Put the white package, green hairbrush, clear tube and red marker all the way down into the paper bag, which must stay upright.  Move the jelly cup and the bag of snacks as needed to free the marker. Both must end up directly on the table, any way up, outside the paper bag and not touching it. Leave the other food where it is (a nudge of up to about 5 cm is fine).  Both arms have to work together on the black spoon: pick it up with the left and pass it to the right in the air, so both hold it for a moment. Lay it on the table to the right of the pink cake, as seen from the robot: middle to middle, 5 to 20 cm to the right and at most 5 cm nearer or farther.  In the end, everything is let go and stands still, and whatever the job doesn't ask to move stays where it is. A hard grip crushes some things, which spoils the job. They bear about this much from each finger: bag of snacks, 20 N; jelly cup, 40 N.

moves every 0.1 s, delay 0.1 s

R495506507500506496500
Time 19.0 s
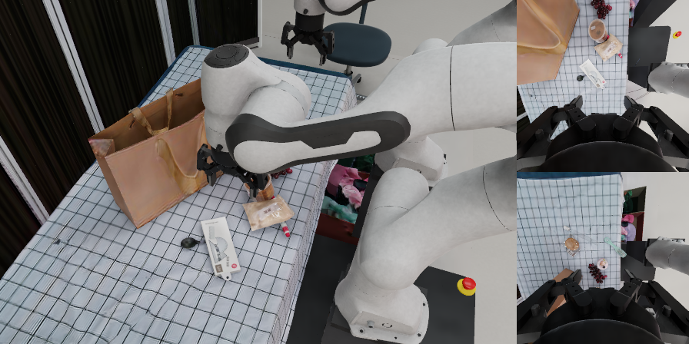C549 R535680508500600501592500462085e643596462 L485680390498600501593502462085e597597347

R491513514500512491500
R482525528500523483500
R473537540500532474500
R465548550499539468500
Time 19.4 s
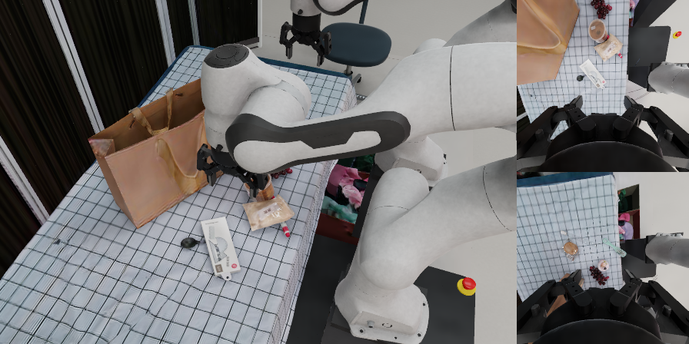C549 R534683511506600500586495450085e636594464 L485680390498600501593502462085e597597347

R458555555498542465500
R453561558497545465460
R452564558497546466460
R453566556498547469460
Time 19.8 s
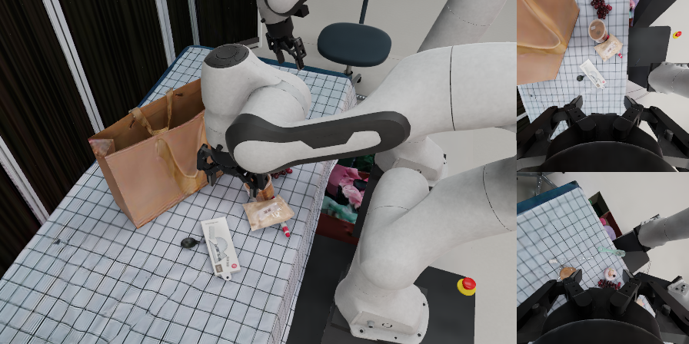C549 R525697525532594489552472420075e602590480 L485680390498600501593502462085e597597347

R454566554499547472473
R456566551501548475488
R457564547502549477500
R460560545505548475500
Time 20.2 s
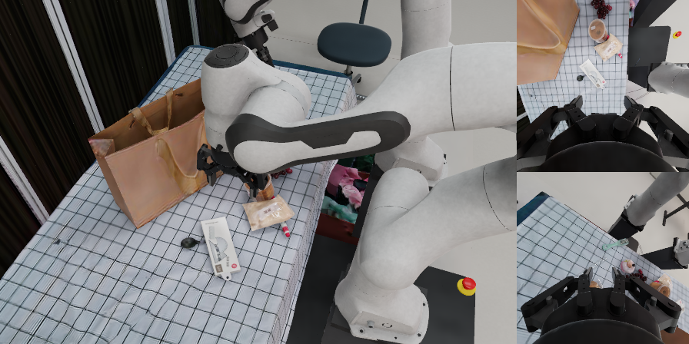C549 R514717540546583469501465406041e571604503 L485680390498600501593502462085e597597347

R463556544507547472500
R467549542509544469500
R469546541510541467500
R474536534509532472500
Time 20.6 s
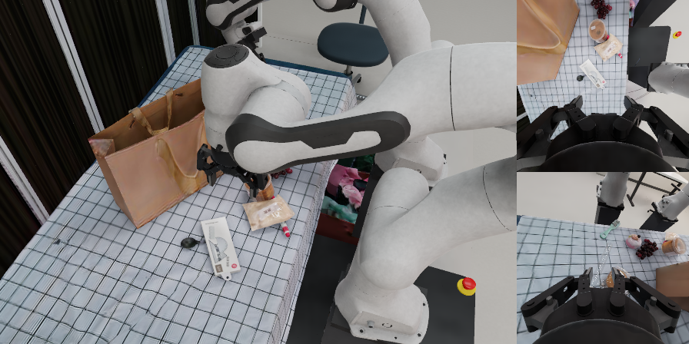C549 R506732553549573452449479416040e555627517 L485680390498600501593502462085e597597347

R478529528507524477500
R484519518505515485500
R488510510503508492500
R492503505502505496500
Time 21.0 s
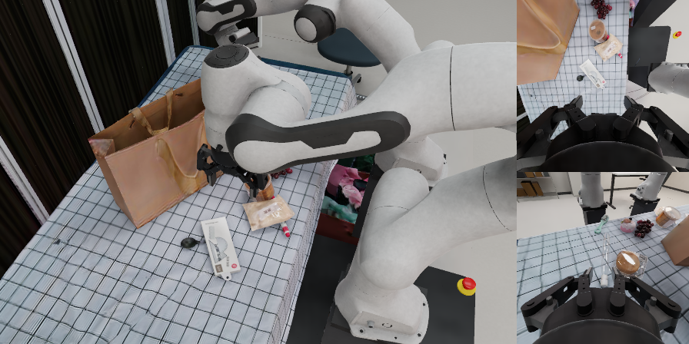C549 R502741560552565445429498430040e548651525 L485680390498600501593502462085e597597347

R494498501501503498500
R496496499500503499500
R498497499
hold
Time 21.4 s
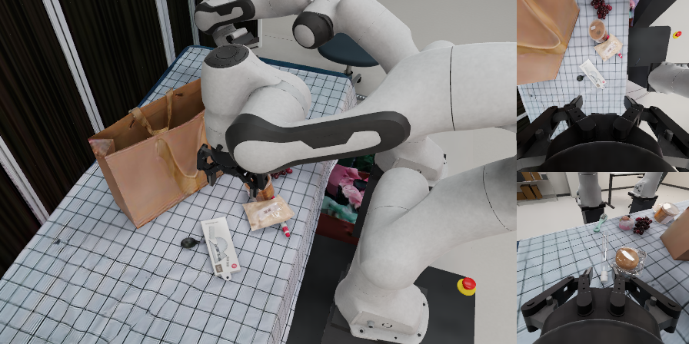C549 R500741561552565445427500431040e548656526 L485680390498600501593502462085e597597347

R500503499
R501504499
R500503499
hold
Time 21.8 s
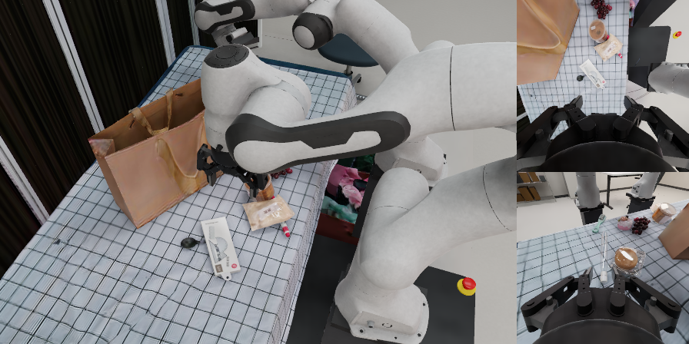C549 R500741561552564444426500432040e548656526 L485680390498600501593502462085e597597347

hold
hold
hold
hold
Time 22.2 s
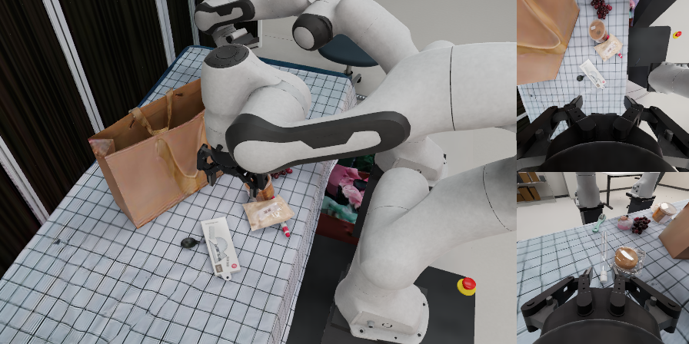C549 R500741561552564444426500432040e548657526 L485680390498600501593502462085e597597347

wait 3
R503507497498500498500
R505513494497501497500
R507520492496501496500
R507526491496501496500
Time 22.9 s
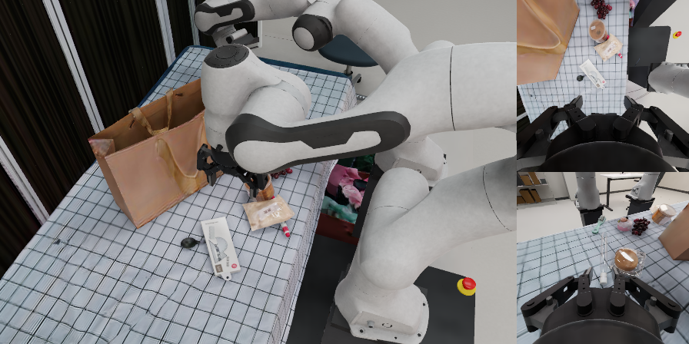C549 R501742560553562442426500433040e547658526 L485680390498600501593502462085e597597347

R506525493496501497500
R505522494497501497500
R503516496
R501510498
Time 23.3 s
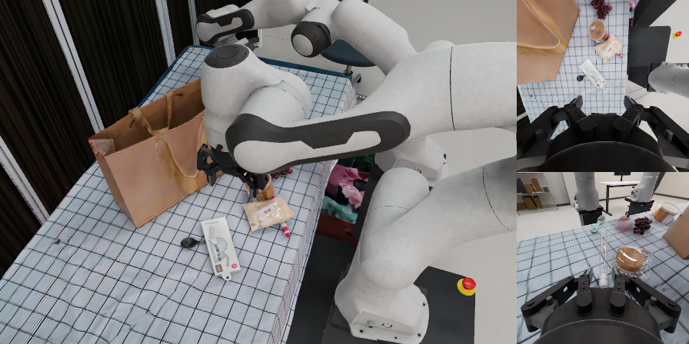C549 R503749557555558440426501433040e547663527 L485680390498600501593502462085e597597347

R500506499
R499504500
R499503500
R499503500
R499503500
R499503500
R499503500
R499503500
R499503500
R499503500
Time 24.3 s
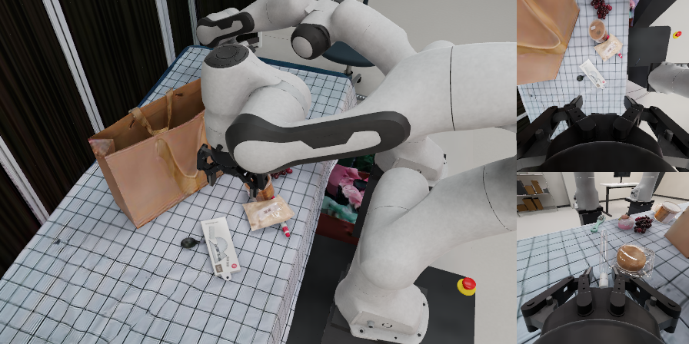C549 R504751556555557440426501433040e547664527 L485680390498600501593502462085e597597347

R499502499
hold
hold
hold
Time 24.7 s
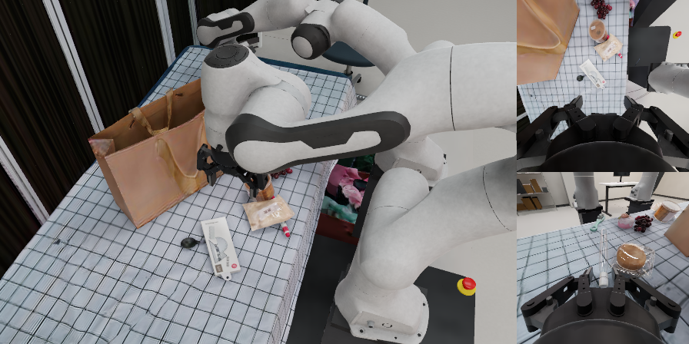C549 R504751556555558439425501433040e547665527 L485680390498600501593502462085e597597347

hold
hold
hold
R501499500499500500460
R501499500499500500460
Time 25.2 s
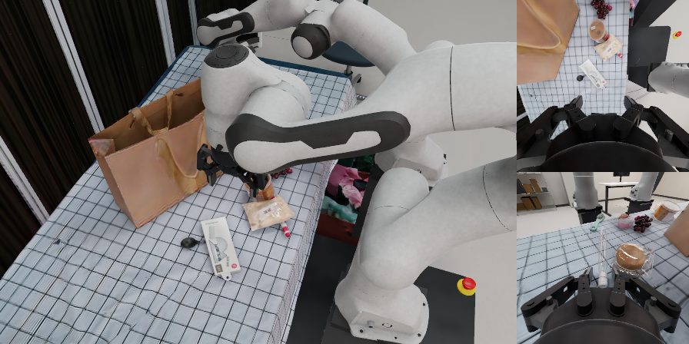C549 R503752556555558439425500433039e547665527 L485680390498600501593502462085e597597347

R501499500499500500462
R501499500500500500478
R500499500500500500483
R500499500500500500483
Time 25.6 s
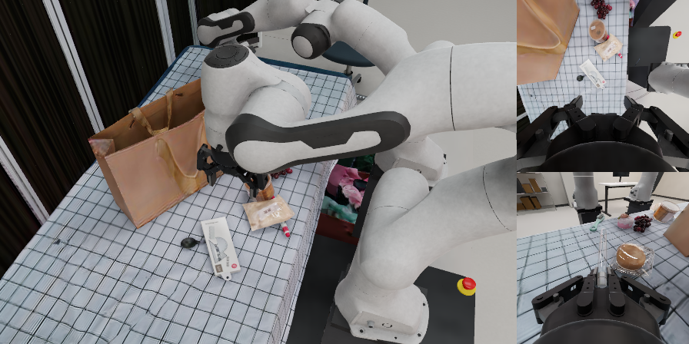C549 R504752556554558439425500434017e547664527 L485680390498600501593502462085e597597347

R500499500500500500483
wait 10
R502487498
R504475496
R506460492500497500490
R507449489500495500490
R505439481501483501490
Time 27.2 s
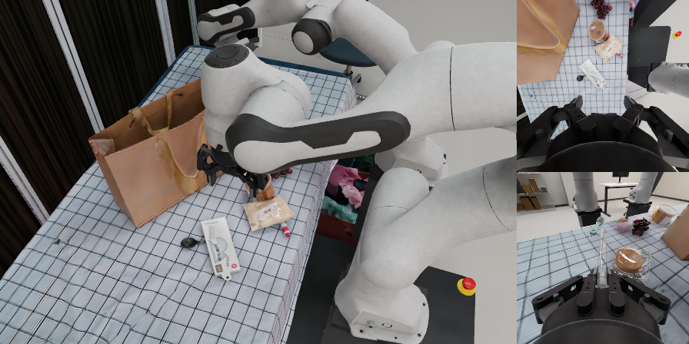C549 R503746556554558439425500434017e547659526 L485680390498600501593502462085e597597347

R504434475502471503490
R501430468503456504490
R497428463504447505490
R494429460505442506490
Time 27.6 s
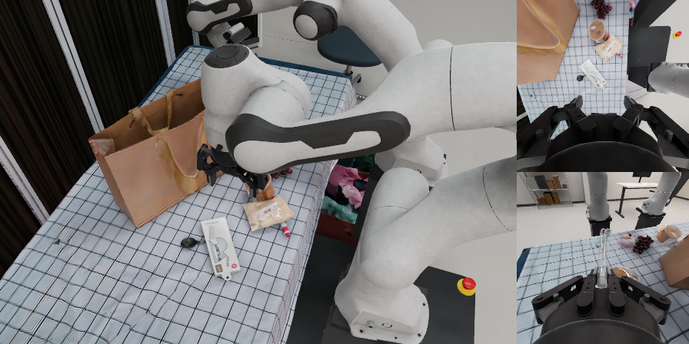C549 R502727550565561455444498417017e546642517 L485680390498600501593502462085e597597347

R494430461505440507490
R497428463504442508490
R500425465503444508490
R504422467501450508490
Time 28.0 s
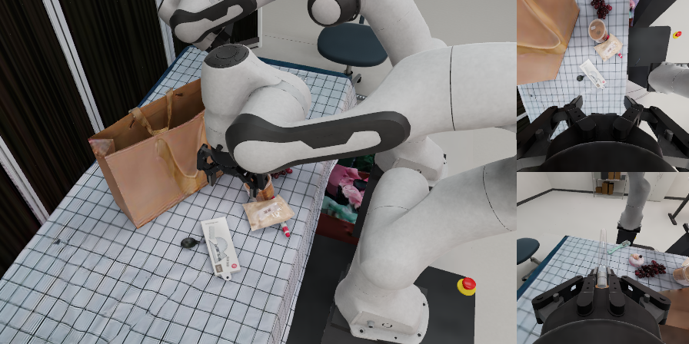C549 R495703534573568504504502400017e552618495 L485680390498600501593502462085e597597347

R505420468500455508490
R507419468498463508490
R506420469497469507490
R505421468496474507490
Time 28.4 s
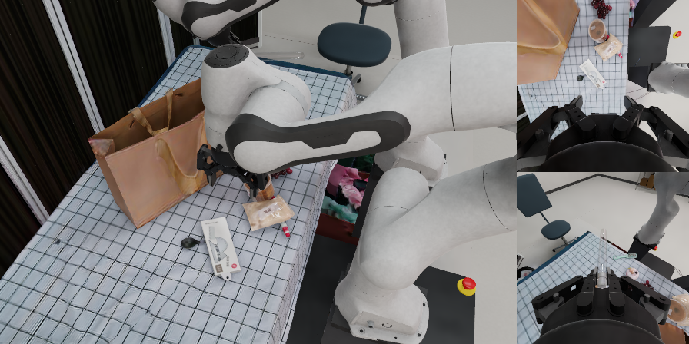C549 R494681522562574527538502407017e566603485 L485680390498600501593502462085e597597347

R504422468496477506490
R500425462493474505490 L499508497505498494500
R495429455491470505490 L499516494509496489500
R486441446487460504490 L497533489519493478500
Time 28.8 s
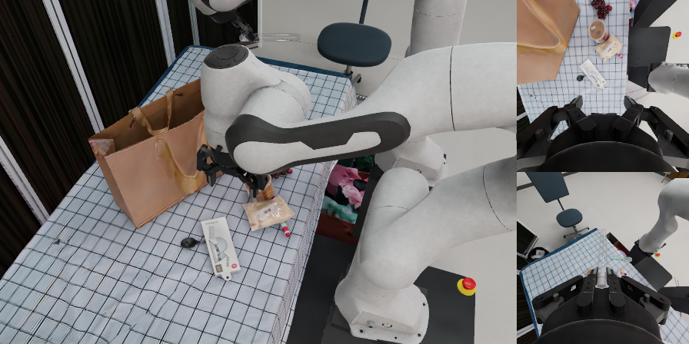C549 R495658510548581534558500419017e580594479 L485680390499600503593502463085e596596347

R479451439484454503490 L496548485526491468500
R473467437481449502490 L493563482532489462500
R468479439480446502490 L488570480534487459500
R466488442480445501490 L483579481533482466500
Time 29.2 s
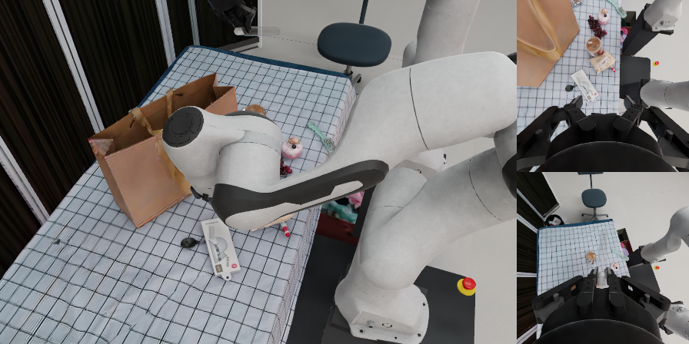C549 R490644490528589537588492453017e589591474 L486691385523592531595486471085e583593347

R466491444480445501490 L480585482531477473500
R468493444481445501490 L481590487528471491500
R469492443481445502490 L484591491524466506500
R471491444481446502490 L488586493522464518500
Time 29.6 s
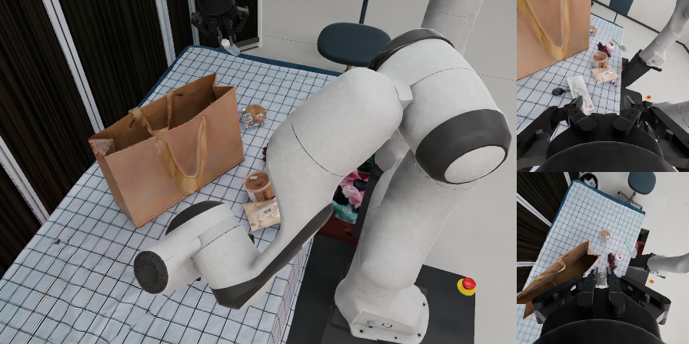C549 R480642472508596526599489508017e592590473 L482714381528569567596474487085e552590353

R472490445482448502490 L496580495521464523500
R476490457486458502490 L501564496517470521500
R479491467490467502490 L502553494513476517500
R483493481494479502490 L500534496508486510500
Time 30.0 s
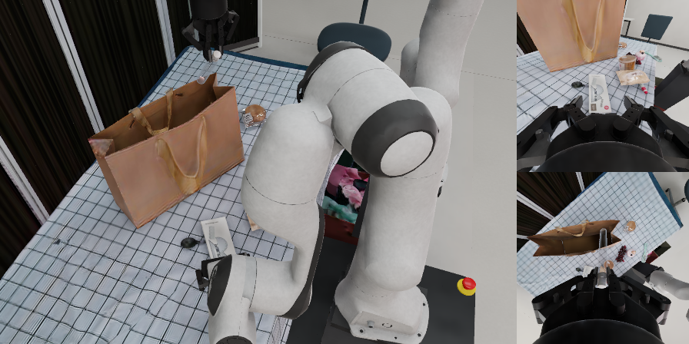C549 R474640456498600509584497554017e592590472 L479735380487553584598495519085e532594357

R485496490497488501490 L497520498504493505500
R487497496499493501490 L495510500502497502500
R488498498499495501490 L492502502
R488498498499496501490 L492501502
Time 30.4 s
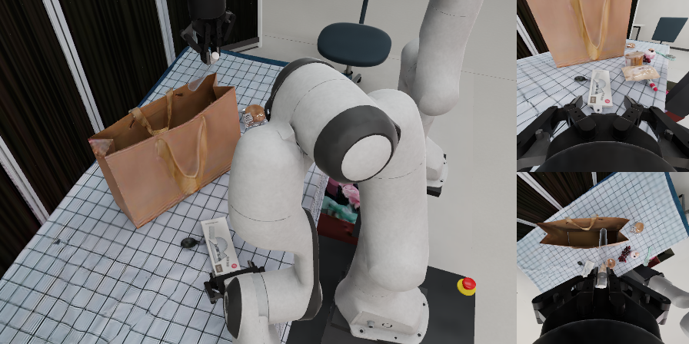C549 R473639453497600506578499563017e591591472 L481742379477548585596499526085e522599358

R488497498499496501490 L494501502
R490498498499497501490 L497502501
R492498499 L499503500
R496499499 L501504499
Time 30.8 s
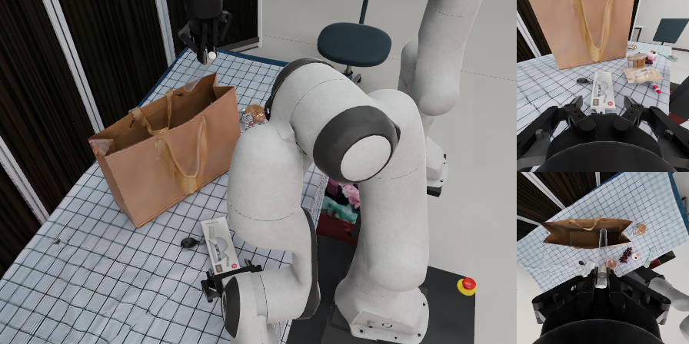C549 R471639453496600505576500565017e590591472 L479741380476547585596500527085e522599358

L501504499
L501504499
R502500501 L500502500
R502500501
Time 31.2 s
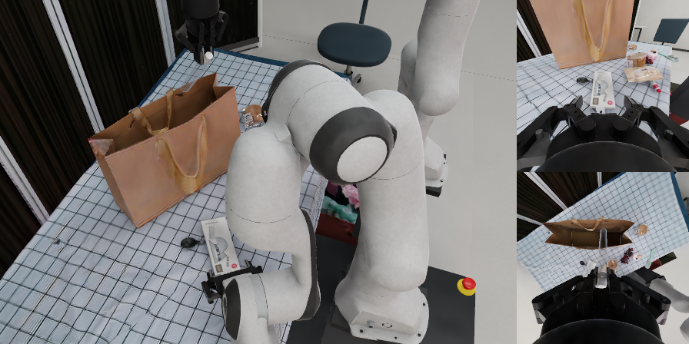C549 R470639452495600505576501565017e589591472 L479742380476547585596500528085e521600358

R502500501
R502500501
R502500501
R502500501
R502500501
R502500501
R498510505498500498490 L499506505
R494520509496500497490 L497514509
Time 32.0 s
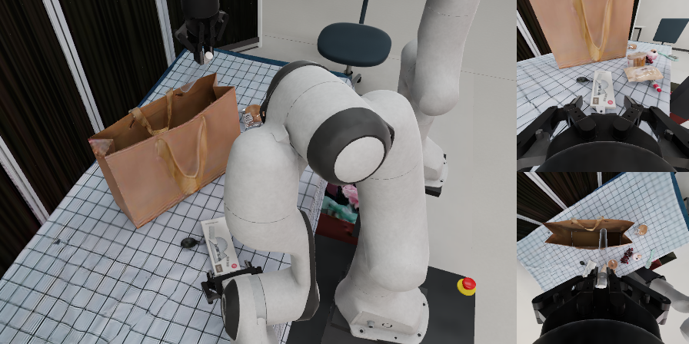C549 R470639452495600504576501565017e589591472 L479742380476547585596500528085e520600359

R486538517492499494490 L496521513
R478554523489499493490 L497527515
R471565528486499491490 L497527514
R468571530485499491490 L498526511
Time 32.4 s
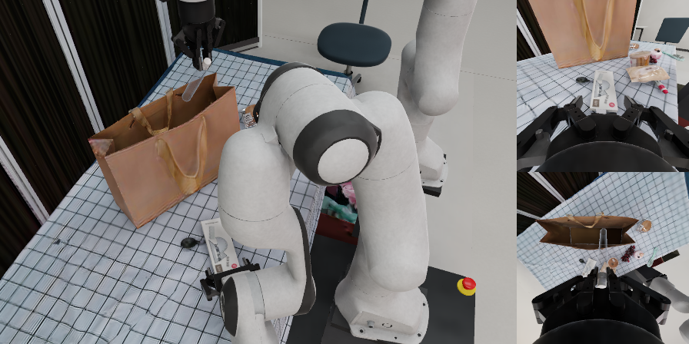C549 R467647456501600496575502566017e585592474 L478746383474546585596500529085e517603360

R468571528485499491490 L498520508
R469569525486499492490 L498515505
R474565519488499494490 L498511502
R477562513491499495490 L499507501
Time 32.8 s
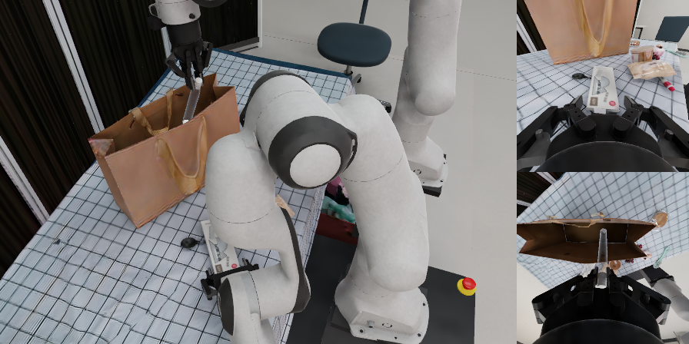C549 R460669466510598481575505566017e573597478 L477751386475547585596499528085e511607362

R483559507494499498490 L499505500
R488558502497499499490 L500503500
R492559500 L500503501
R497561500 L500503501
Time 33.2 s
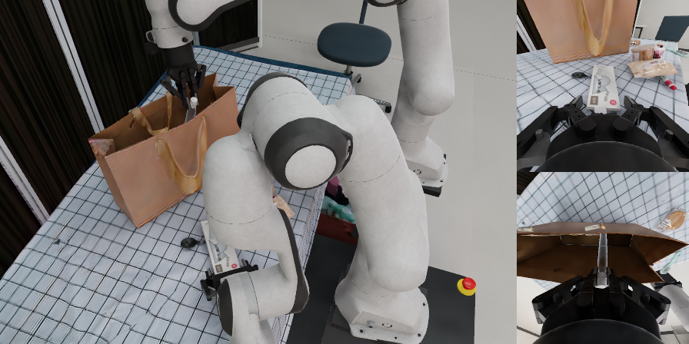C549 R455687469513596476575506566017e565603481 L477752386475547585596499528085e510608363

R500554499 L500503501
R501546499 L500503501
R501535498 L500502501
R500527498
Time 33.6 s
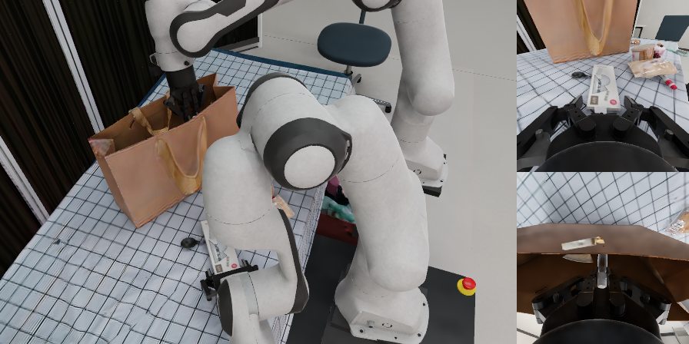C549 R455703469514596476575506566017e561606481 L477752386475547585596500528085e509608363

R500517497
R500510497
R500505497
R500503497
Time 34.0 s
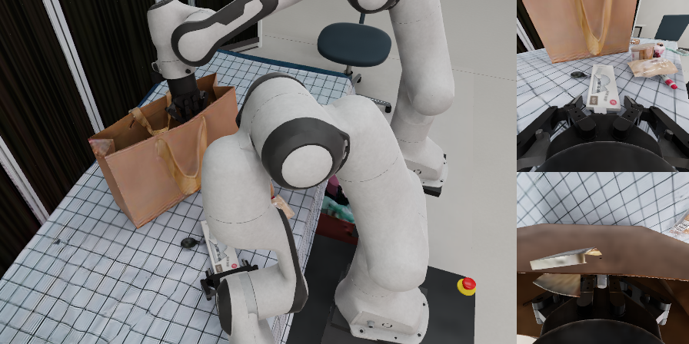C549 R455707469514596476575506566017e559607482 L477753387476547585596500527085e509608363

R500503497499499501521
R500503497499500501521
R501503498499500500521
R501502500499500500511
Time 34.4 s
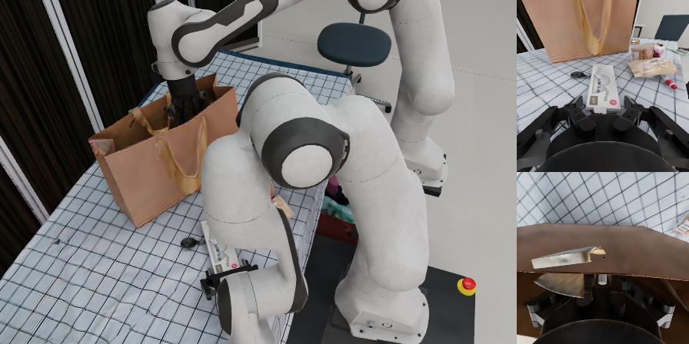C549 R455708468513596475575507566038e559607482 L477753387476547585596500527085e509608363

hold
hold
hold
hold
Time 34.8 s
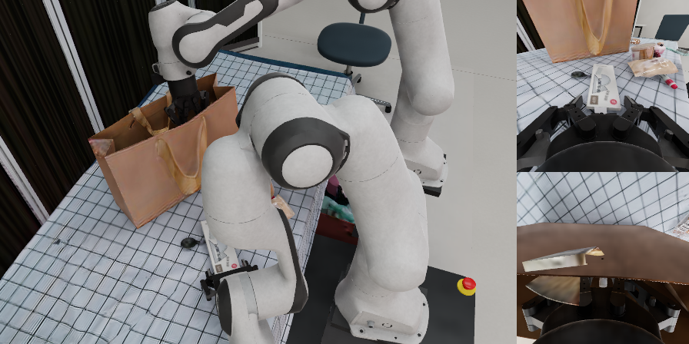C549 R455708469513596475575507566038e559607482 L477753386476547585596500528085e509608363

hold
hold
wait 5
R498487500503500501500 L501499500500500500460
R497474499505500502500 L501499500500500500460
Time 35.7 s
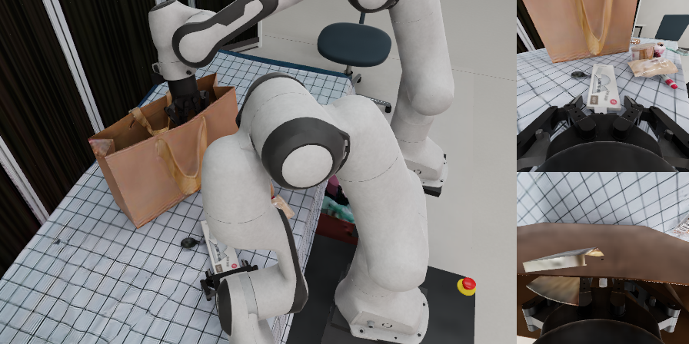C549 R455708469513596475575507566038e560606482 L477753386476547585596500527084e509608363

R494449499509501505500 L501499500500500500460
R492428499514501506500 L501499500500500500460
R492413500517502507500 L501499500500500500460
R493406500519502507500 L501499500500500500460
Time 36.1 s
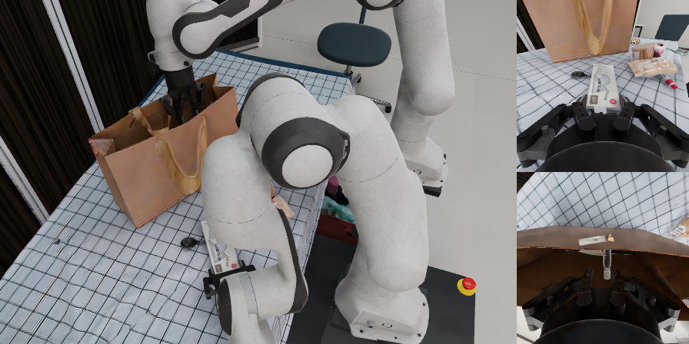C549 R452697468508598480574508567038e563604480 L477753386476547585596500528065e509608363

R509420490517511504500 L501499500500500500460
R525436482515520501500
R546472471509531496500 L500488504
R562501464505537493500 L498476507
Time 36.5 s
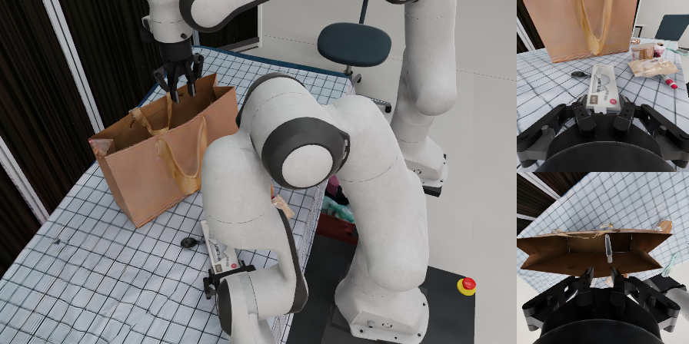C549 R453673462502600491580504560038e572598476 L477753386476547585596500527065e510608363

R575523463502542491500 L497461512
R583532462499545491500 L497449514
R584536472499550491520 L499435515496502500490
R585536483499554492520 L502426514493504500490
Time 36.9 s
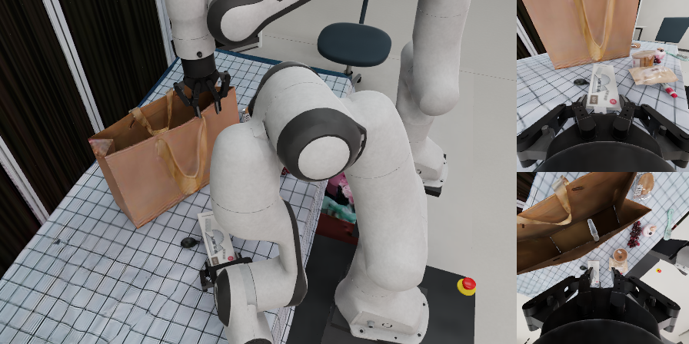C549 R471678449508599489597495524039e583593473 L475746389476547585596500528065e518603363

R580537505502557491519 L503413512490507500490
R574537521503558491506 L504402511488508501490
R565538541505558490500 L503397510486509503490
R557539556506558490500 L503396509484508504490
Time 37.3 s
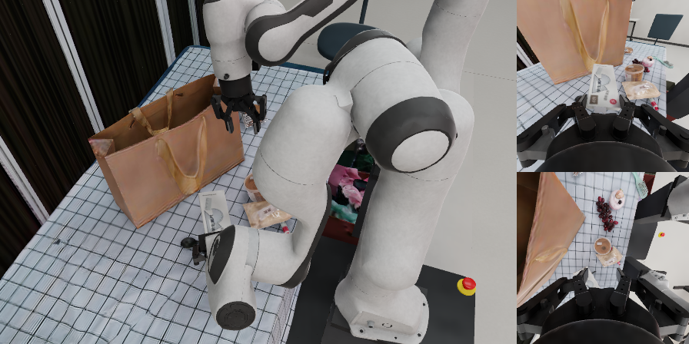C549 R493690447512598485594484469058e597589473 L474724394485555582598499519065e546591357

R551539566507558490500 L503398509482508506490
R548540569507559489500 L502403506481508507490
R546539568507558489500 L500408502479507508490
R545539565507558489500 L498410500478507508490
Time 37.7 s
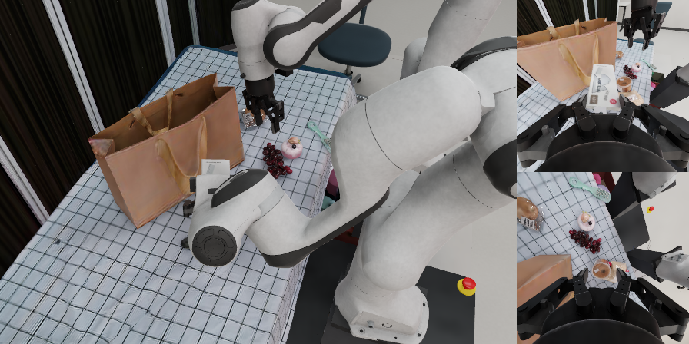C549 R508704466515597484559478422058e605588474 L475694399492566575600504507065e580591348

R544538564507557488500 L494410501477506507490
R544538564507557487500 L491410503476505507490
R542538566505555482500 L483416514474498503490
R540539568502553478500 L477423525473492500490
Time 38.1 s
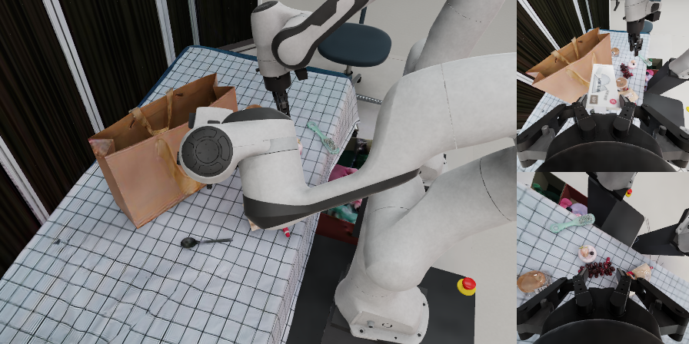C549 R521717486518596479504478402058e605588476 L475667403493578562599511497065e596596349

R534539569497549471500 L469439542472481495490
R530541569492545465500 L461453555473473491490
R524540568485540459500 L452472565475465487490
R516539568481536456500 L445484570477460485490
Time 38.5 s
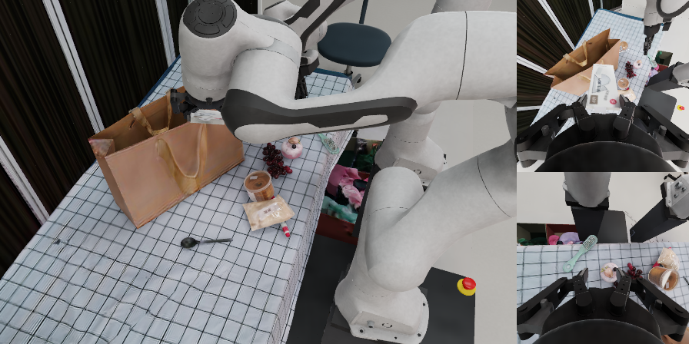C549 R536727504528589463452480415058e596591485 L472648417487591539599508513065e594595357

R510538566478533456500 L440491571480459484490
R506539564477531457500 L439492571482458484490
R502534552481524464500 L445491559486465487490
R500527542486518471500 L451489546489472490490
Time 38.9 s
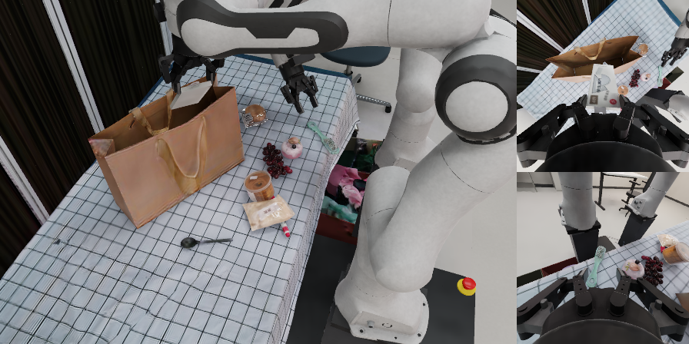C549 R543735521540563433420488441058e573604506 L463646440491599514586501550065e573590368

R496516526492510481500 L461489526494483494490
R493503515497505488500 L471489510497490498490
R491494508500502492500 L480489499498494501490
R492489505502501494500 L487488494498496503490
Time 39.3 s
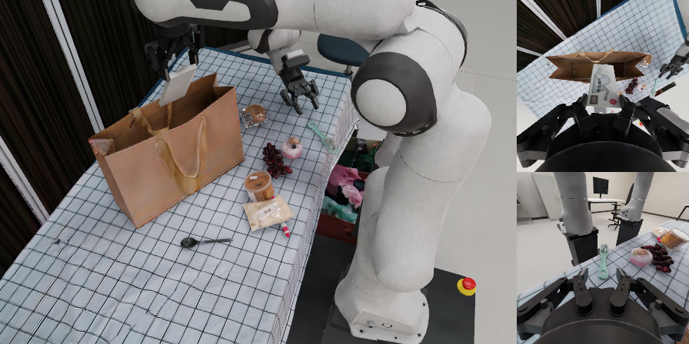C549 R545744529541548422413495452058e563620519 L455647450498600508577497564065e552590373

R494490504502501495500 L491488493497497503490
R496492503502500496500 L491489494497497503490
R498494502501500497500 L492491495498498503490
R500496502 L494495497
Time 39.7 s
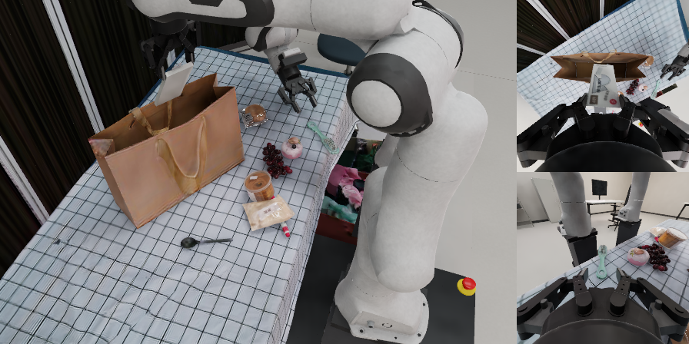C549 R543742530541547422412498452058e562620519 L453644449496600506575499566065e551590373

R501498502 L496499499
R502499501 L499502500
R502500501 L500503501
L500503501
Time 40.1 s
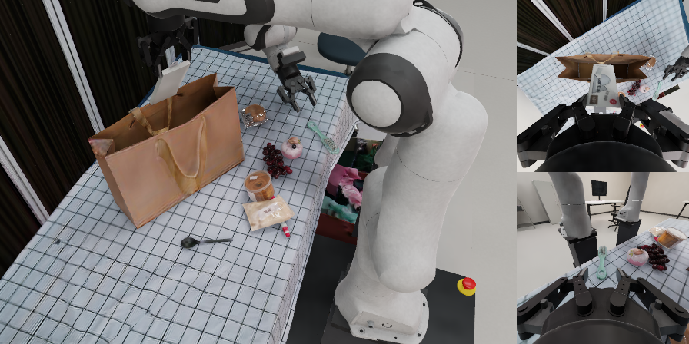C549 R542741530542547422412500452058e562620518 L452643449495600505575500566065e551590373

L500503501
L500503501
L500502500
L500502500
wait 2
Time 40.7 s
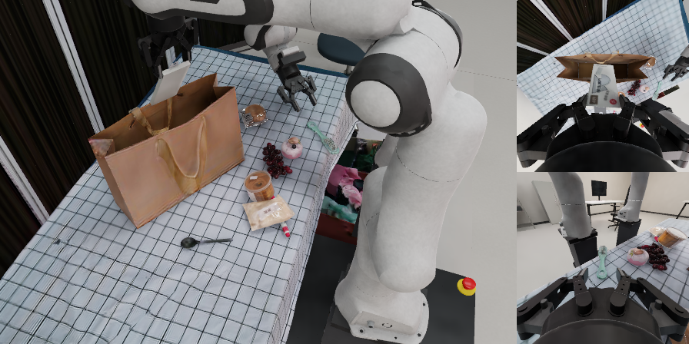C549 R543741530542547422412500452058e562620518 L452643449495600505575500566065e550590373

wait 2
R505508495500500500500 L496511503498500499490
R509515490500501500500 L492522506497500497490
R512522485500502500500 L484542512494500494490
R514528481 L478557518493500492490
R512528481 L473566524492500490490
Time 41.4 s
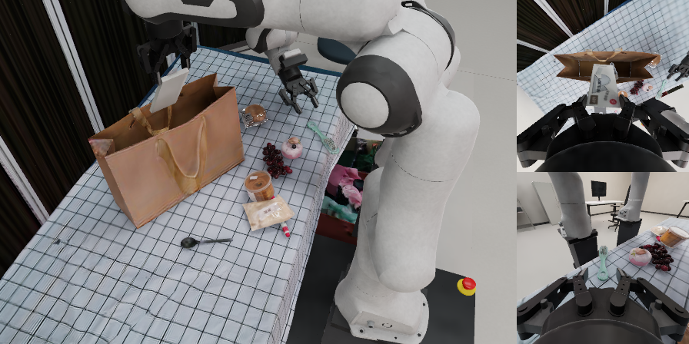C549 R545743528542546422412501453058e561620518 L450650448497600500575502566065e545591374

R508526482 L470569529493500490490
R503521485 L472568527495500491490
R500517489500502503500 L475565523496500492490
R498513492500502503500 L482561515497499494490
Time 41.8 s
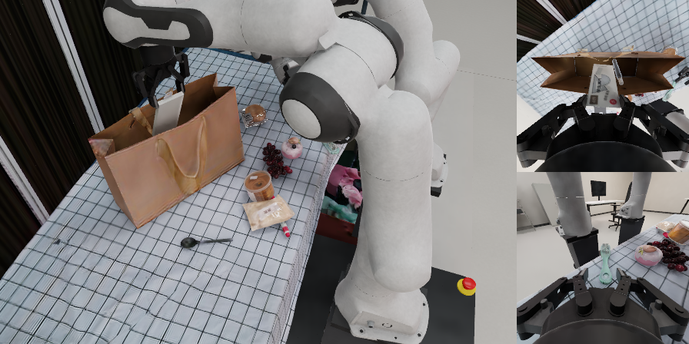C549 R548749524543546422412503453058e561621518 L444672454506599491575501566065e528598377

R497511495500502503500 L486556511498499497490
R496509496499502503500 L490554508
R496508496499502503500 L493554506
R496508496499502503500 L495556503
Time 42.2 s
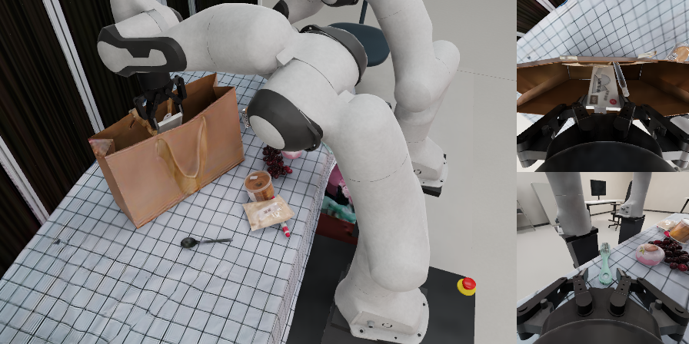C549 R549749523543546422412503453058e560621518 L441693457511599489575499566065e517606381

R496508496499502503500 L497559501
R498508497 L498551500
R499506498 L498544500
R500503499 L498533500
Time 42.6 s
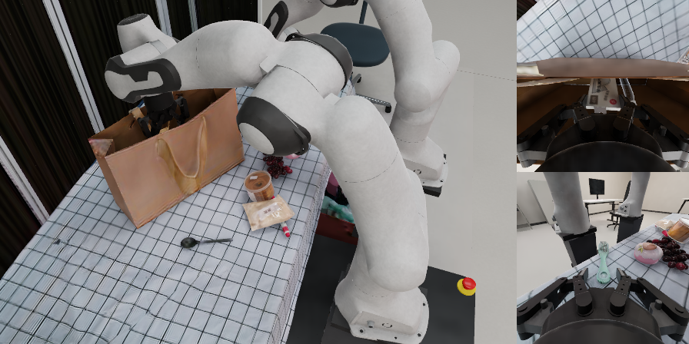C549 R548751522541547422411501454058e560622518 L441709458511599489575499566065e513609383

L497525500
L497513500
R499498501 L496505500
R499498501 L496500500
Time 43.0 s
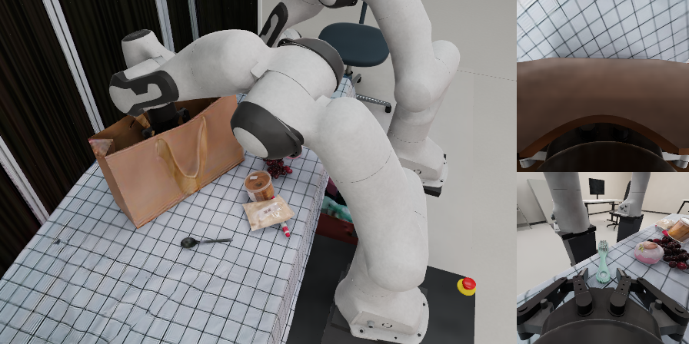C549 R548752522540546421411500454058e560622519 L441717458512599489575498566065e511611383

R499498501 L496498500
R499498501 L496499499500499503520
R499498501 L496499499500499503520
R499498501 L497498499500500502520
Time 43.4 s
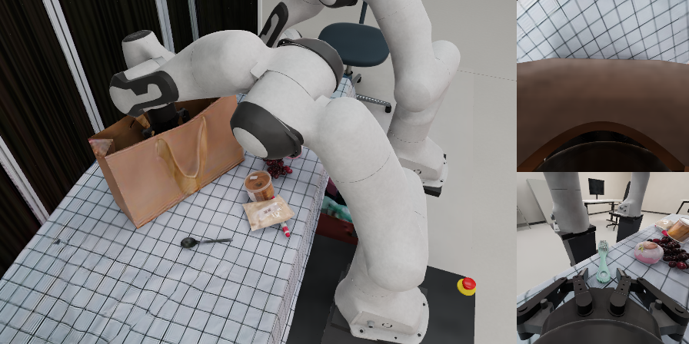C549 R548752522540546421411500455058e560622519 L440717458511599489575499566068e511611384

R499498501 L499498498500500501514
R499498501 L501498498
L501498498
L502498498
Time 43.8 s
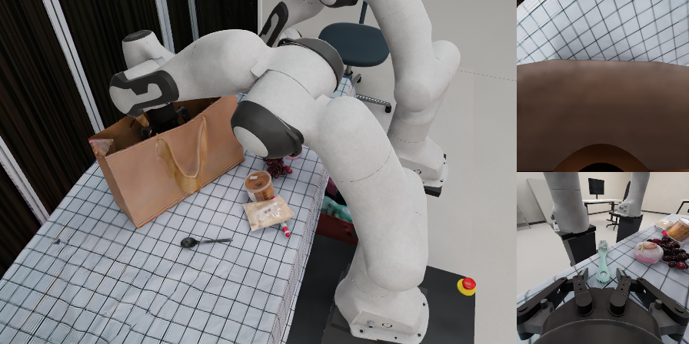C549 R548752522540547421411500455058e560622519 L439717458510599489575500566085e511611384

L502499499
L502500499
hold
hold
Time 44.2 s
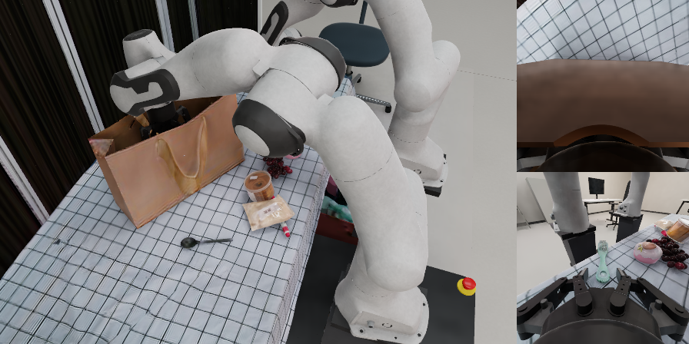C549 R548752523540547421411500455058e560622519 L440716458509599489575500566085e512611384

hold
hold
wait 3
R501500499500500500460 L500487501501500501500
R501500499500500500460 L500475502502500501500
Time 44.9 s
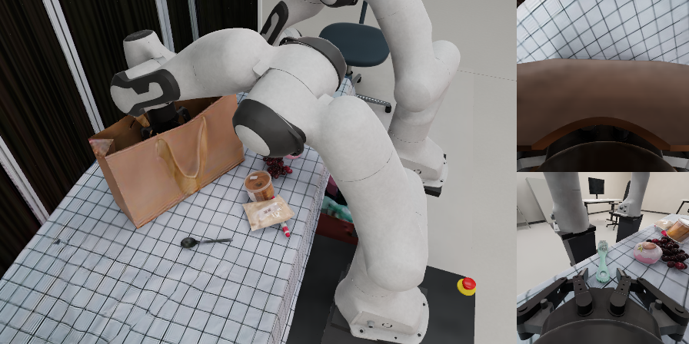C549 R548752523540547421411500455057e560622519 L440717458509599489575500566085e512610384

R501500499500500500460 L500452502503500502500
R501500499500500500460 L502432503505500503500
R501500499500500500472 L504418502505500502500
R501500499500500500472 L505411500505501502500
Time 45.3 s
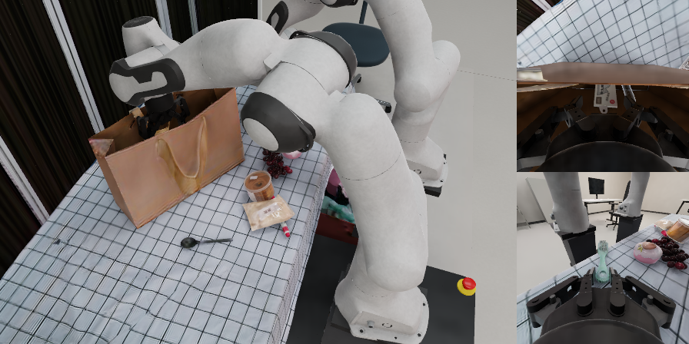C549 R548752523540547421411500455029e560622519 L439705459505600492574502567085e517606382

R501500499500500500472 L505410499505502501500
L505413499506502501500
R497490503 L513435479509511499500
R493480507 L520456460512520498500
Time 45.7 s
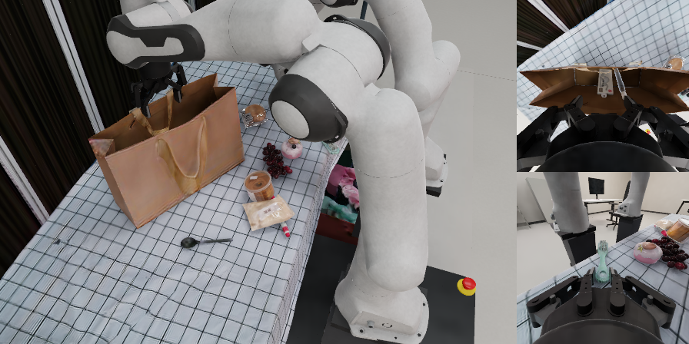C549 R548752522540547421411500455029e560622519 L439678459498600497575503566085e528599379

R488467512 L528486436513528496500
R484456517 L534508420512531497500
R481450518502496500490 L538525415512535498500
R481447517504492500490 L540533416513539499500
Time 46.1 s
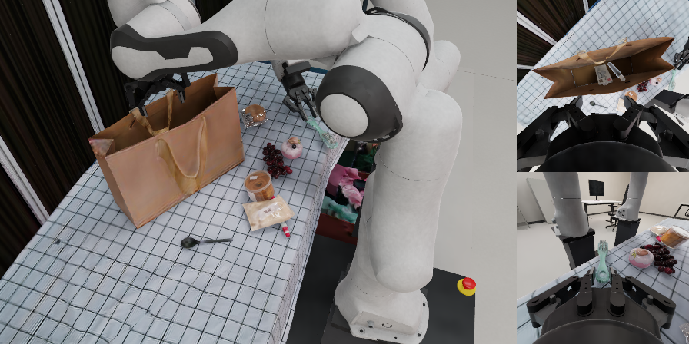C549 R545744524539546420411498455029e562619517 L444671443503599510590493543085e542592372

R480442505507479503490 L538540429513544500460
R477438493510467506490 L534544442512549501460
R473433479512456510490 L526550462511552501460
R471429471513449513490 L518554479510554501460
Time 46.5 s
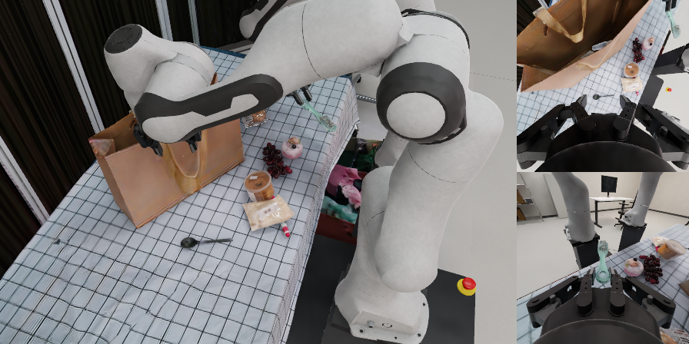C549 R539728526550552431421496439029e566611510 L453682419511598518599489497061e555589368

R473428468512447514490 L510557495509555501474
R477428468511447515490 L504559505508555501485
R480428470509447515490 L500562510507556500500
R480428473506448516490 L497565510506556500500
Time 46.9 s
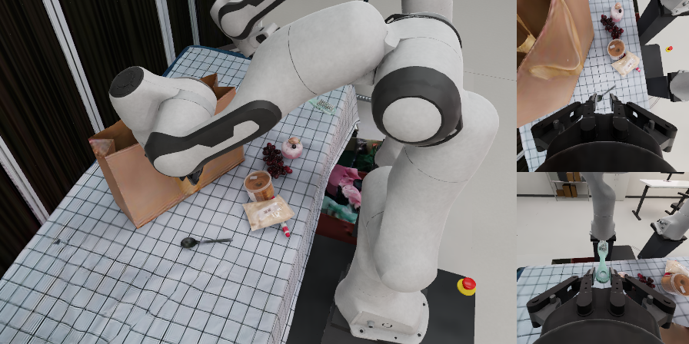C549 R526704514568569476469498405029e576598491 L458699413519597517579495439027e549590368

R479428473503448515490 L496573504506556498500
R477427473500449515490 L495580498507555495500
R476427473497450514490 L494585489507548490500
R475427473495451513490 L491587483508541485500
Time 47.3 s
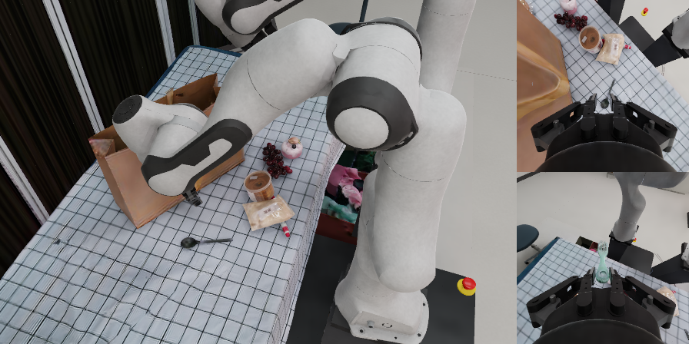C549 R518686505560579507515498401029e588592481 L459717412527596510542498409027e537593368

R472428472492451512490 L488575483507529484500
R466428471491451511490 L485563484506519484500
R457433467489450510490 L486539491503511488500
R449439463489450509490 L488519497502507492500
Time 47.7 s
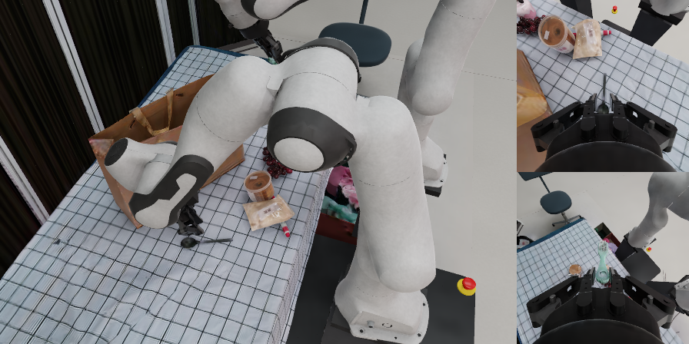C549 R509662493538589526566494425029e601589474 L459741405543590506514500401027e517603368

R441450458489450507490 L491504502501505495500
R435459455489450506490 L493496503501504497500
R429471452489451503490 L495495502500504497500
R424480449488453501490 L497497502500504497500
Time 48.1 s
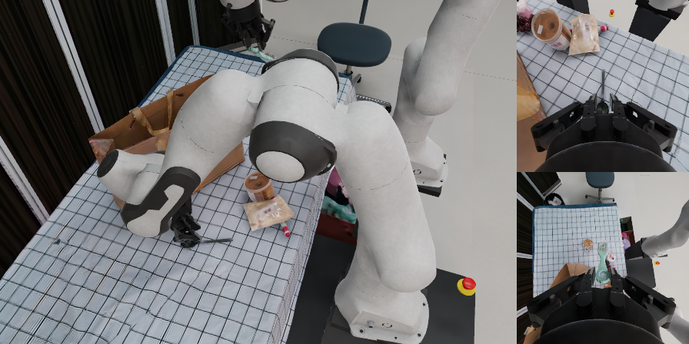C549 R494648479515595529595495468029e602589473 L457742405545589506513500401027e512606368

R420488446488454499490 L497499502500503498500
R417493443487455498490 L498502502
R416494442487456498490 L499504502
R417494441487456498490 L499505500
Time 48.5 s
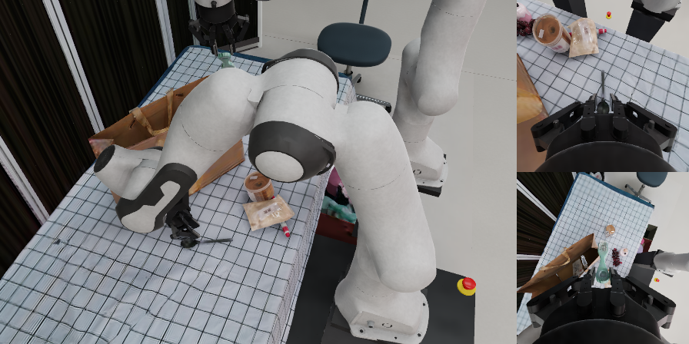C549 R477644466503597524599494510029e592591472 L457740405546589504510499400027e512606368

R419492442487457499490 L499504500
R422492443487458499490 L499502499
R435493453489466499490
R448495463491474498490 L500498500
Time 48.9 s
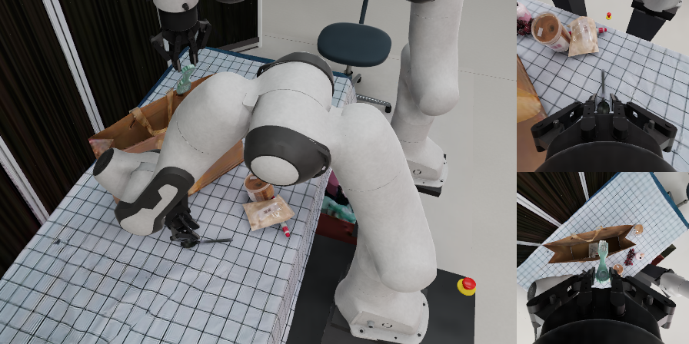C549 R456642451495599513586497552029e574597471 L457742405547588504510500400027e511607368

R466497477494485498490 L501497500
R479497487496492498490 L501498500
R489497493497496498490 L501498500
R494497496498497499490 L501498499
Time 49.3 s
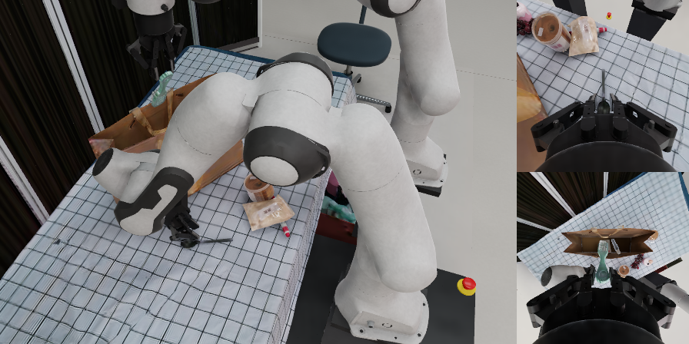C549 R446642444495600507576500565029e563604470 L456742406547588505510500400027e511608368

R497498496 L501498499
R497499496 L501498499
R498501496 L501498499
R497501497 L501498499
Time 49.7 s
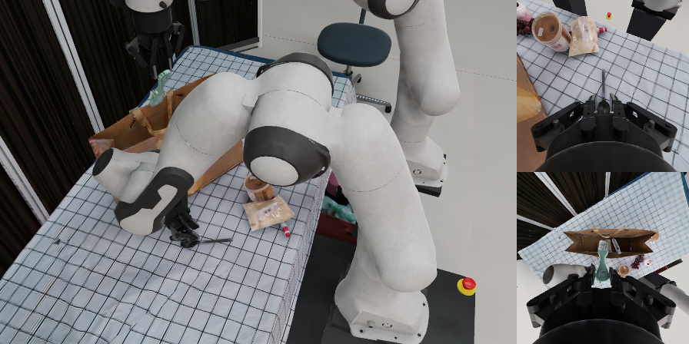C549 R446641444495600506575500566029e561605469 L456742406547588505510500400027e511608368

R497502499 L501498499
R498501500 L501498499
L502499499
L502500499
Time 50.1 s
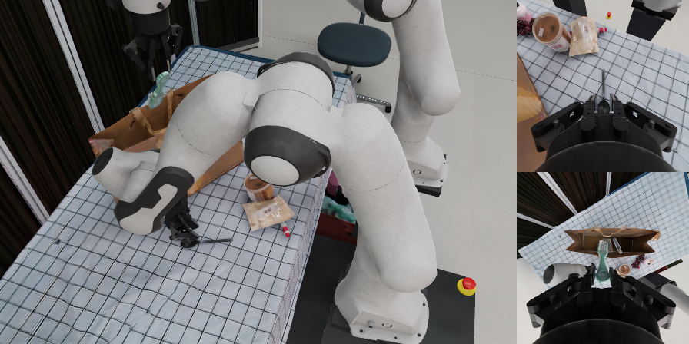C549 R445642443495600505575500566029e560606469 L456741406547588505510500400027e511607368

R501499501 L502500499
R501499501 L502501499
L502501499
R501500501 L502501499
R502500501
hold
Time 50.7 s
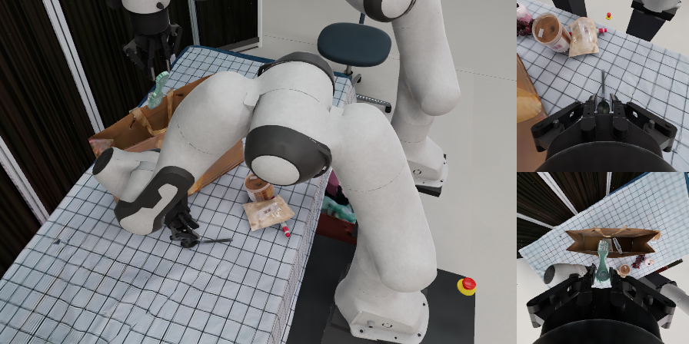C549 R445641443495600505575500566029e560606469 L457742405547588504510500400027e511607368

hold
hold
hold
hold
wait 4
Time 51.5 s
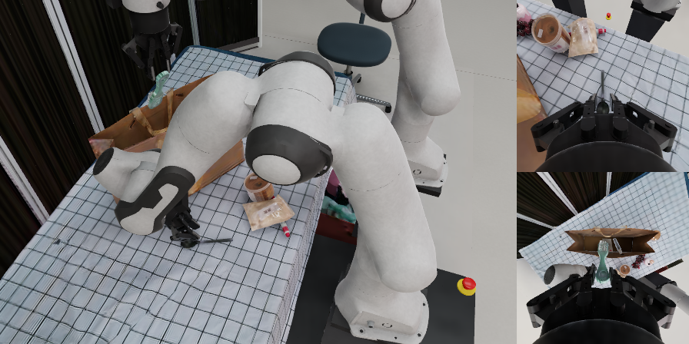C549 R445641443495600505575501566029e560606469 L457741405547588504510500400027e511607368

hold
hold
hold
hold
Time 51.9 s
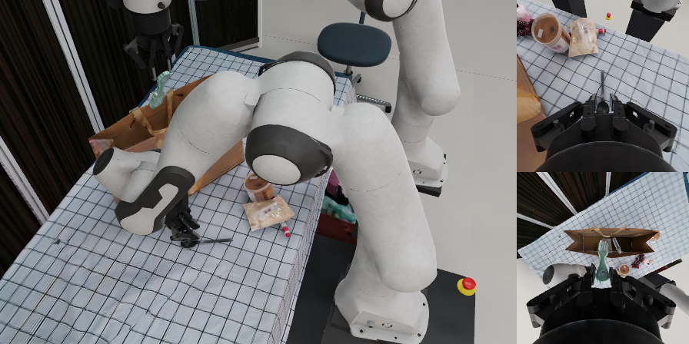C549 R446641443496600505575500566029e560606469 L457741405547588504510500400027e511607368

hold
R498500500
R492511502498500500490 L503508501
R486522503497500499490 L506515501500499500500
R476541506495500498490 L509521501
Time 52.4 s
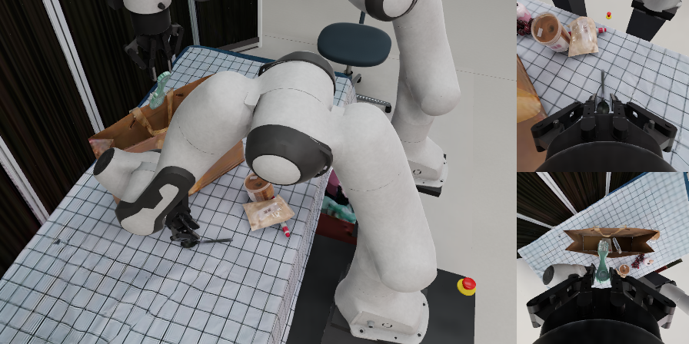C549 R445643443496600504575500566029e560607470 L457742405546588504510500401027e511607368

R467557509493500497490 L510525501500498499500
R460569510492500497490 L509525502
R457574510491500496490 L507523503
R461575508492500497490 L504519504
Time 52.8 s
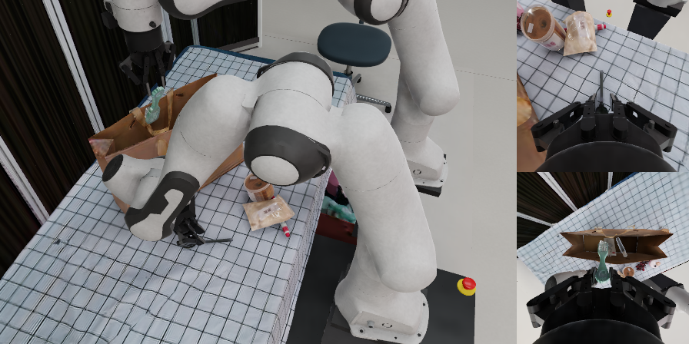C549 R439657446498600499575502566029e556610471 L460747405546589505511500401027e511608368

R465572505492500498490 L501516505
R473567501494500499490 L499512504
R481563499496500499490 L498510504
R489562498 L498508503
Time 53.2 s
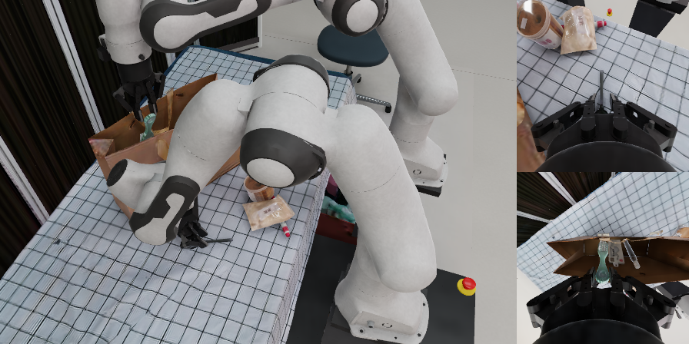C549 R430679449501600493576504565029e548618474 L461750405546588505511500401027e509609368

R494562498 L498507503
R496563498 L498506503
R498564499 L498506503
R498557500 L498506503
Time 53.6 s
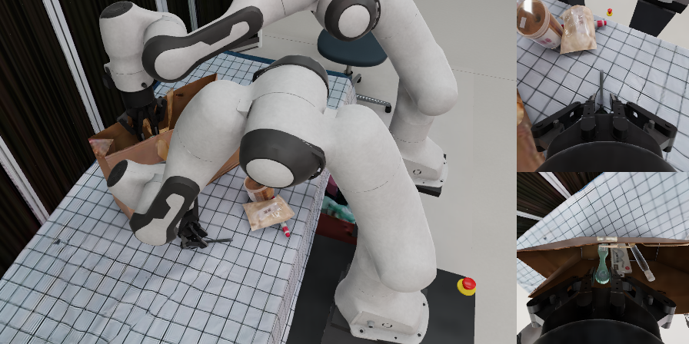C549 R428698449501600492576504565029e545621475 L461751405546588505511500401027e509609368

R497549499 L498506503
R496537499 L497505503
R495529498 L497503503
R495517498 L496501503
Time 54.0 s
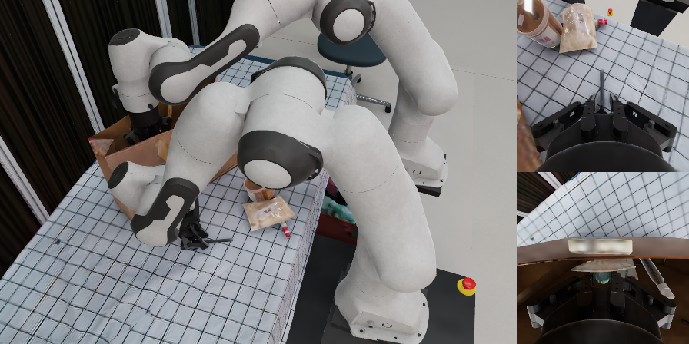C549 R429712449502600492576504565029e544623475 L462752405547588505512499401027e508610368

R494510498 L496499502
R494505498 L497498501
R494503498 L499498500
R494503498499499501517 L501498500
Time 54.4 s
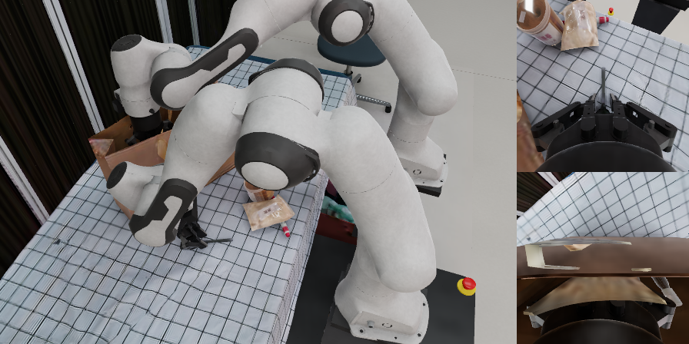C549 R429715449502600492576504565029e543624475 L460752406546588505512500401027e507611368

R494503498499499501517 L502499499
R495503498499499501517 L503499499
R496503498499499501509 L503499499
R496502497 L503499500
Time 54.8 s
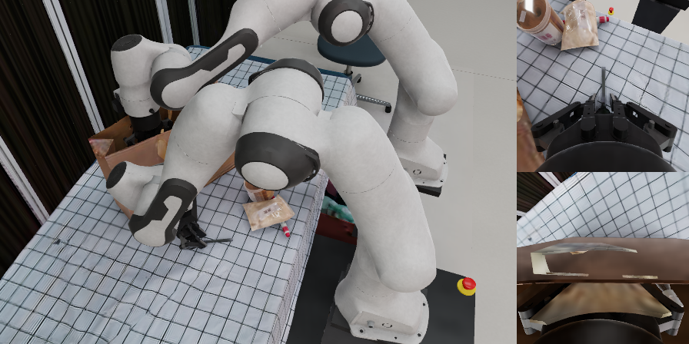C549 R428715450501600491576505565046e543624475 L460752406547588505512500401027e507611368

R497501498 L502499500
R498500499
R498499500
R498499501
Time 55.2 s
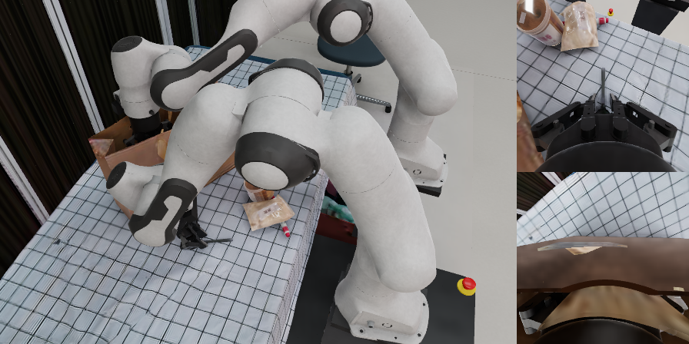C549 R428716449501600490575506565045e542625476 L461752406547588505512500401027e507611368

R498499501
hold
hold
hold
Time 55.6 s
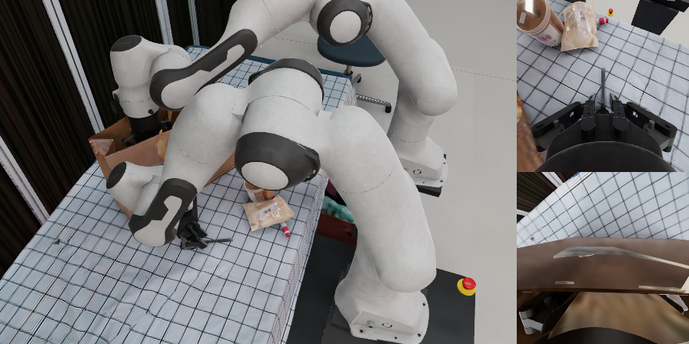C549 R427716449500600491575506566045e542625476 L461752406547588505512500401027e507611368

hold
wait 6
R502487501501500499500 L500499500501500500472
R503474502502500500500 L500499500501500500472
R505450503503500500500 L500499500501500500474
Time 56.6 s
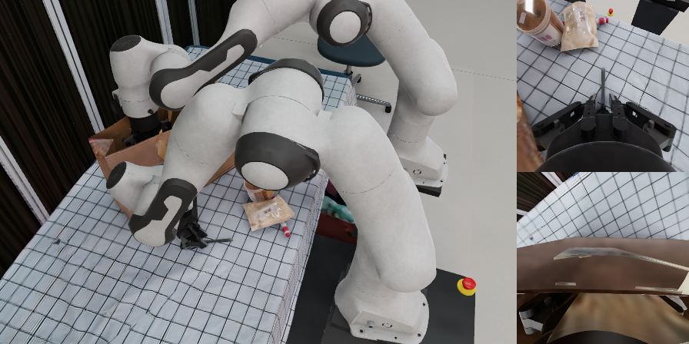C549 R427715449501600491575505566045e543625476 L461752406547588505512500401018e507611368

R508431505504501501500 L500499500501500500489
R511416506505501501500 L500499500501500500490
R512409506505501501500 L500499500501500500490
R515410506506502501500 L500499500501500500490
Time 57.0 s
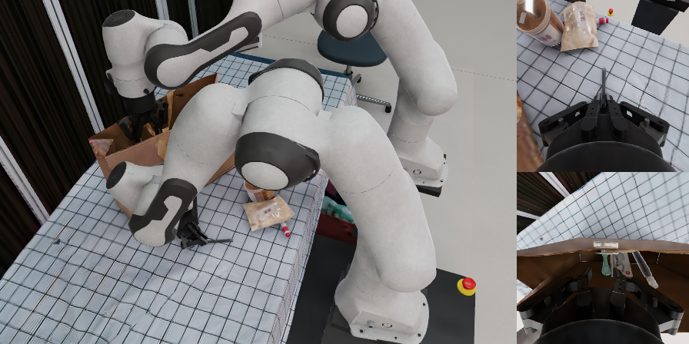C549 R429693451501600494575503567045e546620475 L461752406547588505512500401010e507611368

R516414506505502501500
R537438508504507500500 L503487501
R556459511503511499500 L505474503
R578485513501515497500 L510458505500499501490
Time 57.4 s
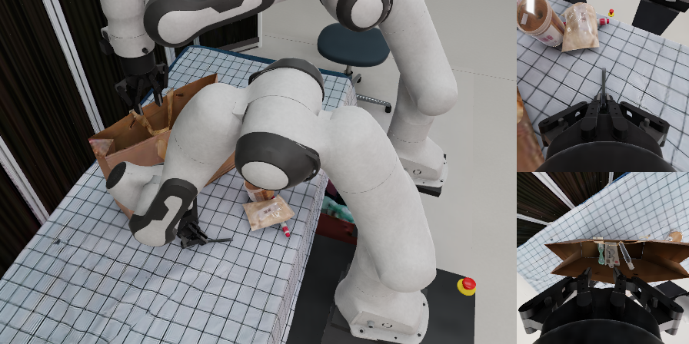C549 R434670453499600498577502564045e554611475 L461751406548588506512500401010e509609368

R597503516500518496500 L515447507499498501490
R607513518498519497500 L528439508498491501490
R612518520498520498500 L540437508497483500490
R615519521497521499500 L556438509495471500490
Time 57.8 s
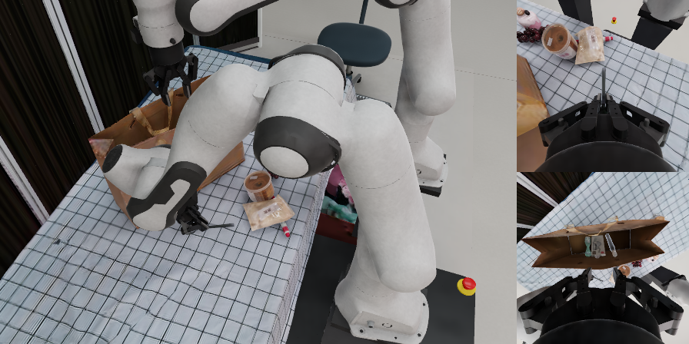C549 R453669455504600499584498555045e570600475 L463737410548587509516501401010e517603369

R614518521497522499500 L567441509494463500490
R612519520497523500500 L575450517494458501490
R609519519496524501500 L579457524494455501490
R602530515494529502495 L577471535495456503490
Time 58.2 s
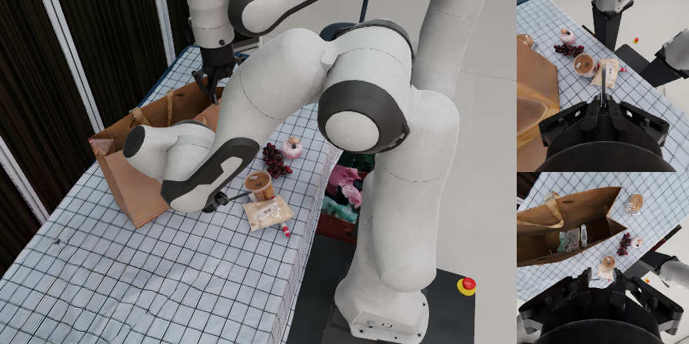C549 R486674460508600497593494537045e598590473 L482717419544585528555499416010e544592368

R597540511493535503495 L572483544495457505490
R581555505490542505500 L558496539495464506490
R567567500489547506500 L546503531495471505490
R548575495488550507500 L526506513495482504490
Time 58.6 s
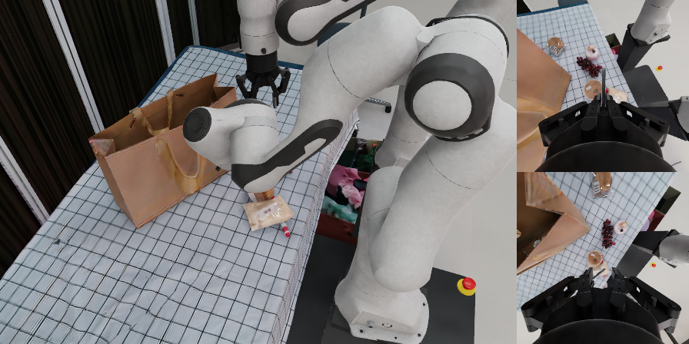C549 R508686461504599487600496503040e619589469 L502711435530586541582499442010e569589368

R535578492487551507500 L511507500496489503490
R524567492489544506500 L501507494497493502490
R517554494492536505500 L497508493497495502490
R512531497495524504500 L498508493497496502490
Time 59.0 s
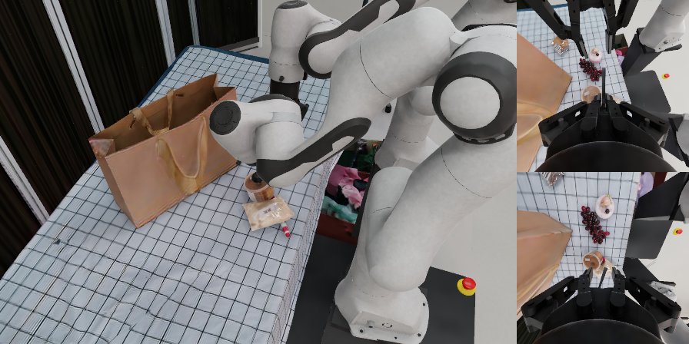C549 R516707458492597478593499462040e625590468 L505711437526587542585500448010e577590367

R506515499497516503500 L499507494497497501490
R503506500497510502500 L500506495498498501490
R502503501498508502500 L501504497
R502503501498506502500 L501502499
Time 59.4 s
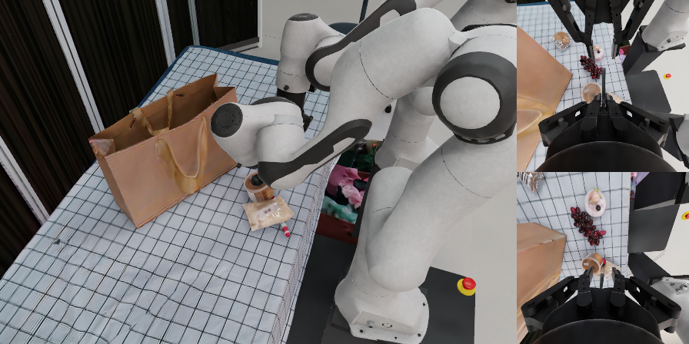C549 R517710457489597477589500455040e625590468 L504713435524588542587500450010e577590367

R503503501498506502500
R504503501498505501500
R505503501499503501500
R504501501
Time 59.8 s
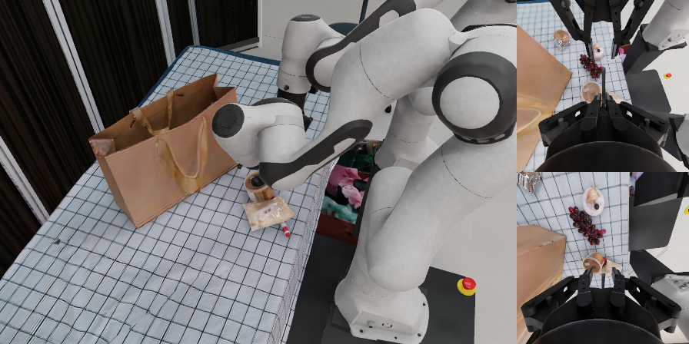C549 R517711457487596476587500451040e625590468 L504713435524588541587500450010e577590367

R502498501
R501497501
R500496501
R500497500
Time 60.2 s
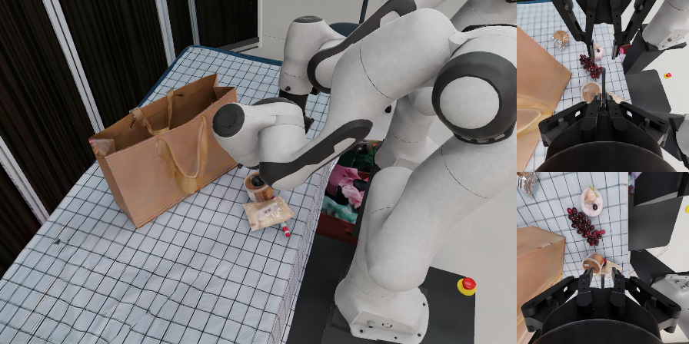C549 R517711458486596476586500450040e626590468 L505713435524588541587500450010e577590367

R501498500
hold
hold
hold
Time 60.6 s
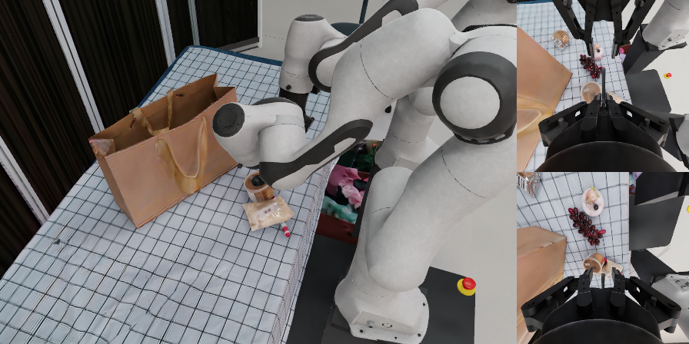C549 R517711458485596476586501450040e627590468 L505713435523588541587500450010e577590367

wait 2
R497505493
R493509486
R490513480
R486517477
R484517478
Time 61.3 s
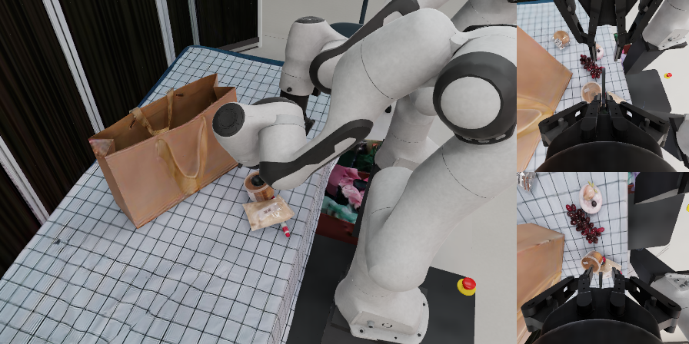C549 R517712454485596476587501450040e626590468 L504713435523588541587500450010e577590367

R483516480
R483512485
R485508489
R486506492
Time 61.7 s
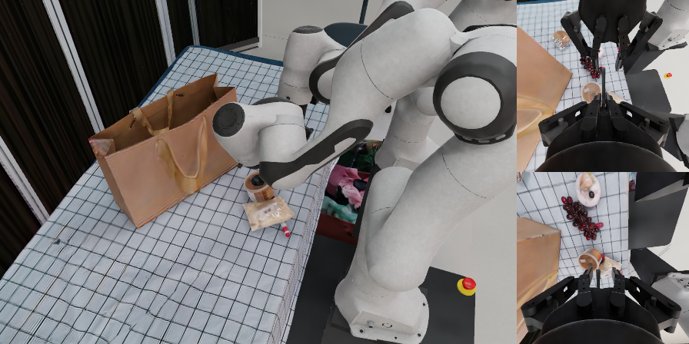C549 R516715450486596476587501451040e622589468 L504713435523588541587500450010e577590367

R488505494
R489504495
R490504495
R491505495500501499460
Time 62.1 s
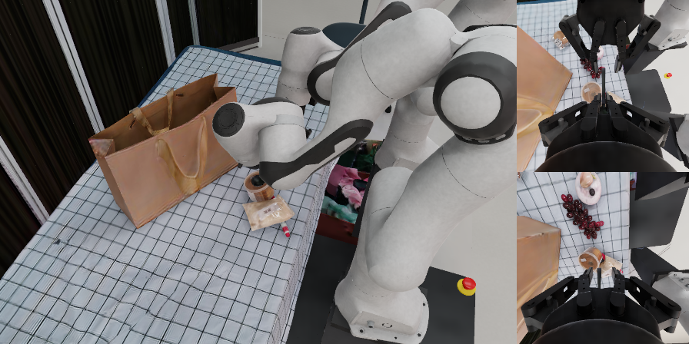C549 R515715450485596476587501450040e620589469 L504713435523588541587500450010e577590367

R493505497500500499460
R495504499500500499462
R498502502500500499478
R501500501500500499491
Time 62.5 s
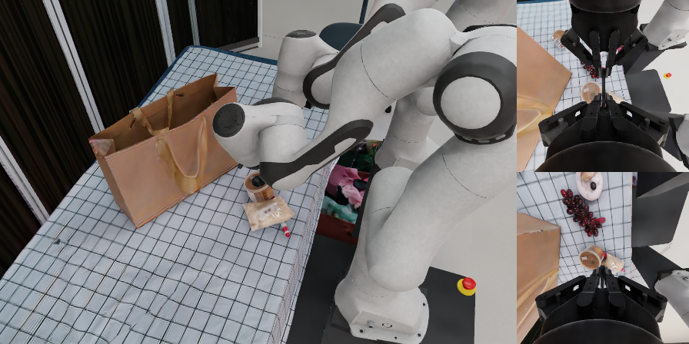C549 R513716449486596476586500450009e616589469 L505713435523588541587500450010e577590367

R502499502500499500491
R503499502500499500491
R503499502
R503499502
R502499502
R502499502
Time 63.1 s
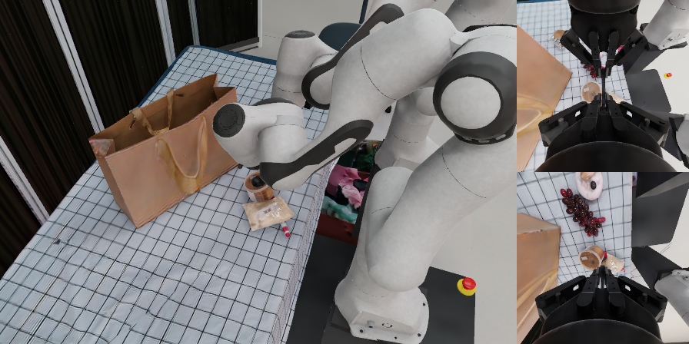C549 R512716449486596476586500450009e615589469 L505713435523588541587500450010e577590367

R502499502
R502499502
R502499502
R502499502
R502499501
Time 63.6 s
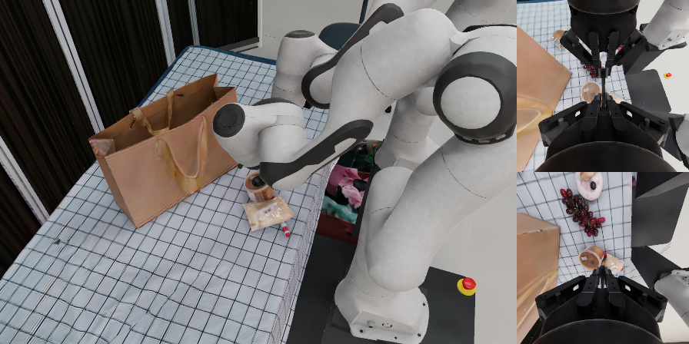C549 R513716449486596476587500450009e616589469 L505713435523588541587500450010e577590367

R502499501
R502500501
R502500500
R502500500
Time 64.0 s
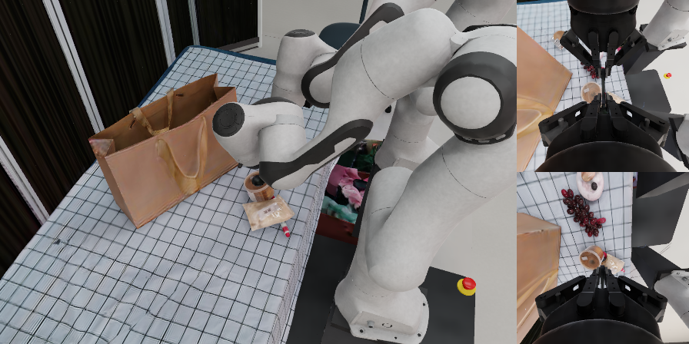C549 R512716449486596476587500451009e616589468 L505713435524588541587500450010e577590367

R502500500
R502500500
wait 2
L499501499
L499501498
L499501498499499500535
L499501498499499500535
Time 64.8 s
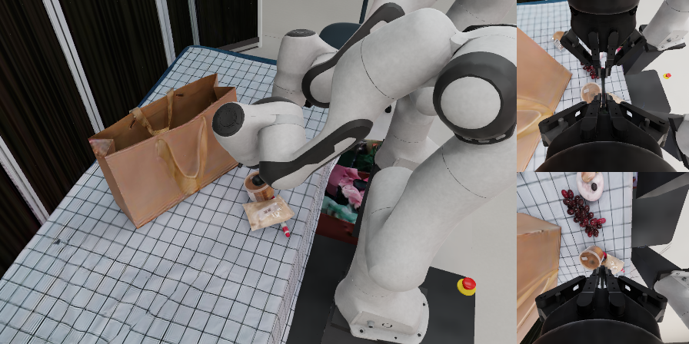C549 R513716449486596476587500450009e616589468 L505713436524588541586500450010e577590367

L498501498499499500535
L498501498499499500524
R497497498 L498501498499499500512
R495496498 L499501499
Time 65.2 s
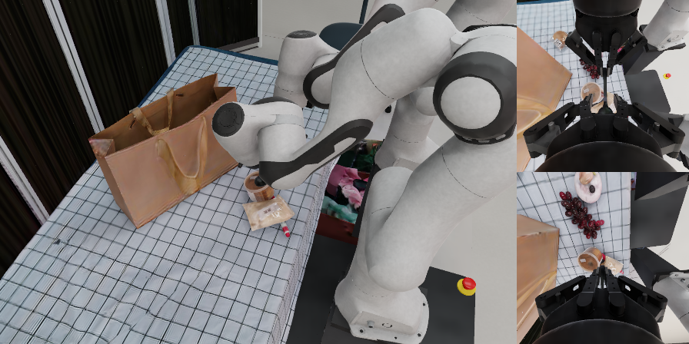C549 R514717450487596476587500451009e617589468 L505713435524588541587500450044e577590367

R495497498
R496498499
R496499499
R496499499
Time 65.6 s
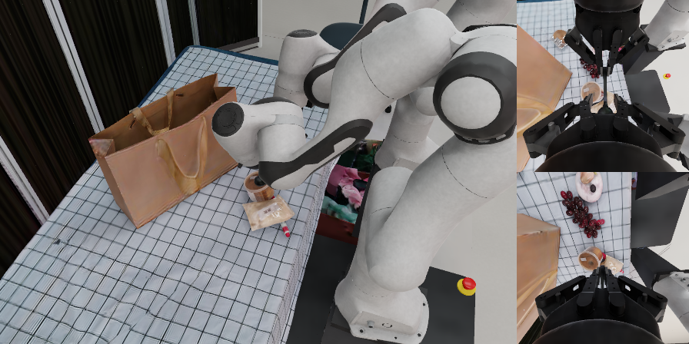C549 R514716449486596476587500451009e617589468 L504713435524588541587499451044e577590367

R497500499
R497500499
R498501499
hold
R506502511 L497492493
R512502523 L493482486
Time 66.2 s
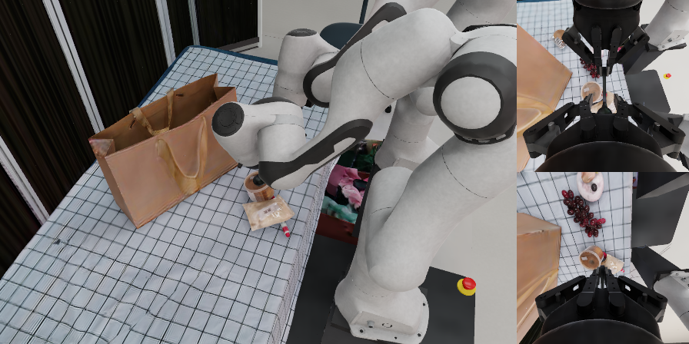C549 R513715449486596476587501451009e617589469 L504713435524588540587499451044e577590367

R522503541500501499491 L492489473508503496500
R532503556 L494498462516505491500
R539503572502502499491 L505524456525504486500
R543503582502503500491 L514549454531501481500
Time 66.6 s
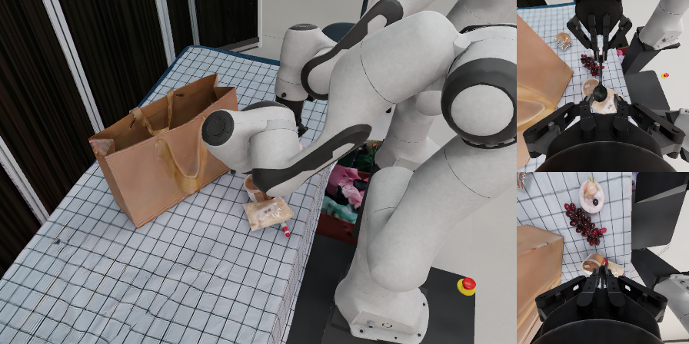C549 R516717459486596475586499449009e619589470 L501710428527585545586500449044e576590366

R544504587503503500491 L527563461533487479500
R544506588503503500491 L534567469533474478500
R544507587504503499491 L536564473532465484500
R542508585504503499491 L536559474532461491500
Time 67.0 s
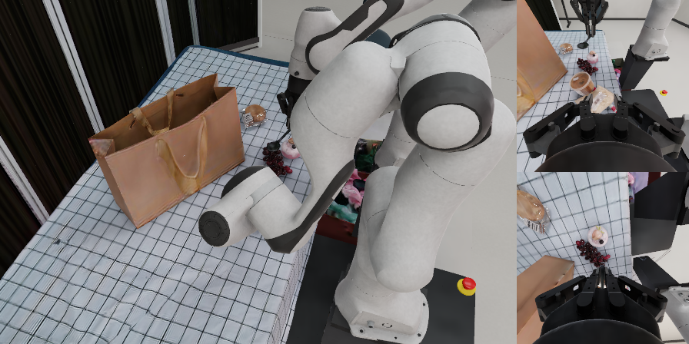C549 R526718484484596476583500444009e626590470 L508725414533563571592497460044e556589363

R541508584503503498491 L528546478527465498500
R541509583503503498491 L519537481522470501500
R540511583502504497491 L506523490514479502500
R538514583502503497491 L497513497509487502500
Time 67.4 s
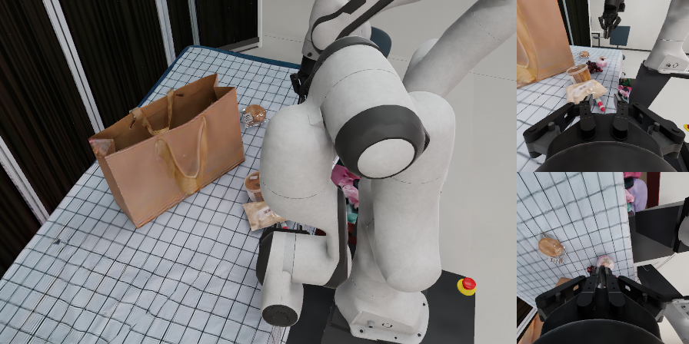C549 R537720509482596479579502439009e627590470 L519739406510541591599498490044e532594358

R532527573501502496491 L491506502505493503500
R526540565501501495491 L487501504503495503500
R518556546501500494491 L487499504502496504500
R512567530501499494491 L489500504502496503500
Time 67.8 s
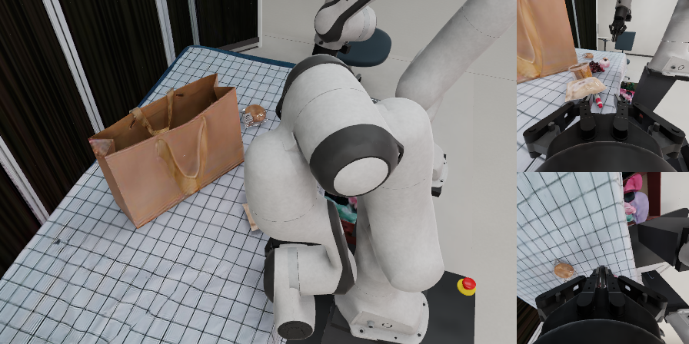C549 R547726531480596482575503434009e617589477 L519741405505537593600497496044e524598355

R506570515500498495491 L493500503502497503500
R502568508500497495491 L497501502
R501554506501497495491 L500502501
R500540507501497496491 L501503501
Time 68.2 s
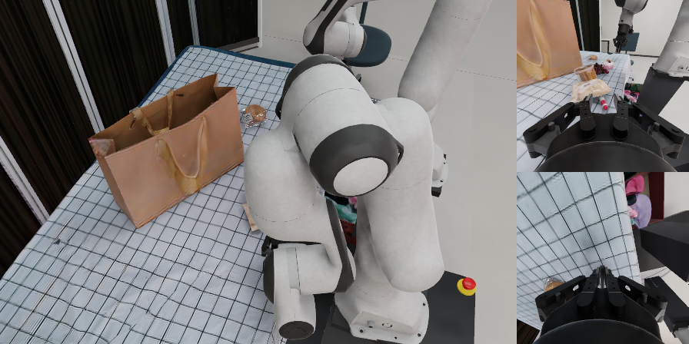C549 R549742533481596481575502434009e601590488 L517741405501536593600500499044e524599355

R499528506501497498491 L501503500
R497520505 L501502500
R497512503
R498508502
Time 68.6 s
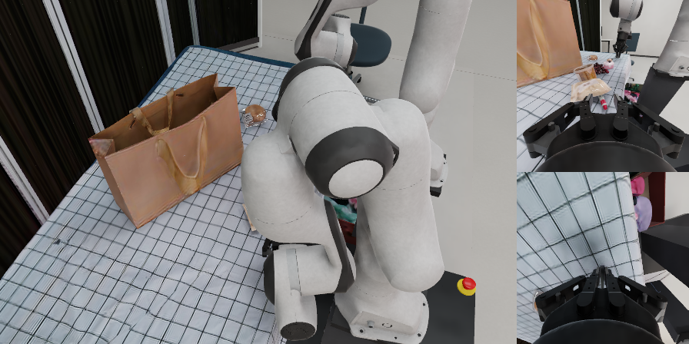C549 R549750534484597481576500435009e589593494 L518741405501536593600500499044e522599354

R499505502
R499504501
R500504501501498499523
R500504501501499499523
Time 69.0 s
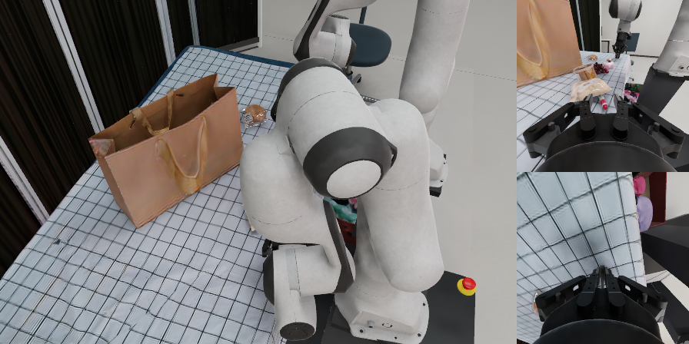C549 R549751534484597481576500435009e588594495 L518741406501536593600500499044e522599355

R500504501500499499523
R501504501500499499512
R501503502
R501502502
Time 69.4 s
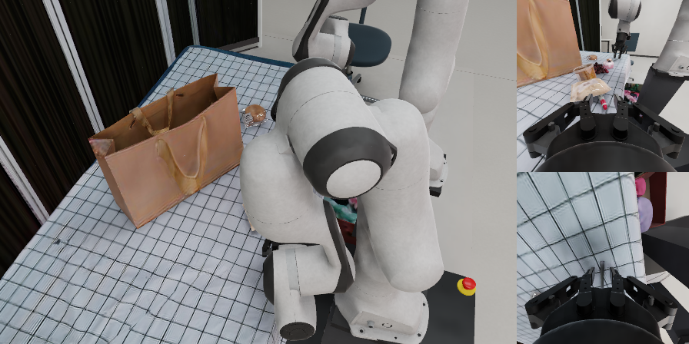C549 R549752534484597481577500436032e587594495 L518741406501536593600500499044e522599355

hold
hold
hold
hold
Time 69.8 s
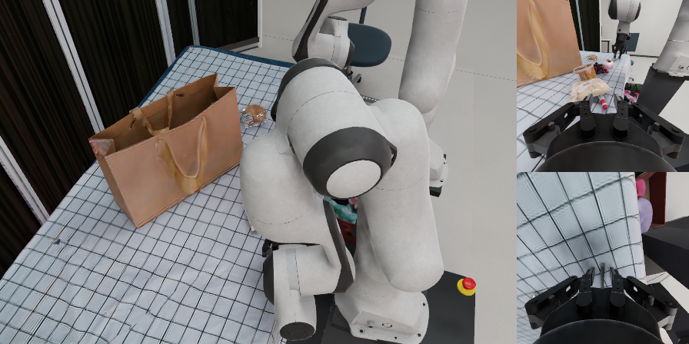C549 R549752535485597481577500436032e587594495 L518741406501536593600500499044e522600355

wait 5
R500485499 L499506505
R500472499 L499514511
R500447499498501502540 L499521517
R500425496496503504540 L501528521
R502407492493503508540 L503530521
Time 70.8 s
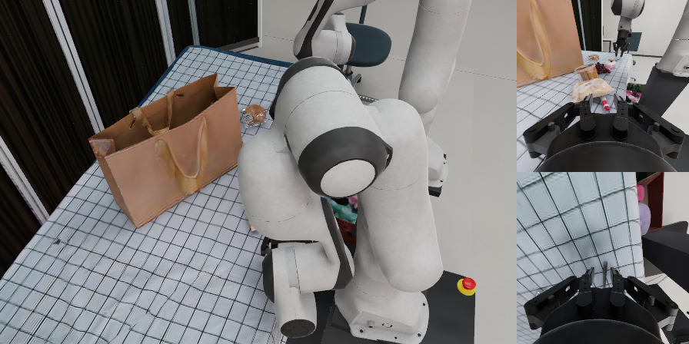C549 R548747537487597481579498438041e593593493 L516743408499536593600501501044e520601356

R505397489491504510538 L504530518
R507398487490503511526 L504527513
R508403487490503510514 L503523509
R507425490492503507500 L502518506
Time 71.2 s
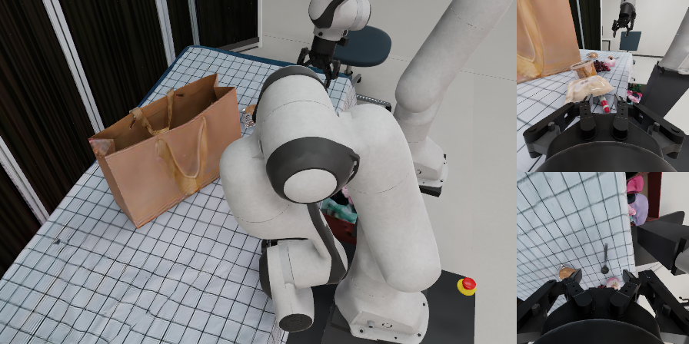C549 R547716536477593472578501437085e619589478 L517749413501535594600500499044e512606358

R506445493494502504500 L501514504
R506471495496502500500 L501511503
R506489495497502498500 L501509503
R507499496497502497500 L501508503
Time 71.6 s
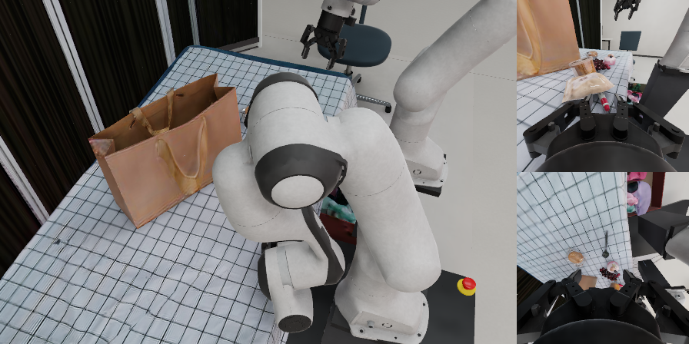C549 R547702535471591469577504437085e630591470 L517750413501535594600500499044e509608358

R507501496498501497500 L501508503
R507501496498501497500 L502508503
R507501497498501497500 L502507501
R505501497498501497500 L501505500
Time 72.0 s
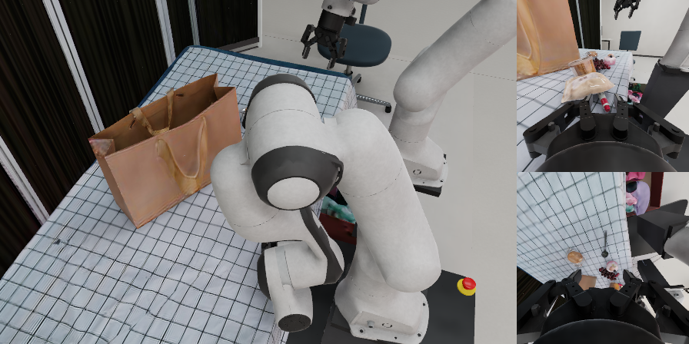C549 R547702535472591468577502437085e630591470 L517751414501535594600500499044e508609358

R502500498 L500503499
R500499498
R498498499 L499499499
R498498499 L499498499
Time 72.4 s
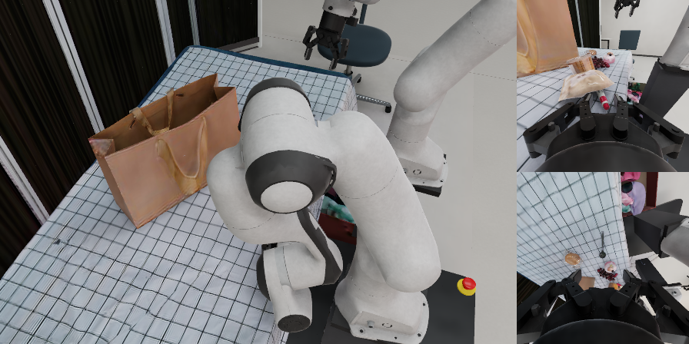C549 R549702534473591467577500436085e631591470 L518753414502535593600500498044e506611358

R499498500 L500497499
L499497499
L500497499
L500497499
L500497499
L500497499
L500497499500500500483
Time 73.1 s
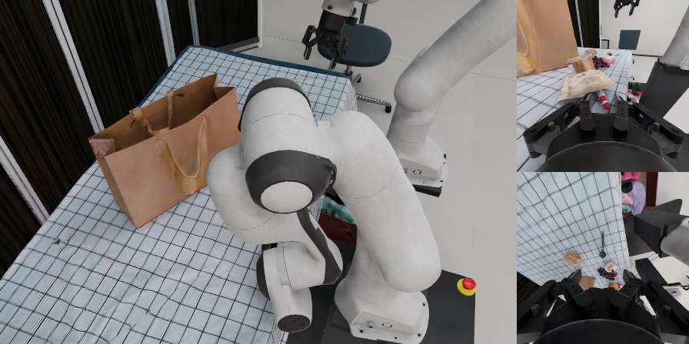C549 R548702534473591467577499436085e631591470 L518753414502536593600500498044e506611358

L500496499500500500483
L500496499500500500478
L500496499500500500492
L501497499500500499494
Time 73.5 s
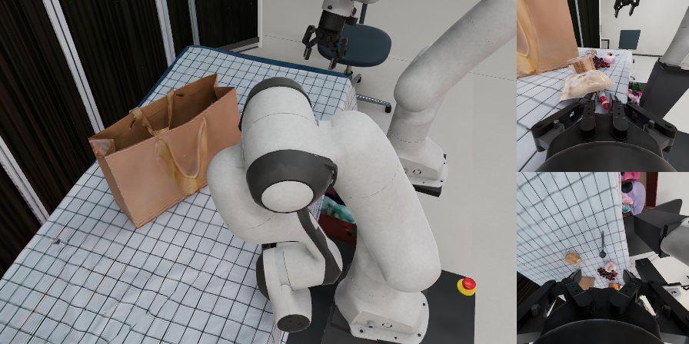C549 R548702534473591467577499436085e631591470 L517752414501536593600500498024e507611358

L502498499
L503498500
L502499500
L502499500
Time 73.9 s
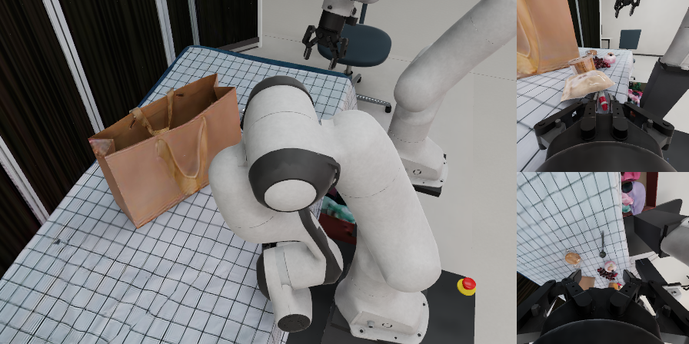C549 R548702534473591467577500436085e631591470 L517752414501536593600500499021e507610358

hold
hold
hold
L501500500500501500479
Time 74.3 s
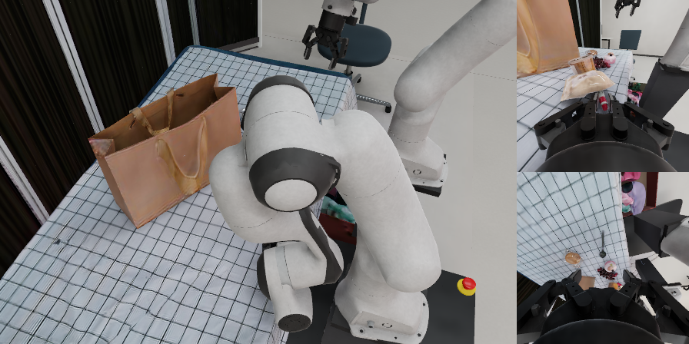C549 R548702534473591467577500436085e631591470 L517752414501536593600500499021e508610358

L501500500500501500479
L501500500500501500480
L500500501500500500485
L500500501500500500485
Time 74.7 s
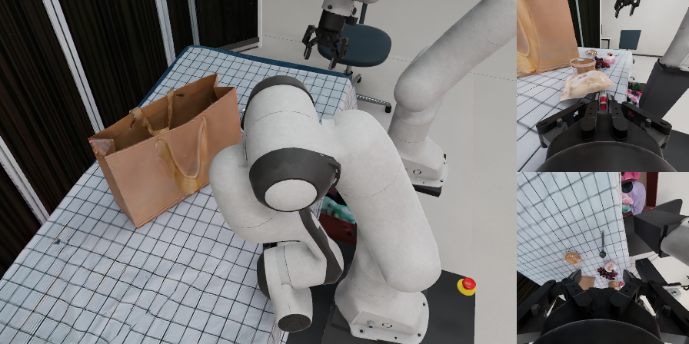C549 R548702534473591467577500436085e631591470 L517752414501536593600499499015e508610358

L500500501500500500485
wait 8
L499499489500501500490
L500499478500503500490
L499498465500505501490
L496498456500505501490
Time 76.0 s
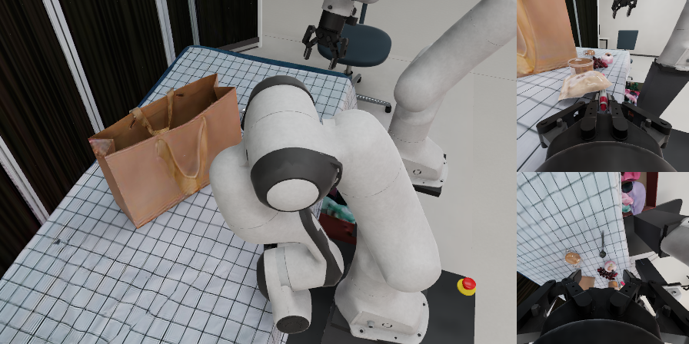C549 R548702534473591467577500436085e631591470 L519751411505536593600499496015e508609357

L492499452500508501490
L490500451500512501490
L487500454501519500490
L485500457501524500490
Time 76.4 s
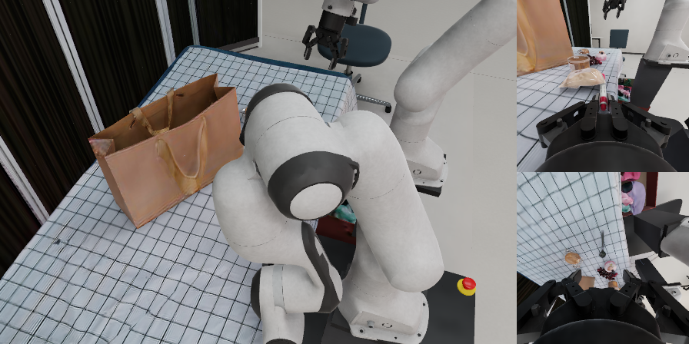C549 R548702534473591467577500436085e631591470 L519751398514537592599500485015e510608352

L483499460502527499490
L483499462502529499490
L485482469502524499490
L487466476502520498490
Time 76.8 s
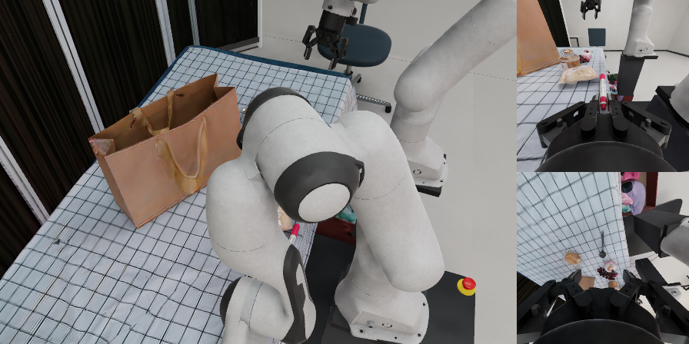C549 R549702534473591467577500436085e631591470 L514749386537538585592501460015e512607351

L484445493498516496490
L479427507494513496490
L469421523487516495490
L463421534481519494490
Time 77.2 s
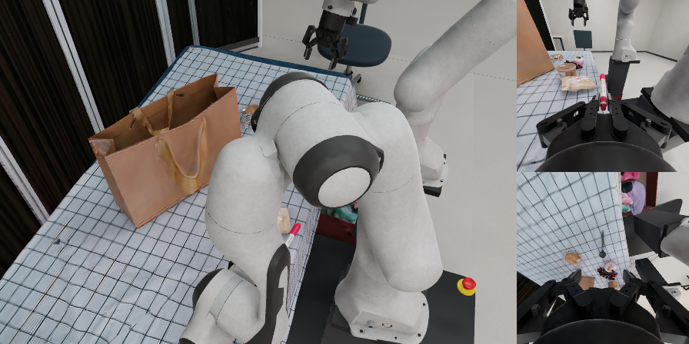C549 R549702534473591467577500436085e631591470 L508736383551538577584495446015e519602354

L459425541478521493490
L457430544476522492490
L458433541477518492490
L459436537478514491490
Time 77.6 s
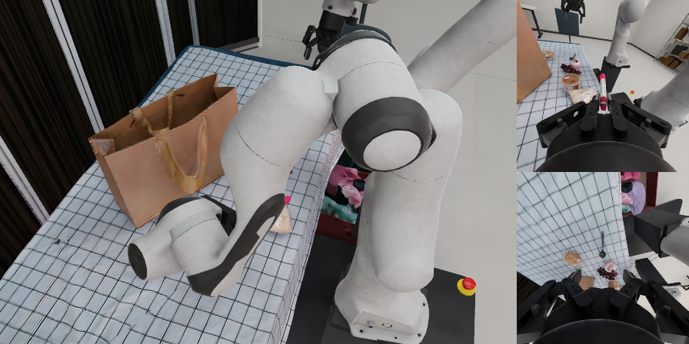C549 R549702534473591467577500436085e631591470 L495708398567553552571475434015e537592361

L462434532479507492490
L464431528480502493490
L469426524481495496490
L474422522482490499490
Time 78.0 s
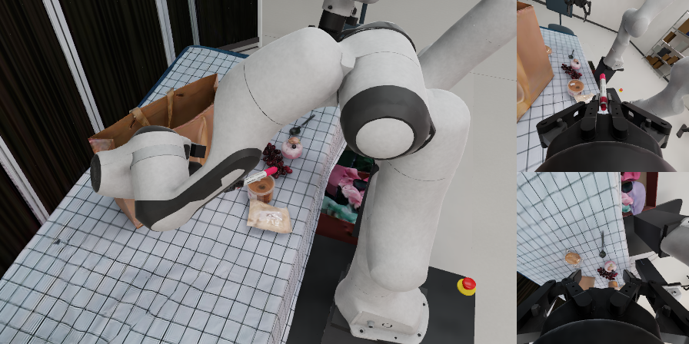C549 R548702534473591467577500436085e631591470 L485690409571558540568459439015e541591364

L478418522483485502490
L480416523484481503490
L477419531482475506490
L472423540480470508490
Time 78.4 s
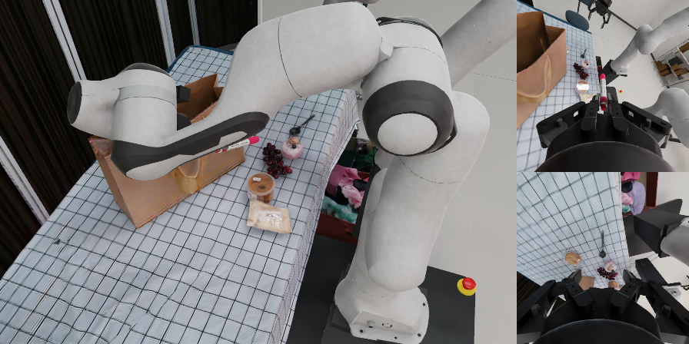C549 R549702534473591467577500436085e631591470 L478666416561569538579452461015e549590364

L464440550477464511490
L457456557475461514490
L452479559472460516490
L449496557470460517490
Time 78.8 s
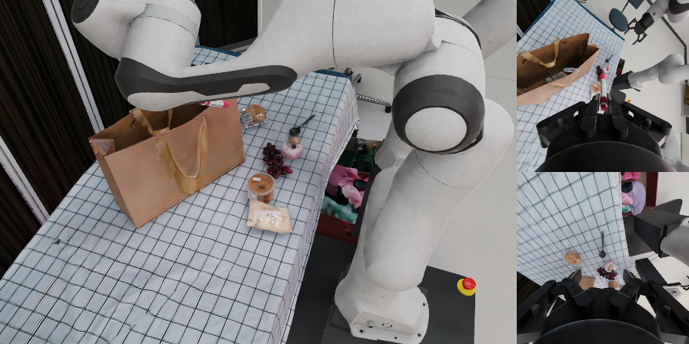C549 R549702534473591467577500436085e631591470 L469645430534586538592461506015e558588364

L447505555471461516490
L446509553472462515490
L451511544478470511490
L455512536483477508490
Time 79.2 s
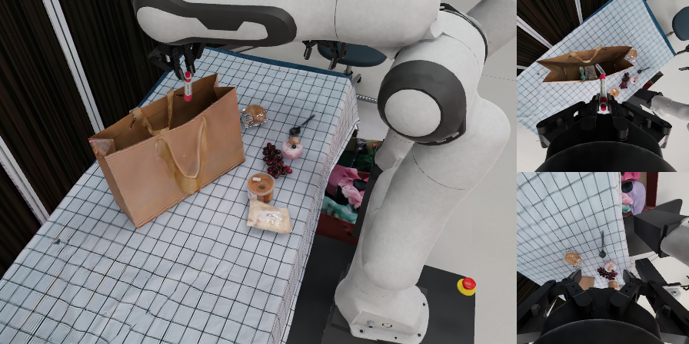C549 R549702534473591467577500436085e631591470 L459643445502599517584490553015e557589368

L465512522490487503490
L473512511495494500490
L480510504498498498490
L485508500498500497490
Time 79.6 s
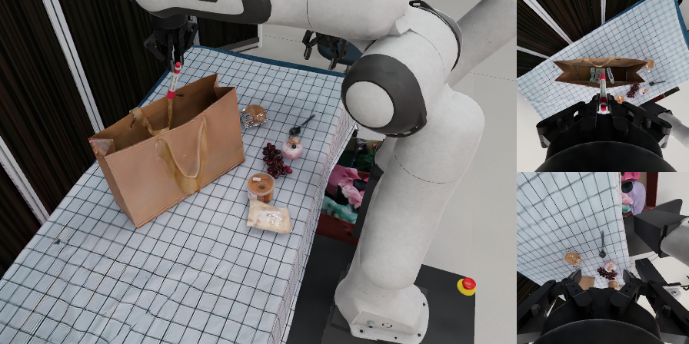C549 R549702534473591467577500436085e631591470 L452644453493600507575500566015e549590373

L488507499498500498490
L489508499498500498490
L491509499498500497490
L494508500498500497490
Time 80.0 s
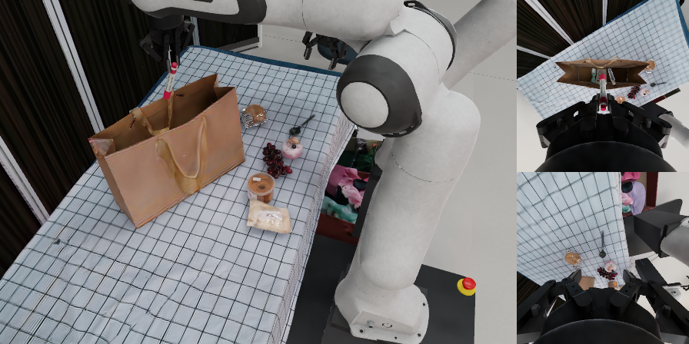C549 R549702534473591467577500436085e631591470 L450644453493600506575501566015e547591373

L497505501
hold
L502497501
L504496500
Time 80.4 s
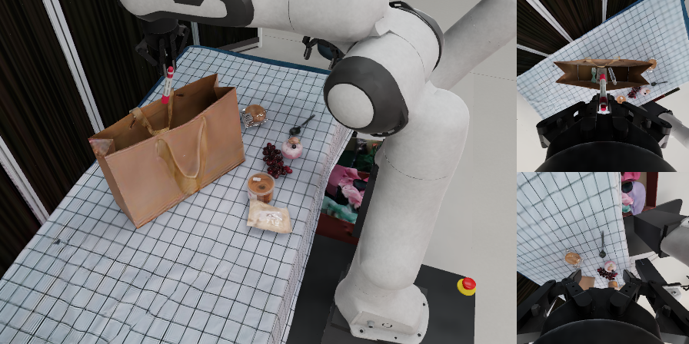C549 R549702534473591467577500436085e631591470 L448647453496600505575500566015e544592375

L503496499
L503498498
L502500497
L502500497
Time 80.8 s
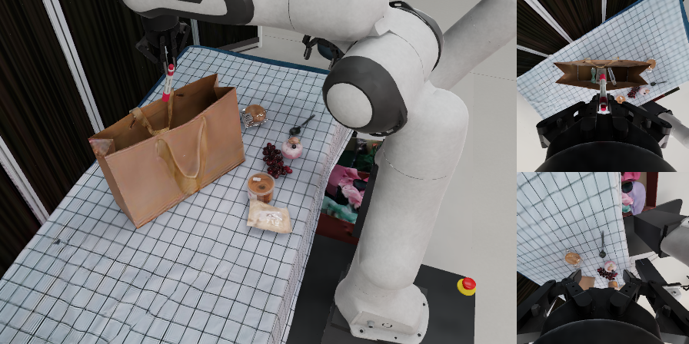C549 R549702534473591467577500436085e631591470 L448646453496600505575500566015e544592375

L502500497
L503500497
L503501498
L503501498
L502502498
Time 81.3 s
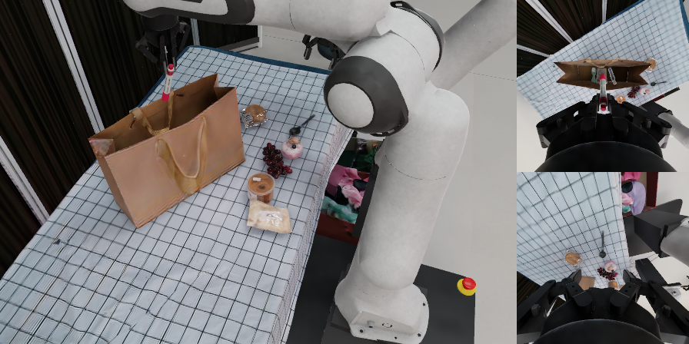C549 R549702534473591467577500436085e631591470 L448645453496600505575500566015e544592375

L502502499
L501502499
hold
hold
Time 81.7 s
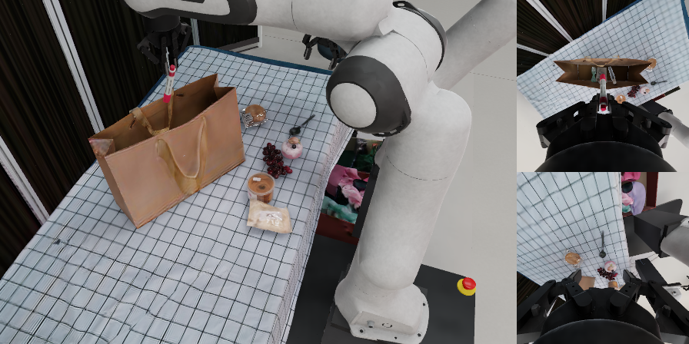C549 R549702534473591467577500436085e631591470 L449646453496600504575500566015e545591374

L498500501
L498500501
L498500501
L498500502
L498500502
L498500501
hold
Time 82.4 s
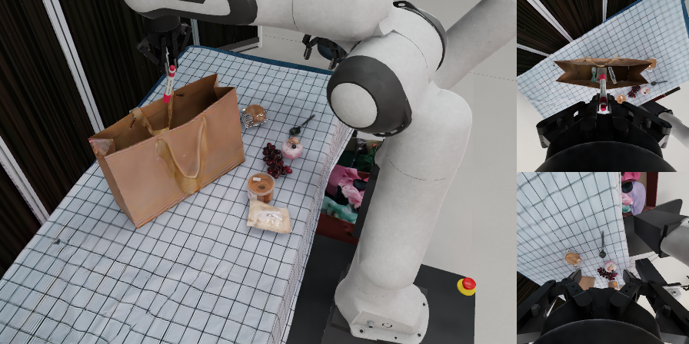C549 R549702534473591467577500436085e631591470 L449646453496600505575500566015e545591374

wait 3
L496512503
L492523506500501499490
L485542510499501498490
L479558514498501497490
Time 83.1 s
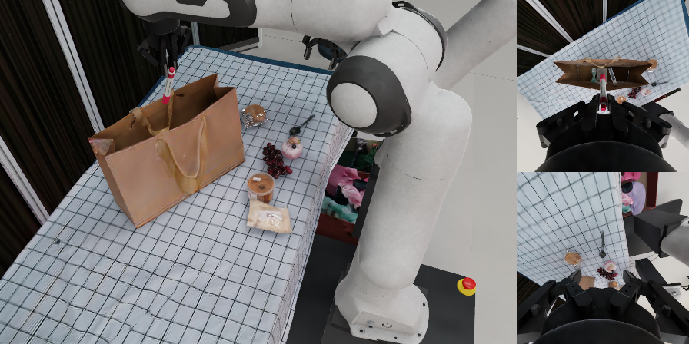C549 R549702534473591467577500436085e631591470 L448648453495600505575500566015e544592375

L475569517497501497490
L473575520497501497490
L478573519497501497490
L483569517497500498490
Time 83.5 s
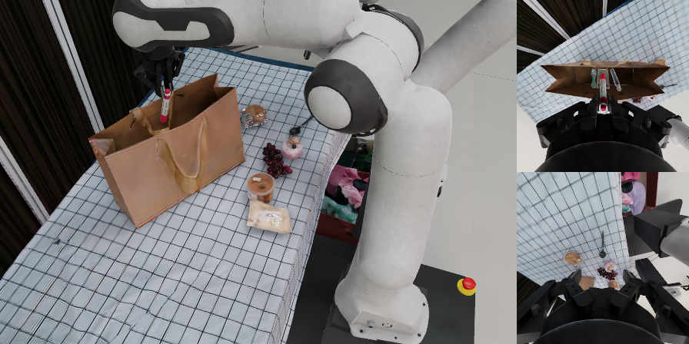C549 R549702534473591467577500436085e631591470 L442670457498600503576499566015e536595378

L489565512
L493561508
L496560505
L497560503
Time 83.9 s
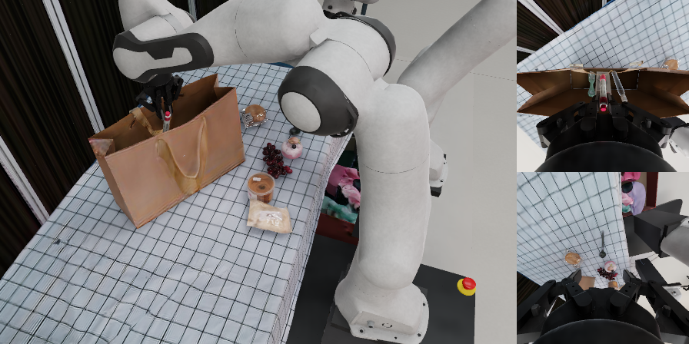C549 R549702534473591467577500436085e631591470 L439688459500600502575499566015e529599382

L498561503
L497562503
L497555503
L497547504
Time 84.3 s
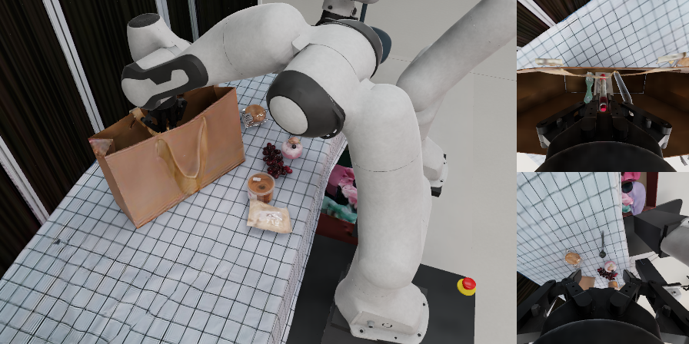C549 R549702534473591467577500436085e631591470 L439705459499600502575499566015e524602384

L496536504
L496528504
L496517503
L496509503
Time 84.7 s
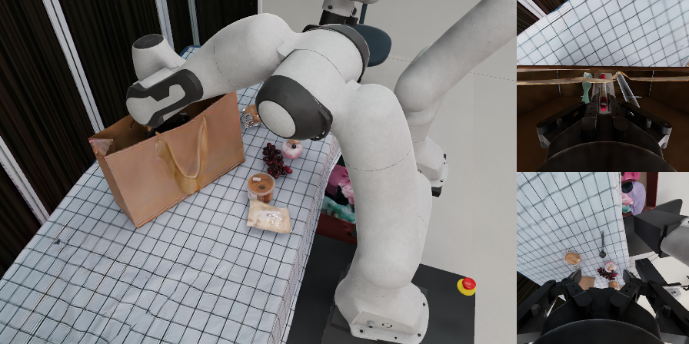C549 R549702534473591467577500436085e631591470 L439716460500600502576499566015e521605386

L497504503
L497503502
L497503502499500501521
L497503502499500501521
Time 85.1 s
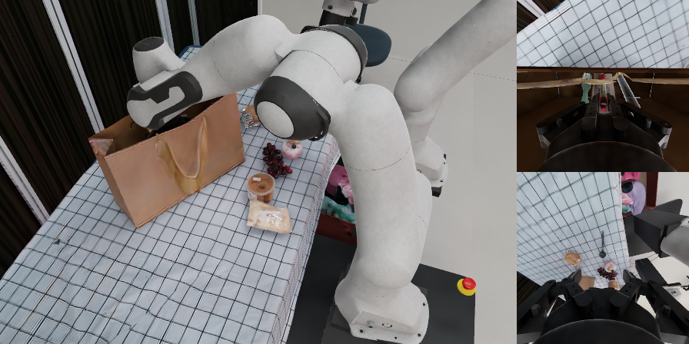C549 R549702534473591467577500436085e631591470 L439717460500600502576499566015e520605386

L497503502499500501521
L498502503500500500512
L498502502
L497502502
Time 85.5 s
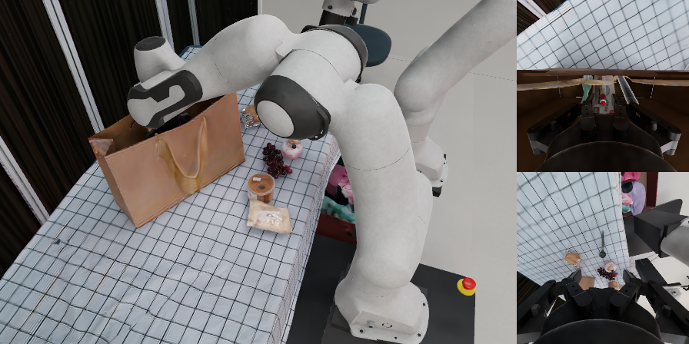C549 R549702534473591467577500436085e631591470 L439718460499600501576500565036e520605387

L497501501
L497500502
L498499502
L499499502
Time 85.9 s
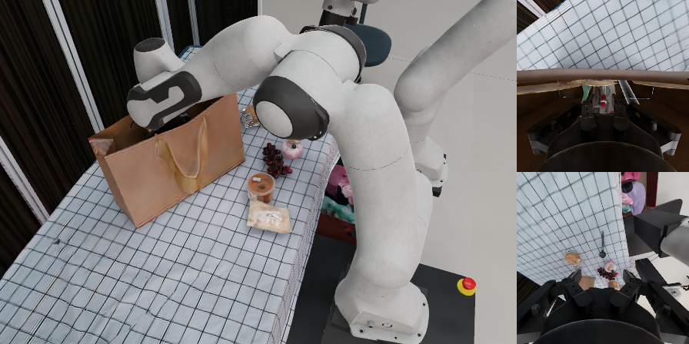C549 R549702534473591467577500436085e631591470 L439718460499600501575500566036e520606387

hold
hold
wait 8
L502488500
L502476499
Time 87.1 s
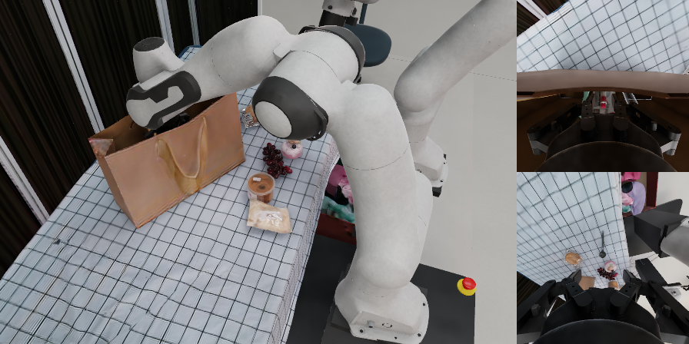C549 R549702534473591467577500436085e631591470 L438718460499600501575500566036e520606387

L502453499
L503433498
L505418497500500500500
L507411496
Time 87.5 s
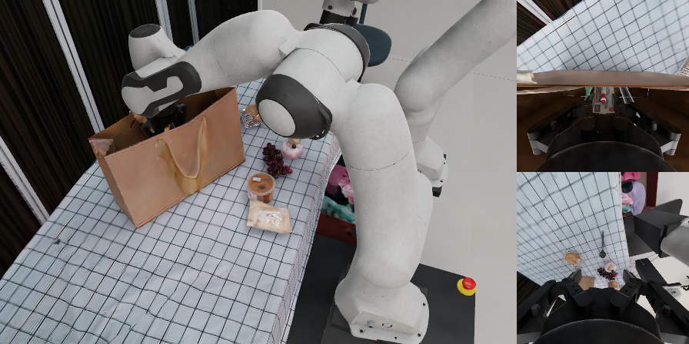C549 R549702534473591467577500436085e631591470 L437705461499600500575501566036e523603385

L508410495
L508413496500500499500
L517422487501500499540
L525430480502500499540
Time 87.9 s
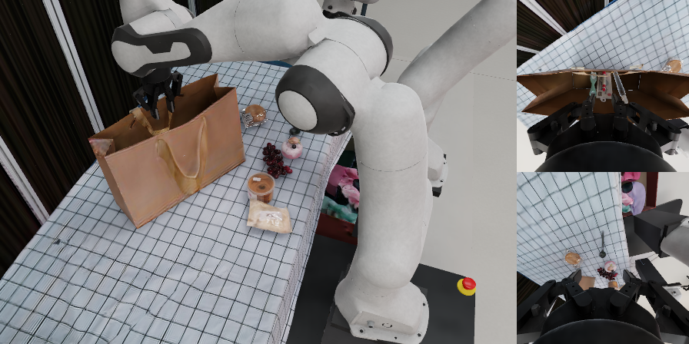C549 R549702534473591467577500436085e631591470 L438682460498600499575502566036e530599382

L541452464503500500540
L553470448504500501536
L562486436504500502524
L567495429504500503512
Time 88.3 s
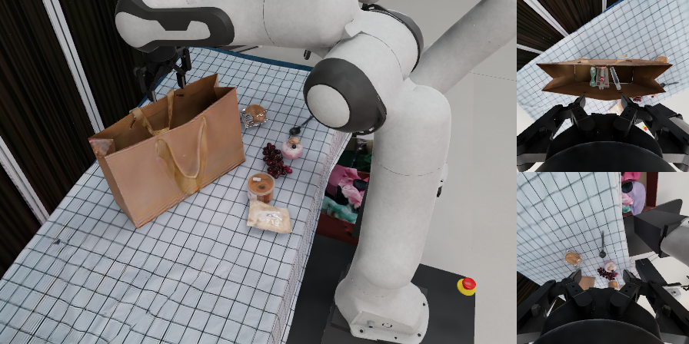C549 R549702534473591467577500436085e631591470 L449665452499600501576500565084e543593375

L557499438504499504500
L547501450504499504500
L531503468503499504500
L518505482503499503500
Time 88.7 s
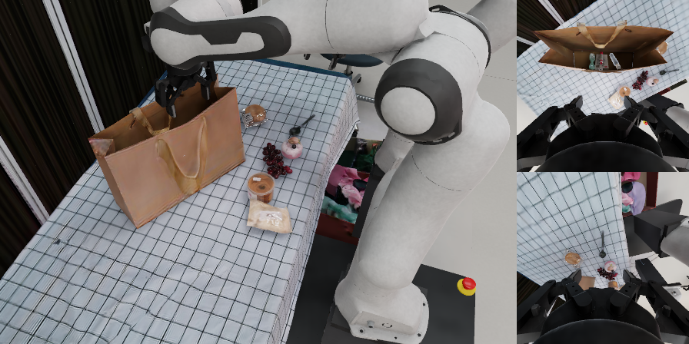C549 R549702534473591467577500436085e631591470 L461663438498600502576500565085e559589367

L508507491503499502500
L503507495503499501500
L502507496503499501500
L502505496503499501500
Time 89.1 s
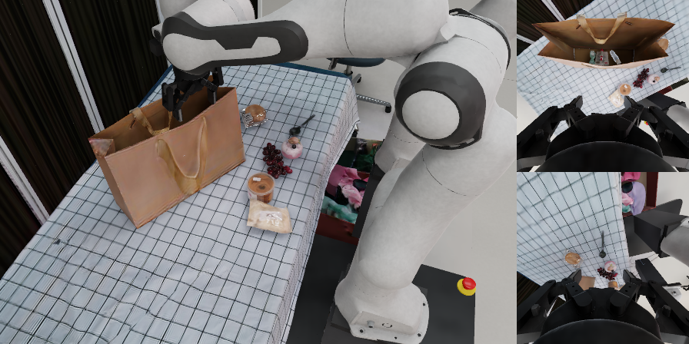C549 R549702534473591467577500436085e631591470 L464664435496600503576501565085e564588365

L502504496
L503501495
L503499496
L503497498
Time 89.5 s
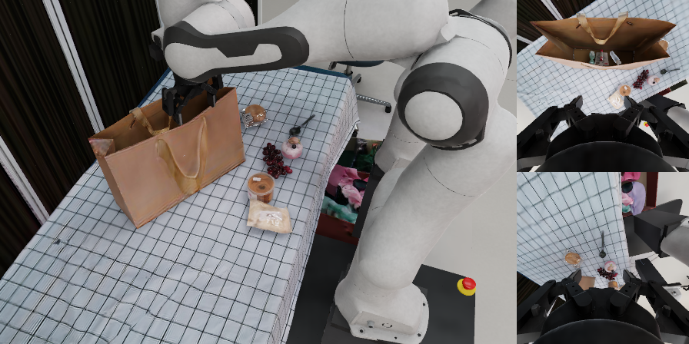C549 R549702534473591467577500436085e631591470 L464665435496600505575500566085e565588364

L502497500
hold
hold
L499502502
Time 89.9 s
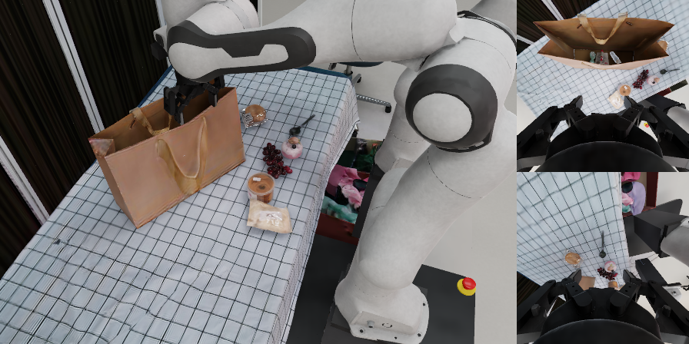C549 R549702534473591467577500436085e631591470 L464664434495600505575500566085e567588364

L499502502
L499502502
L499502502
L499501502
L499501502
L499501502
L499501502
L499501502
L499501502
L498500501
L498499501
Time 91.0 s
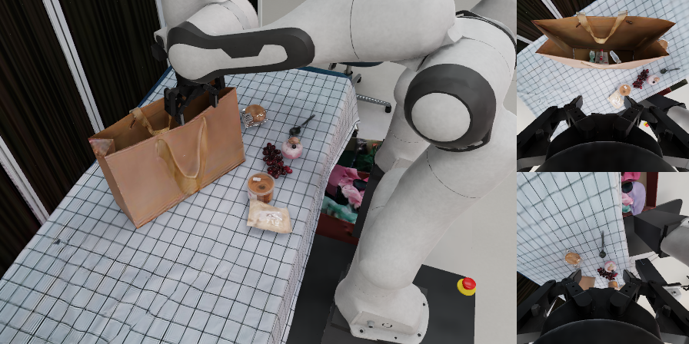C549 R549702534473591467577500436085e631591470 L465665434495600505575500566085e566588364

L498498501
L498498501
L499498501
L499498501
hold
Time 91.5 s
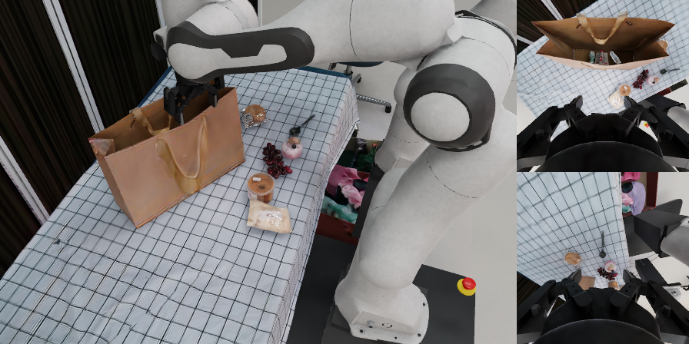C549 R549702534473591467577500436085e631591470 L464665434495600505575500566085e566588364

done
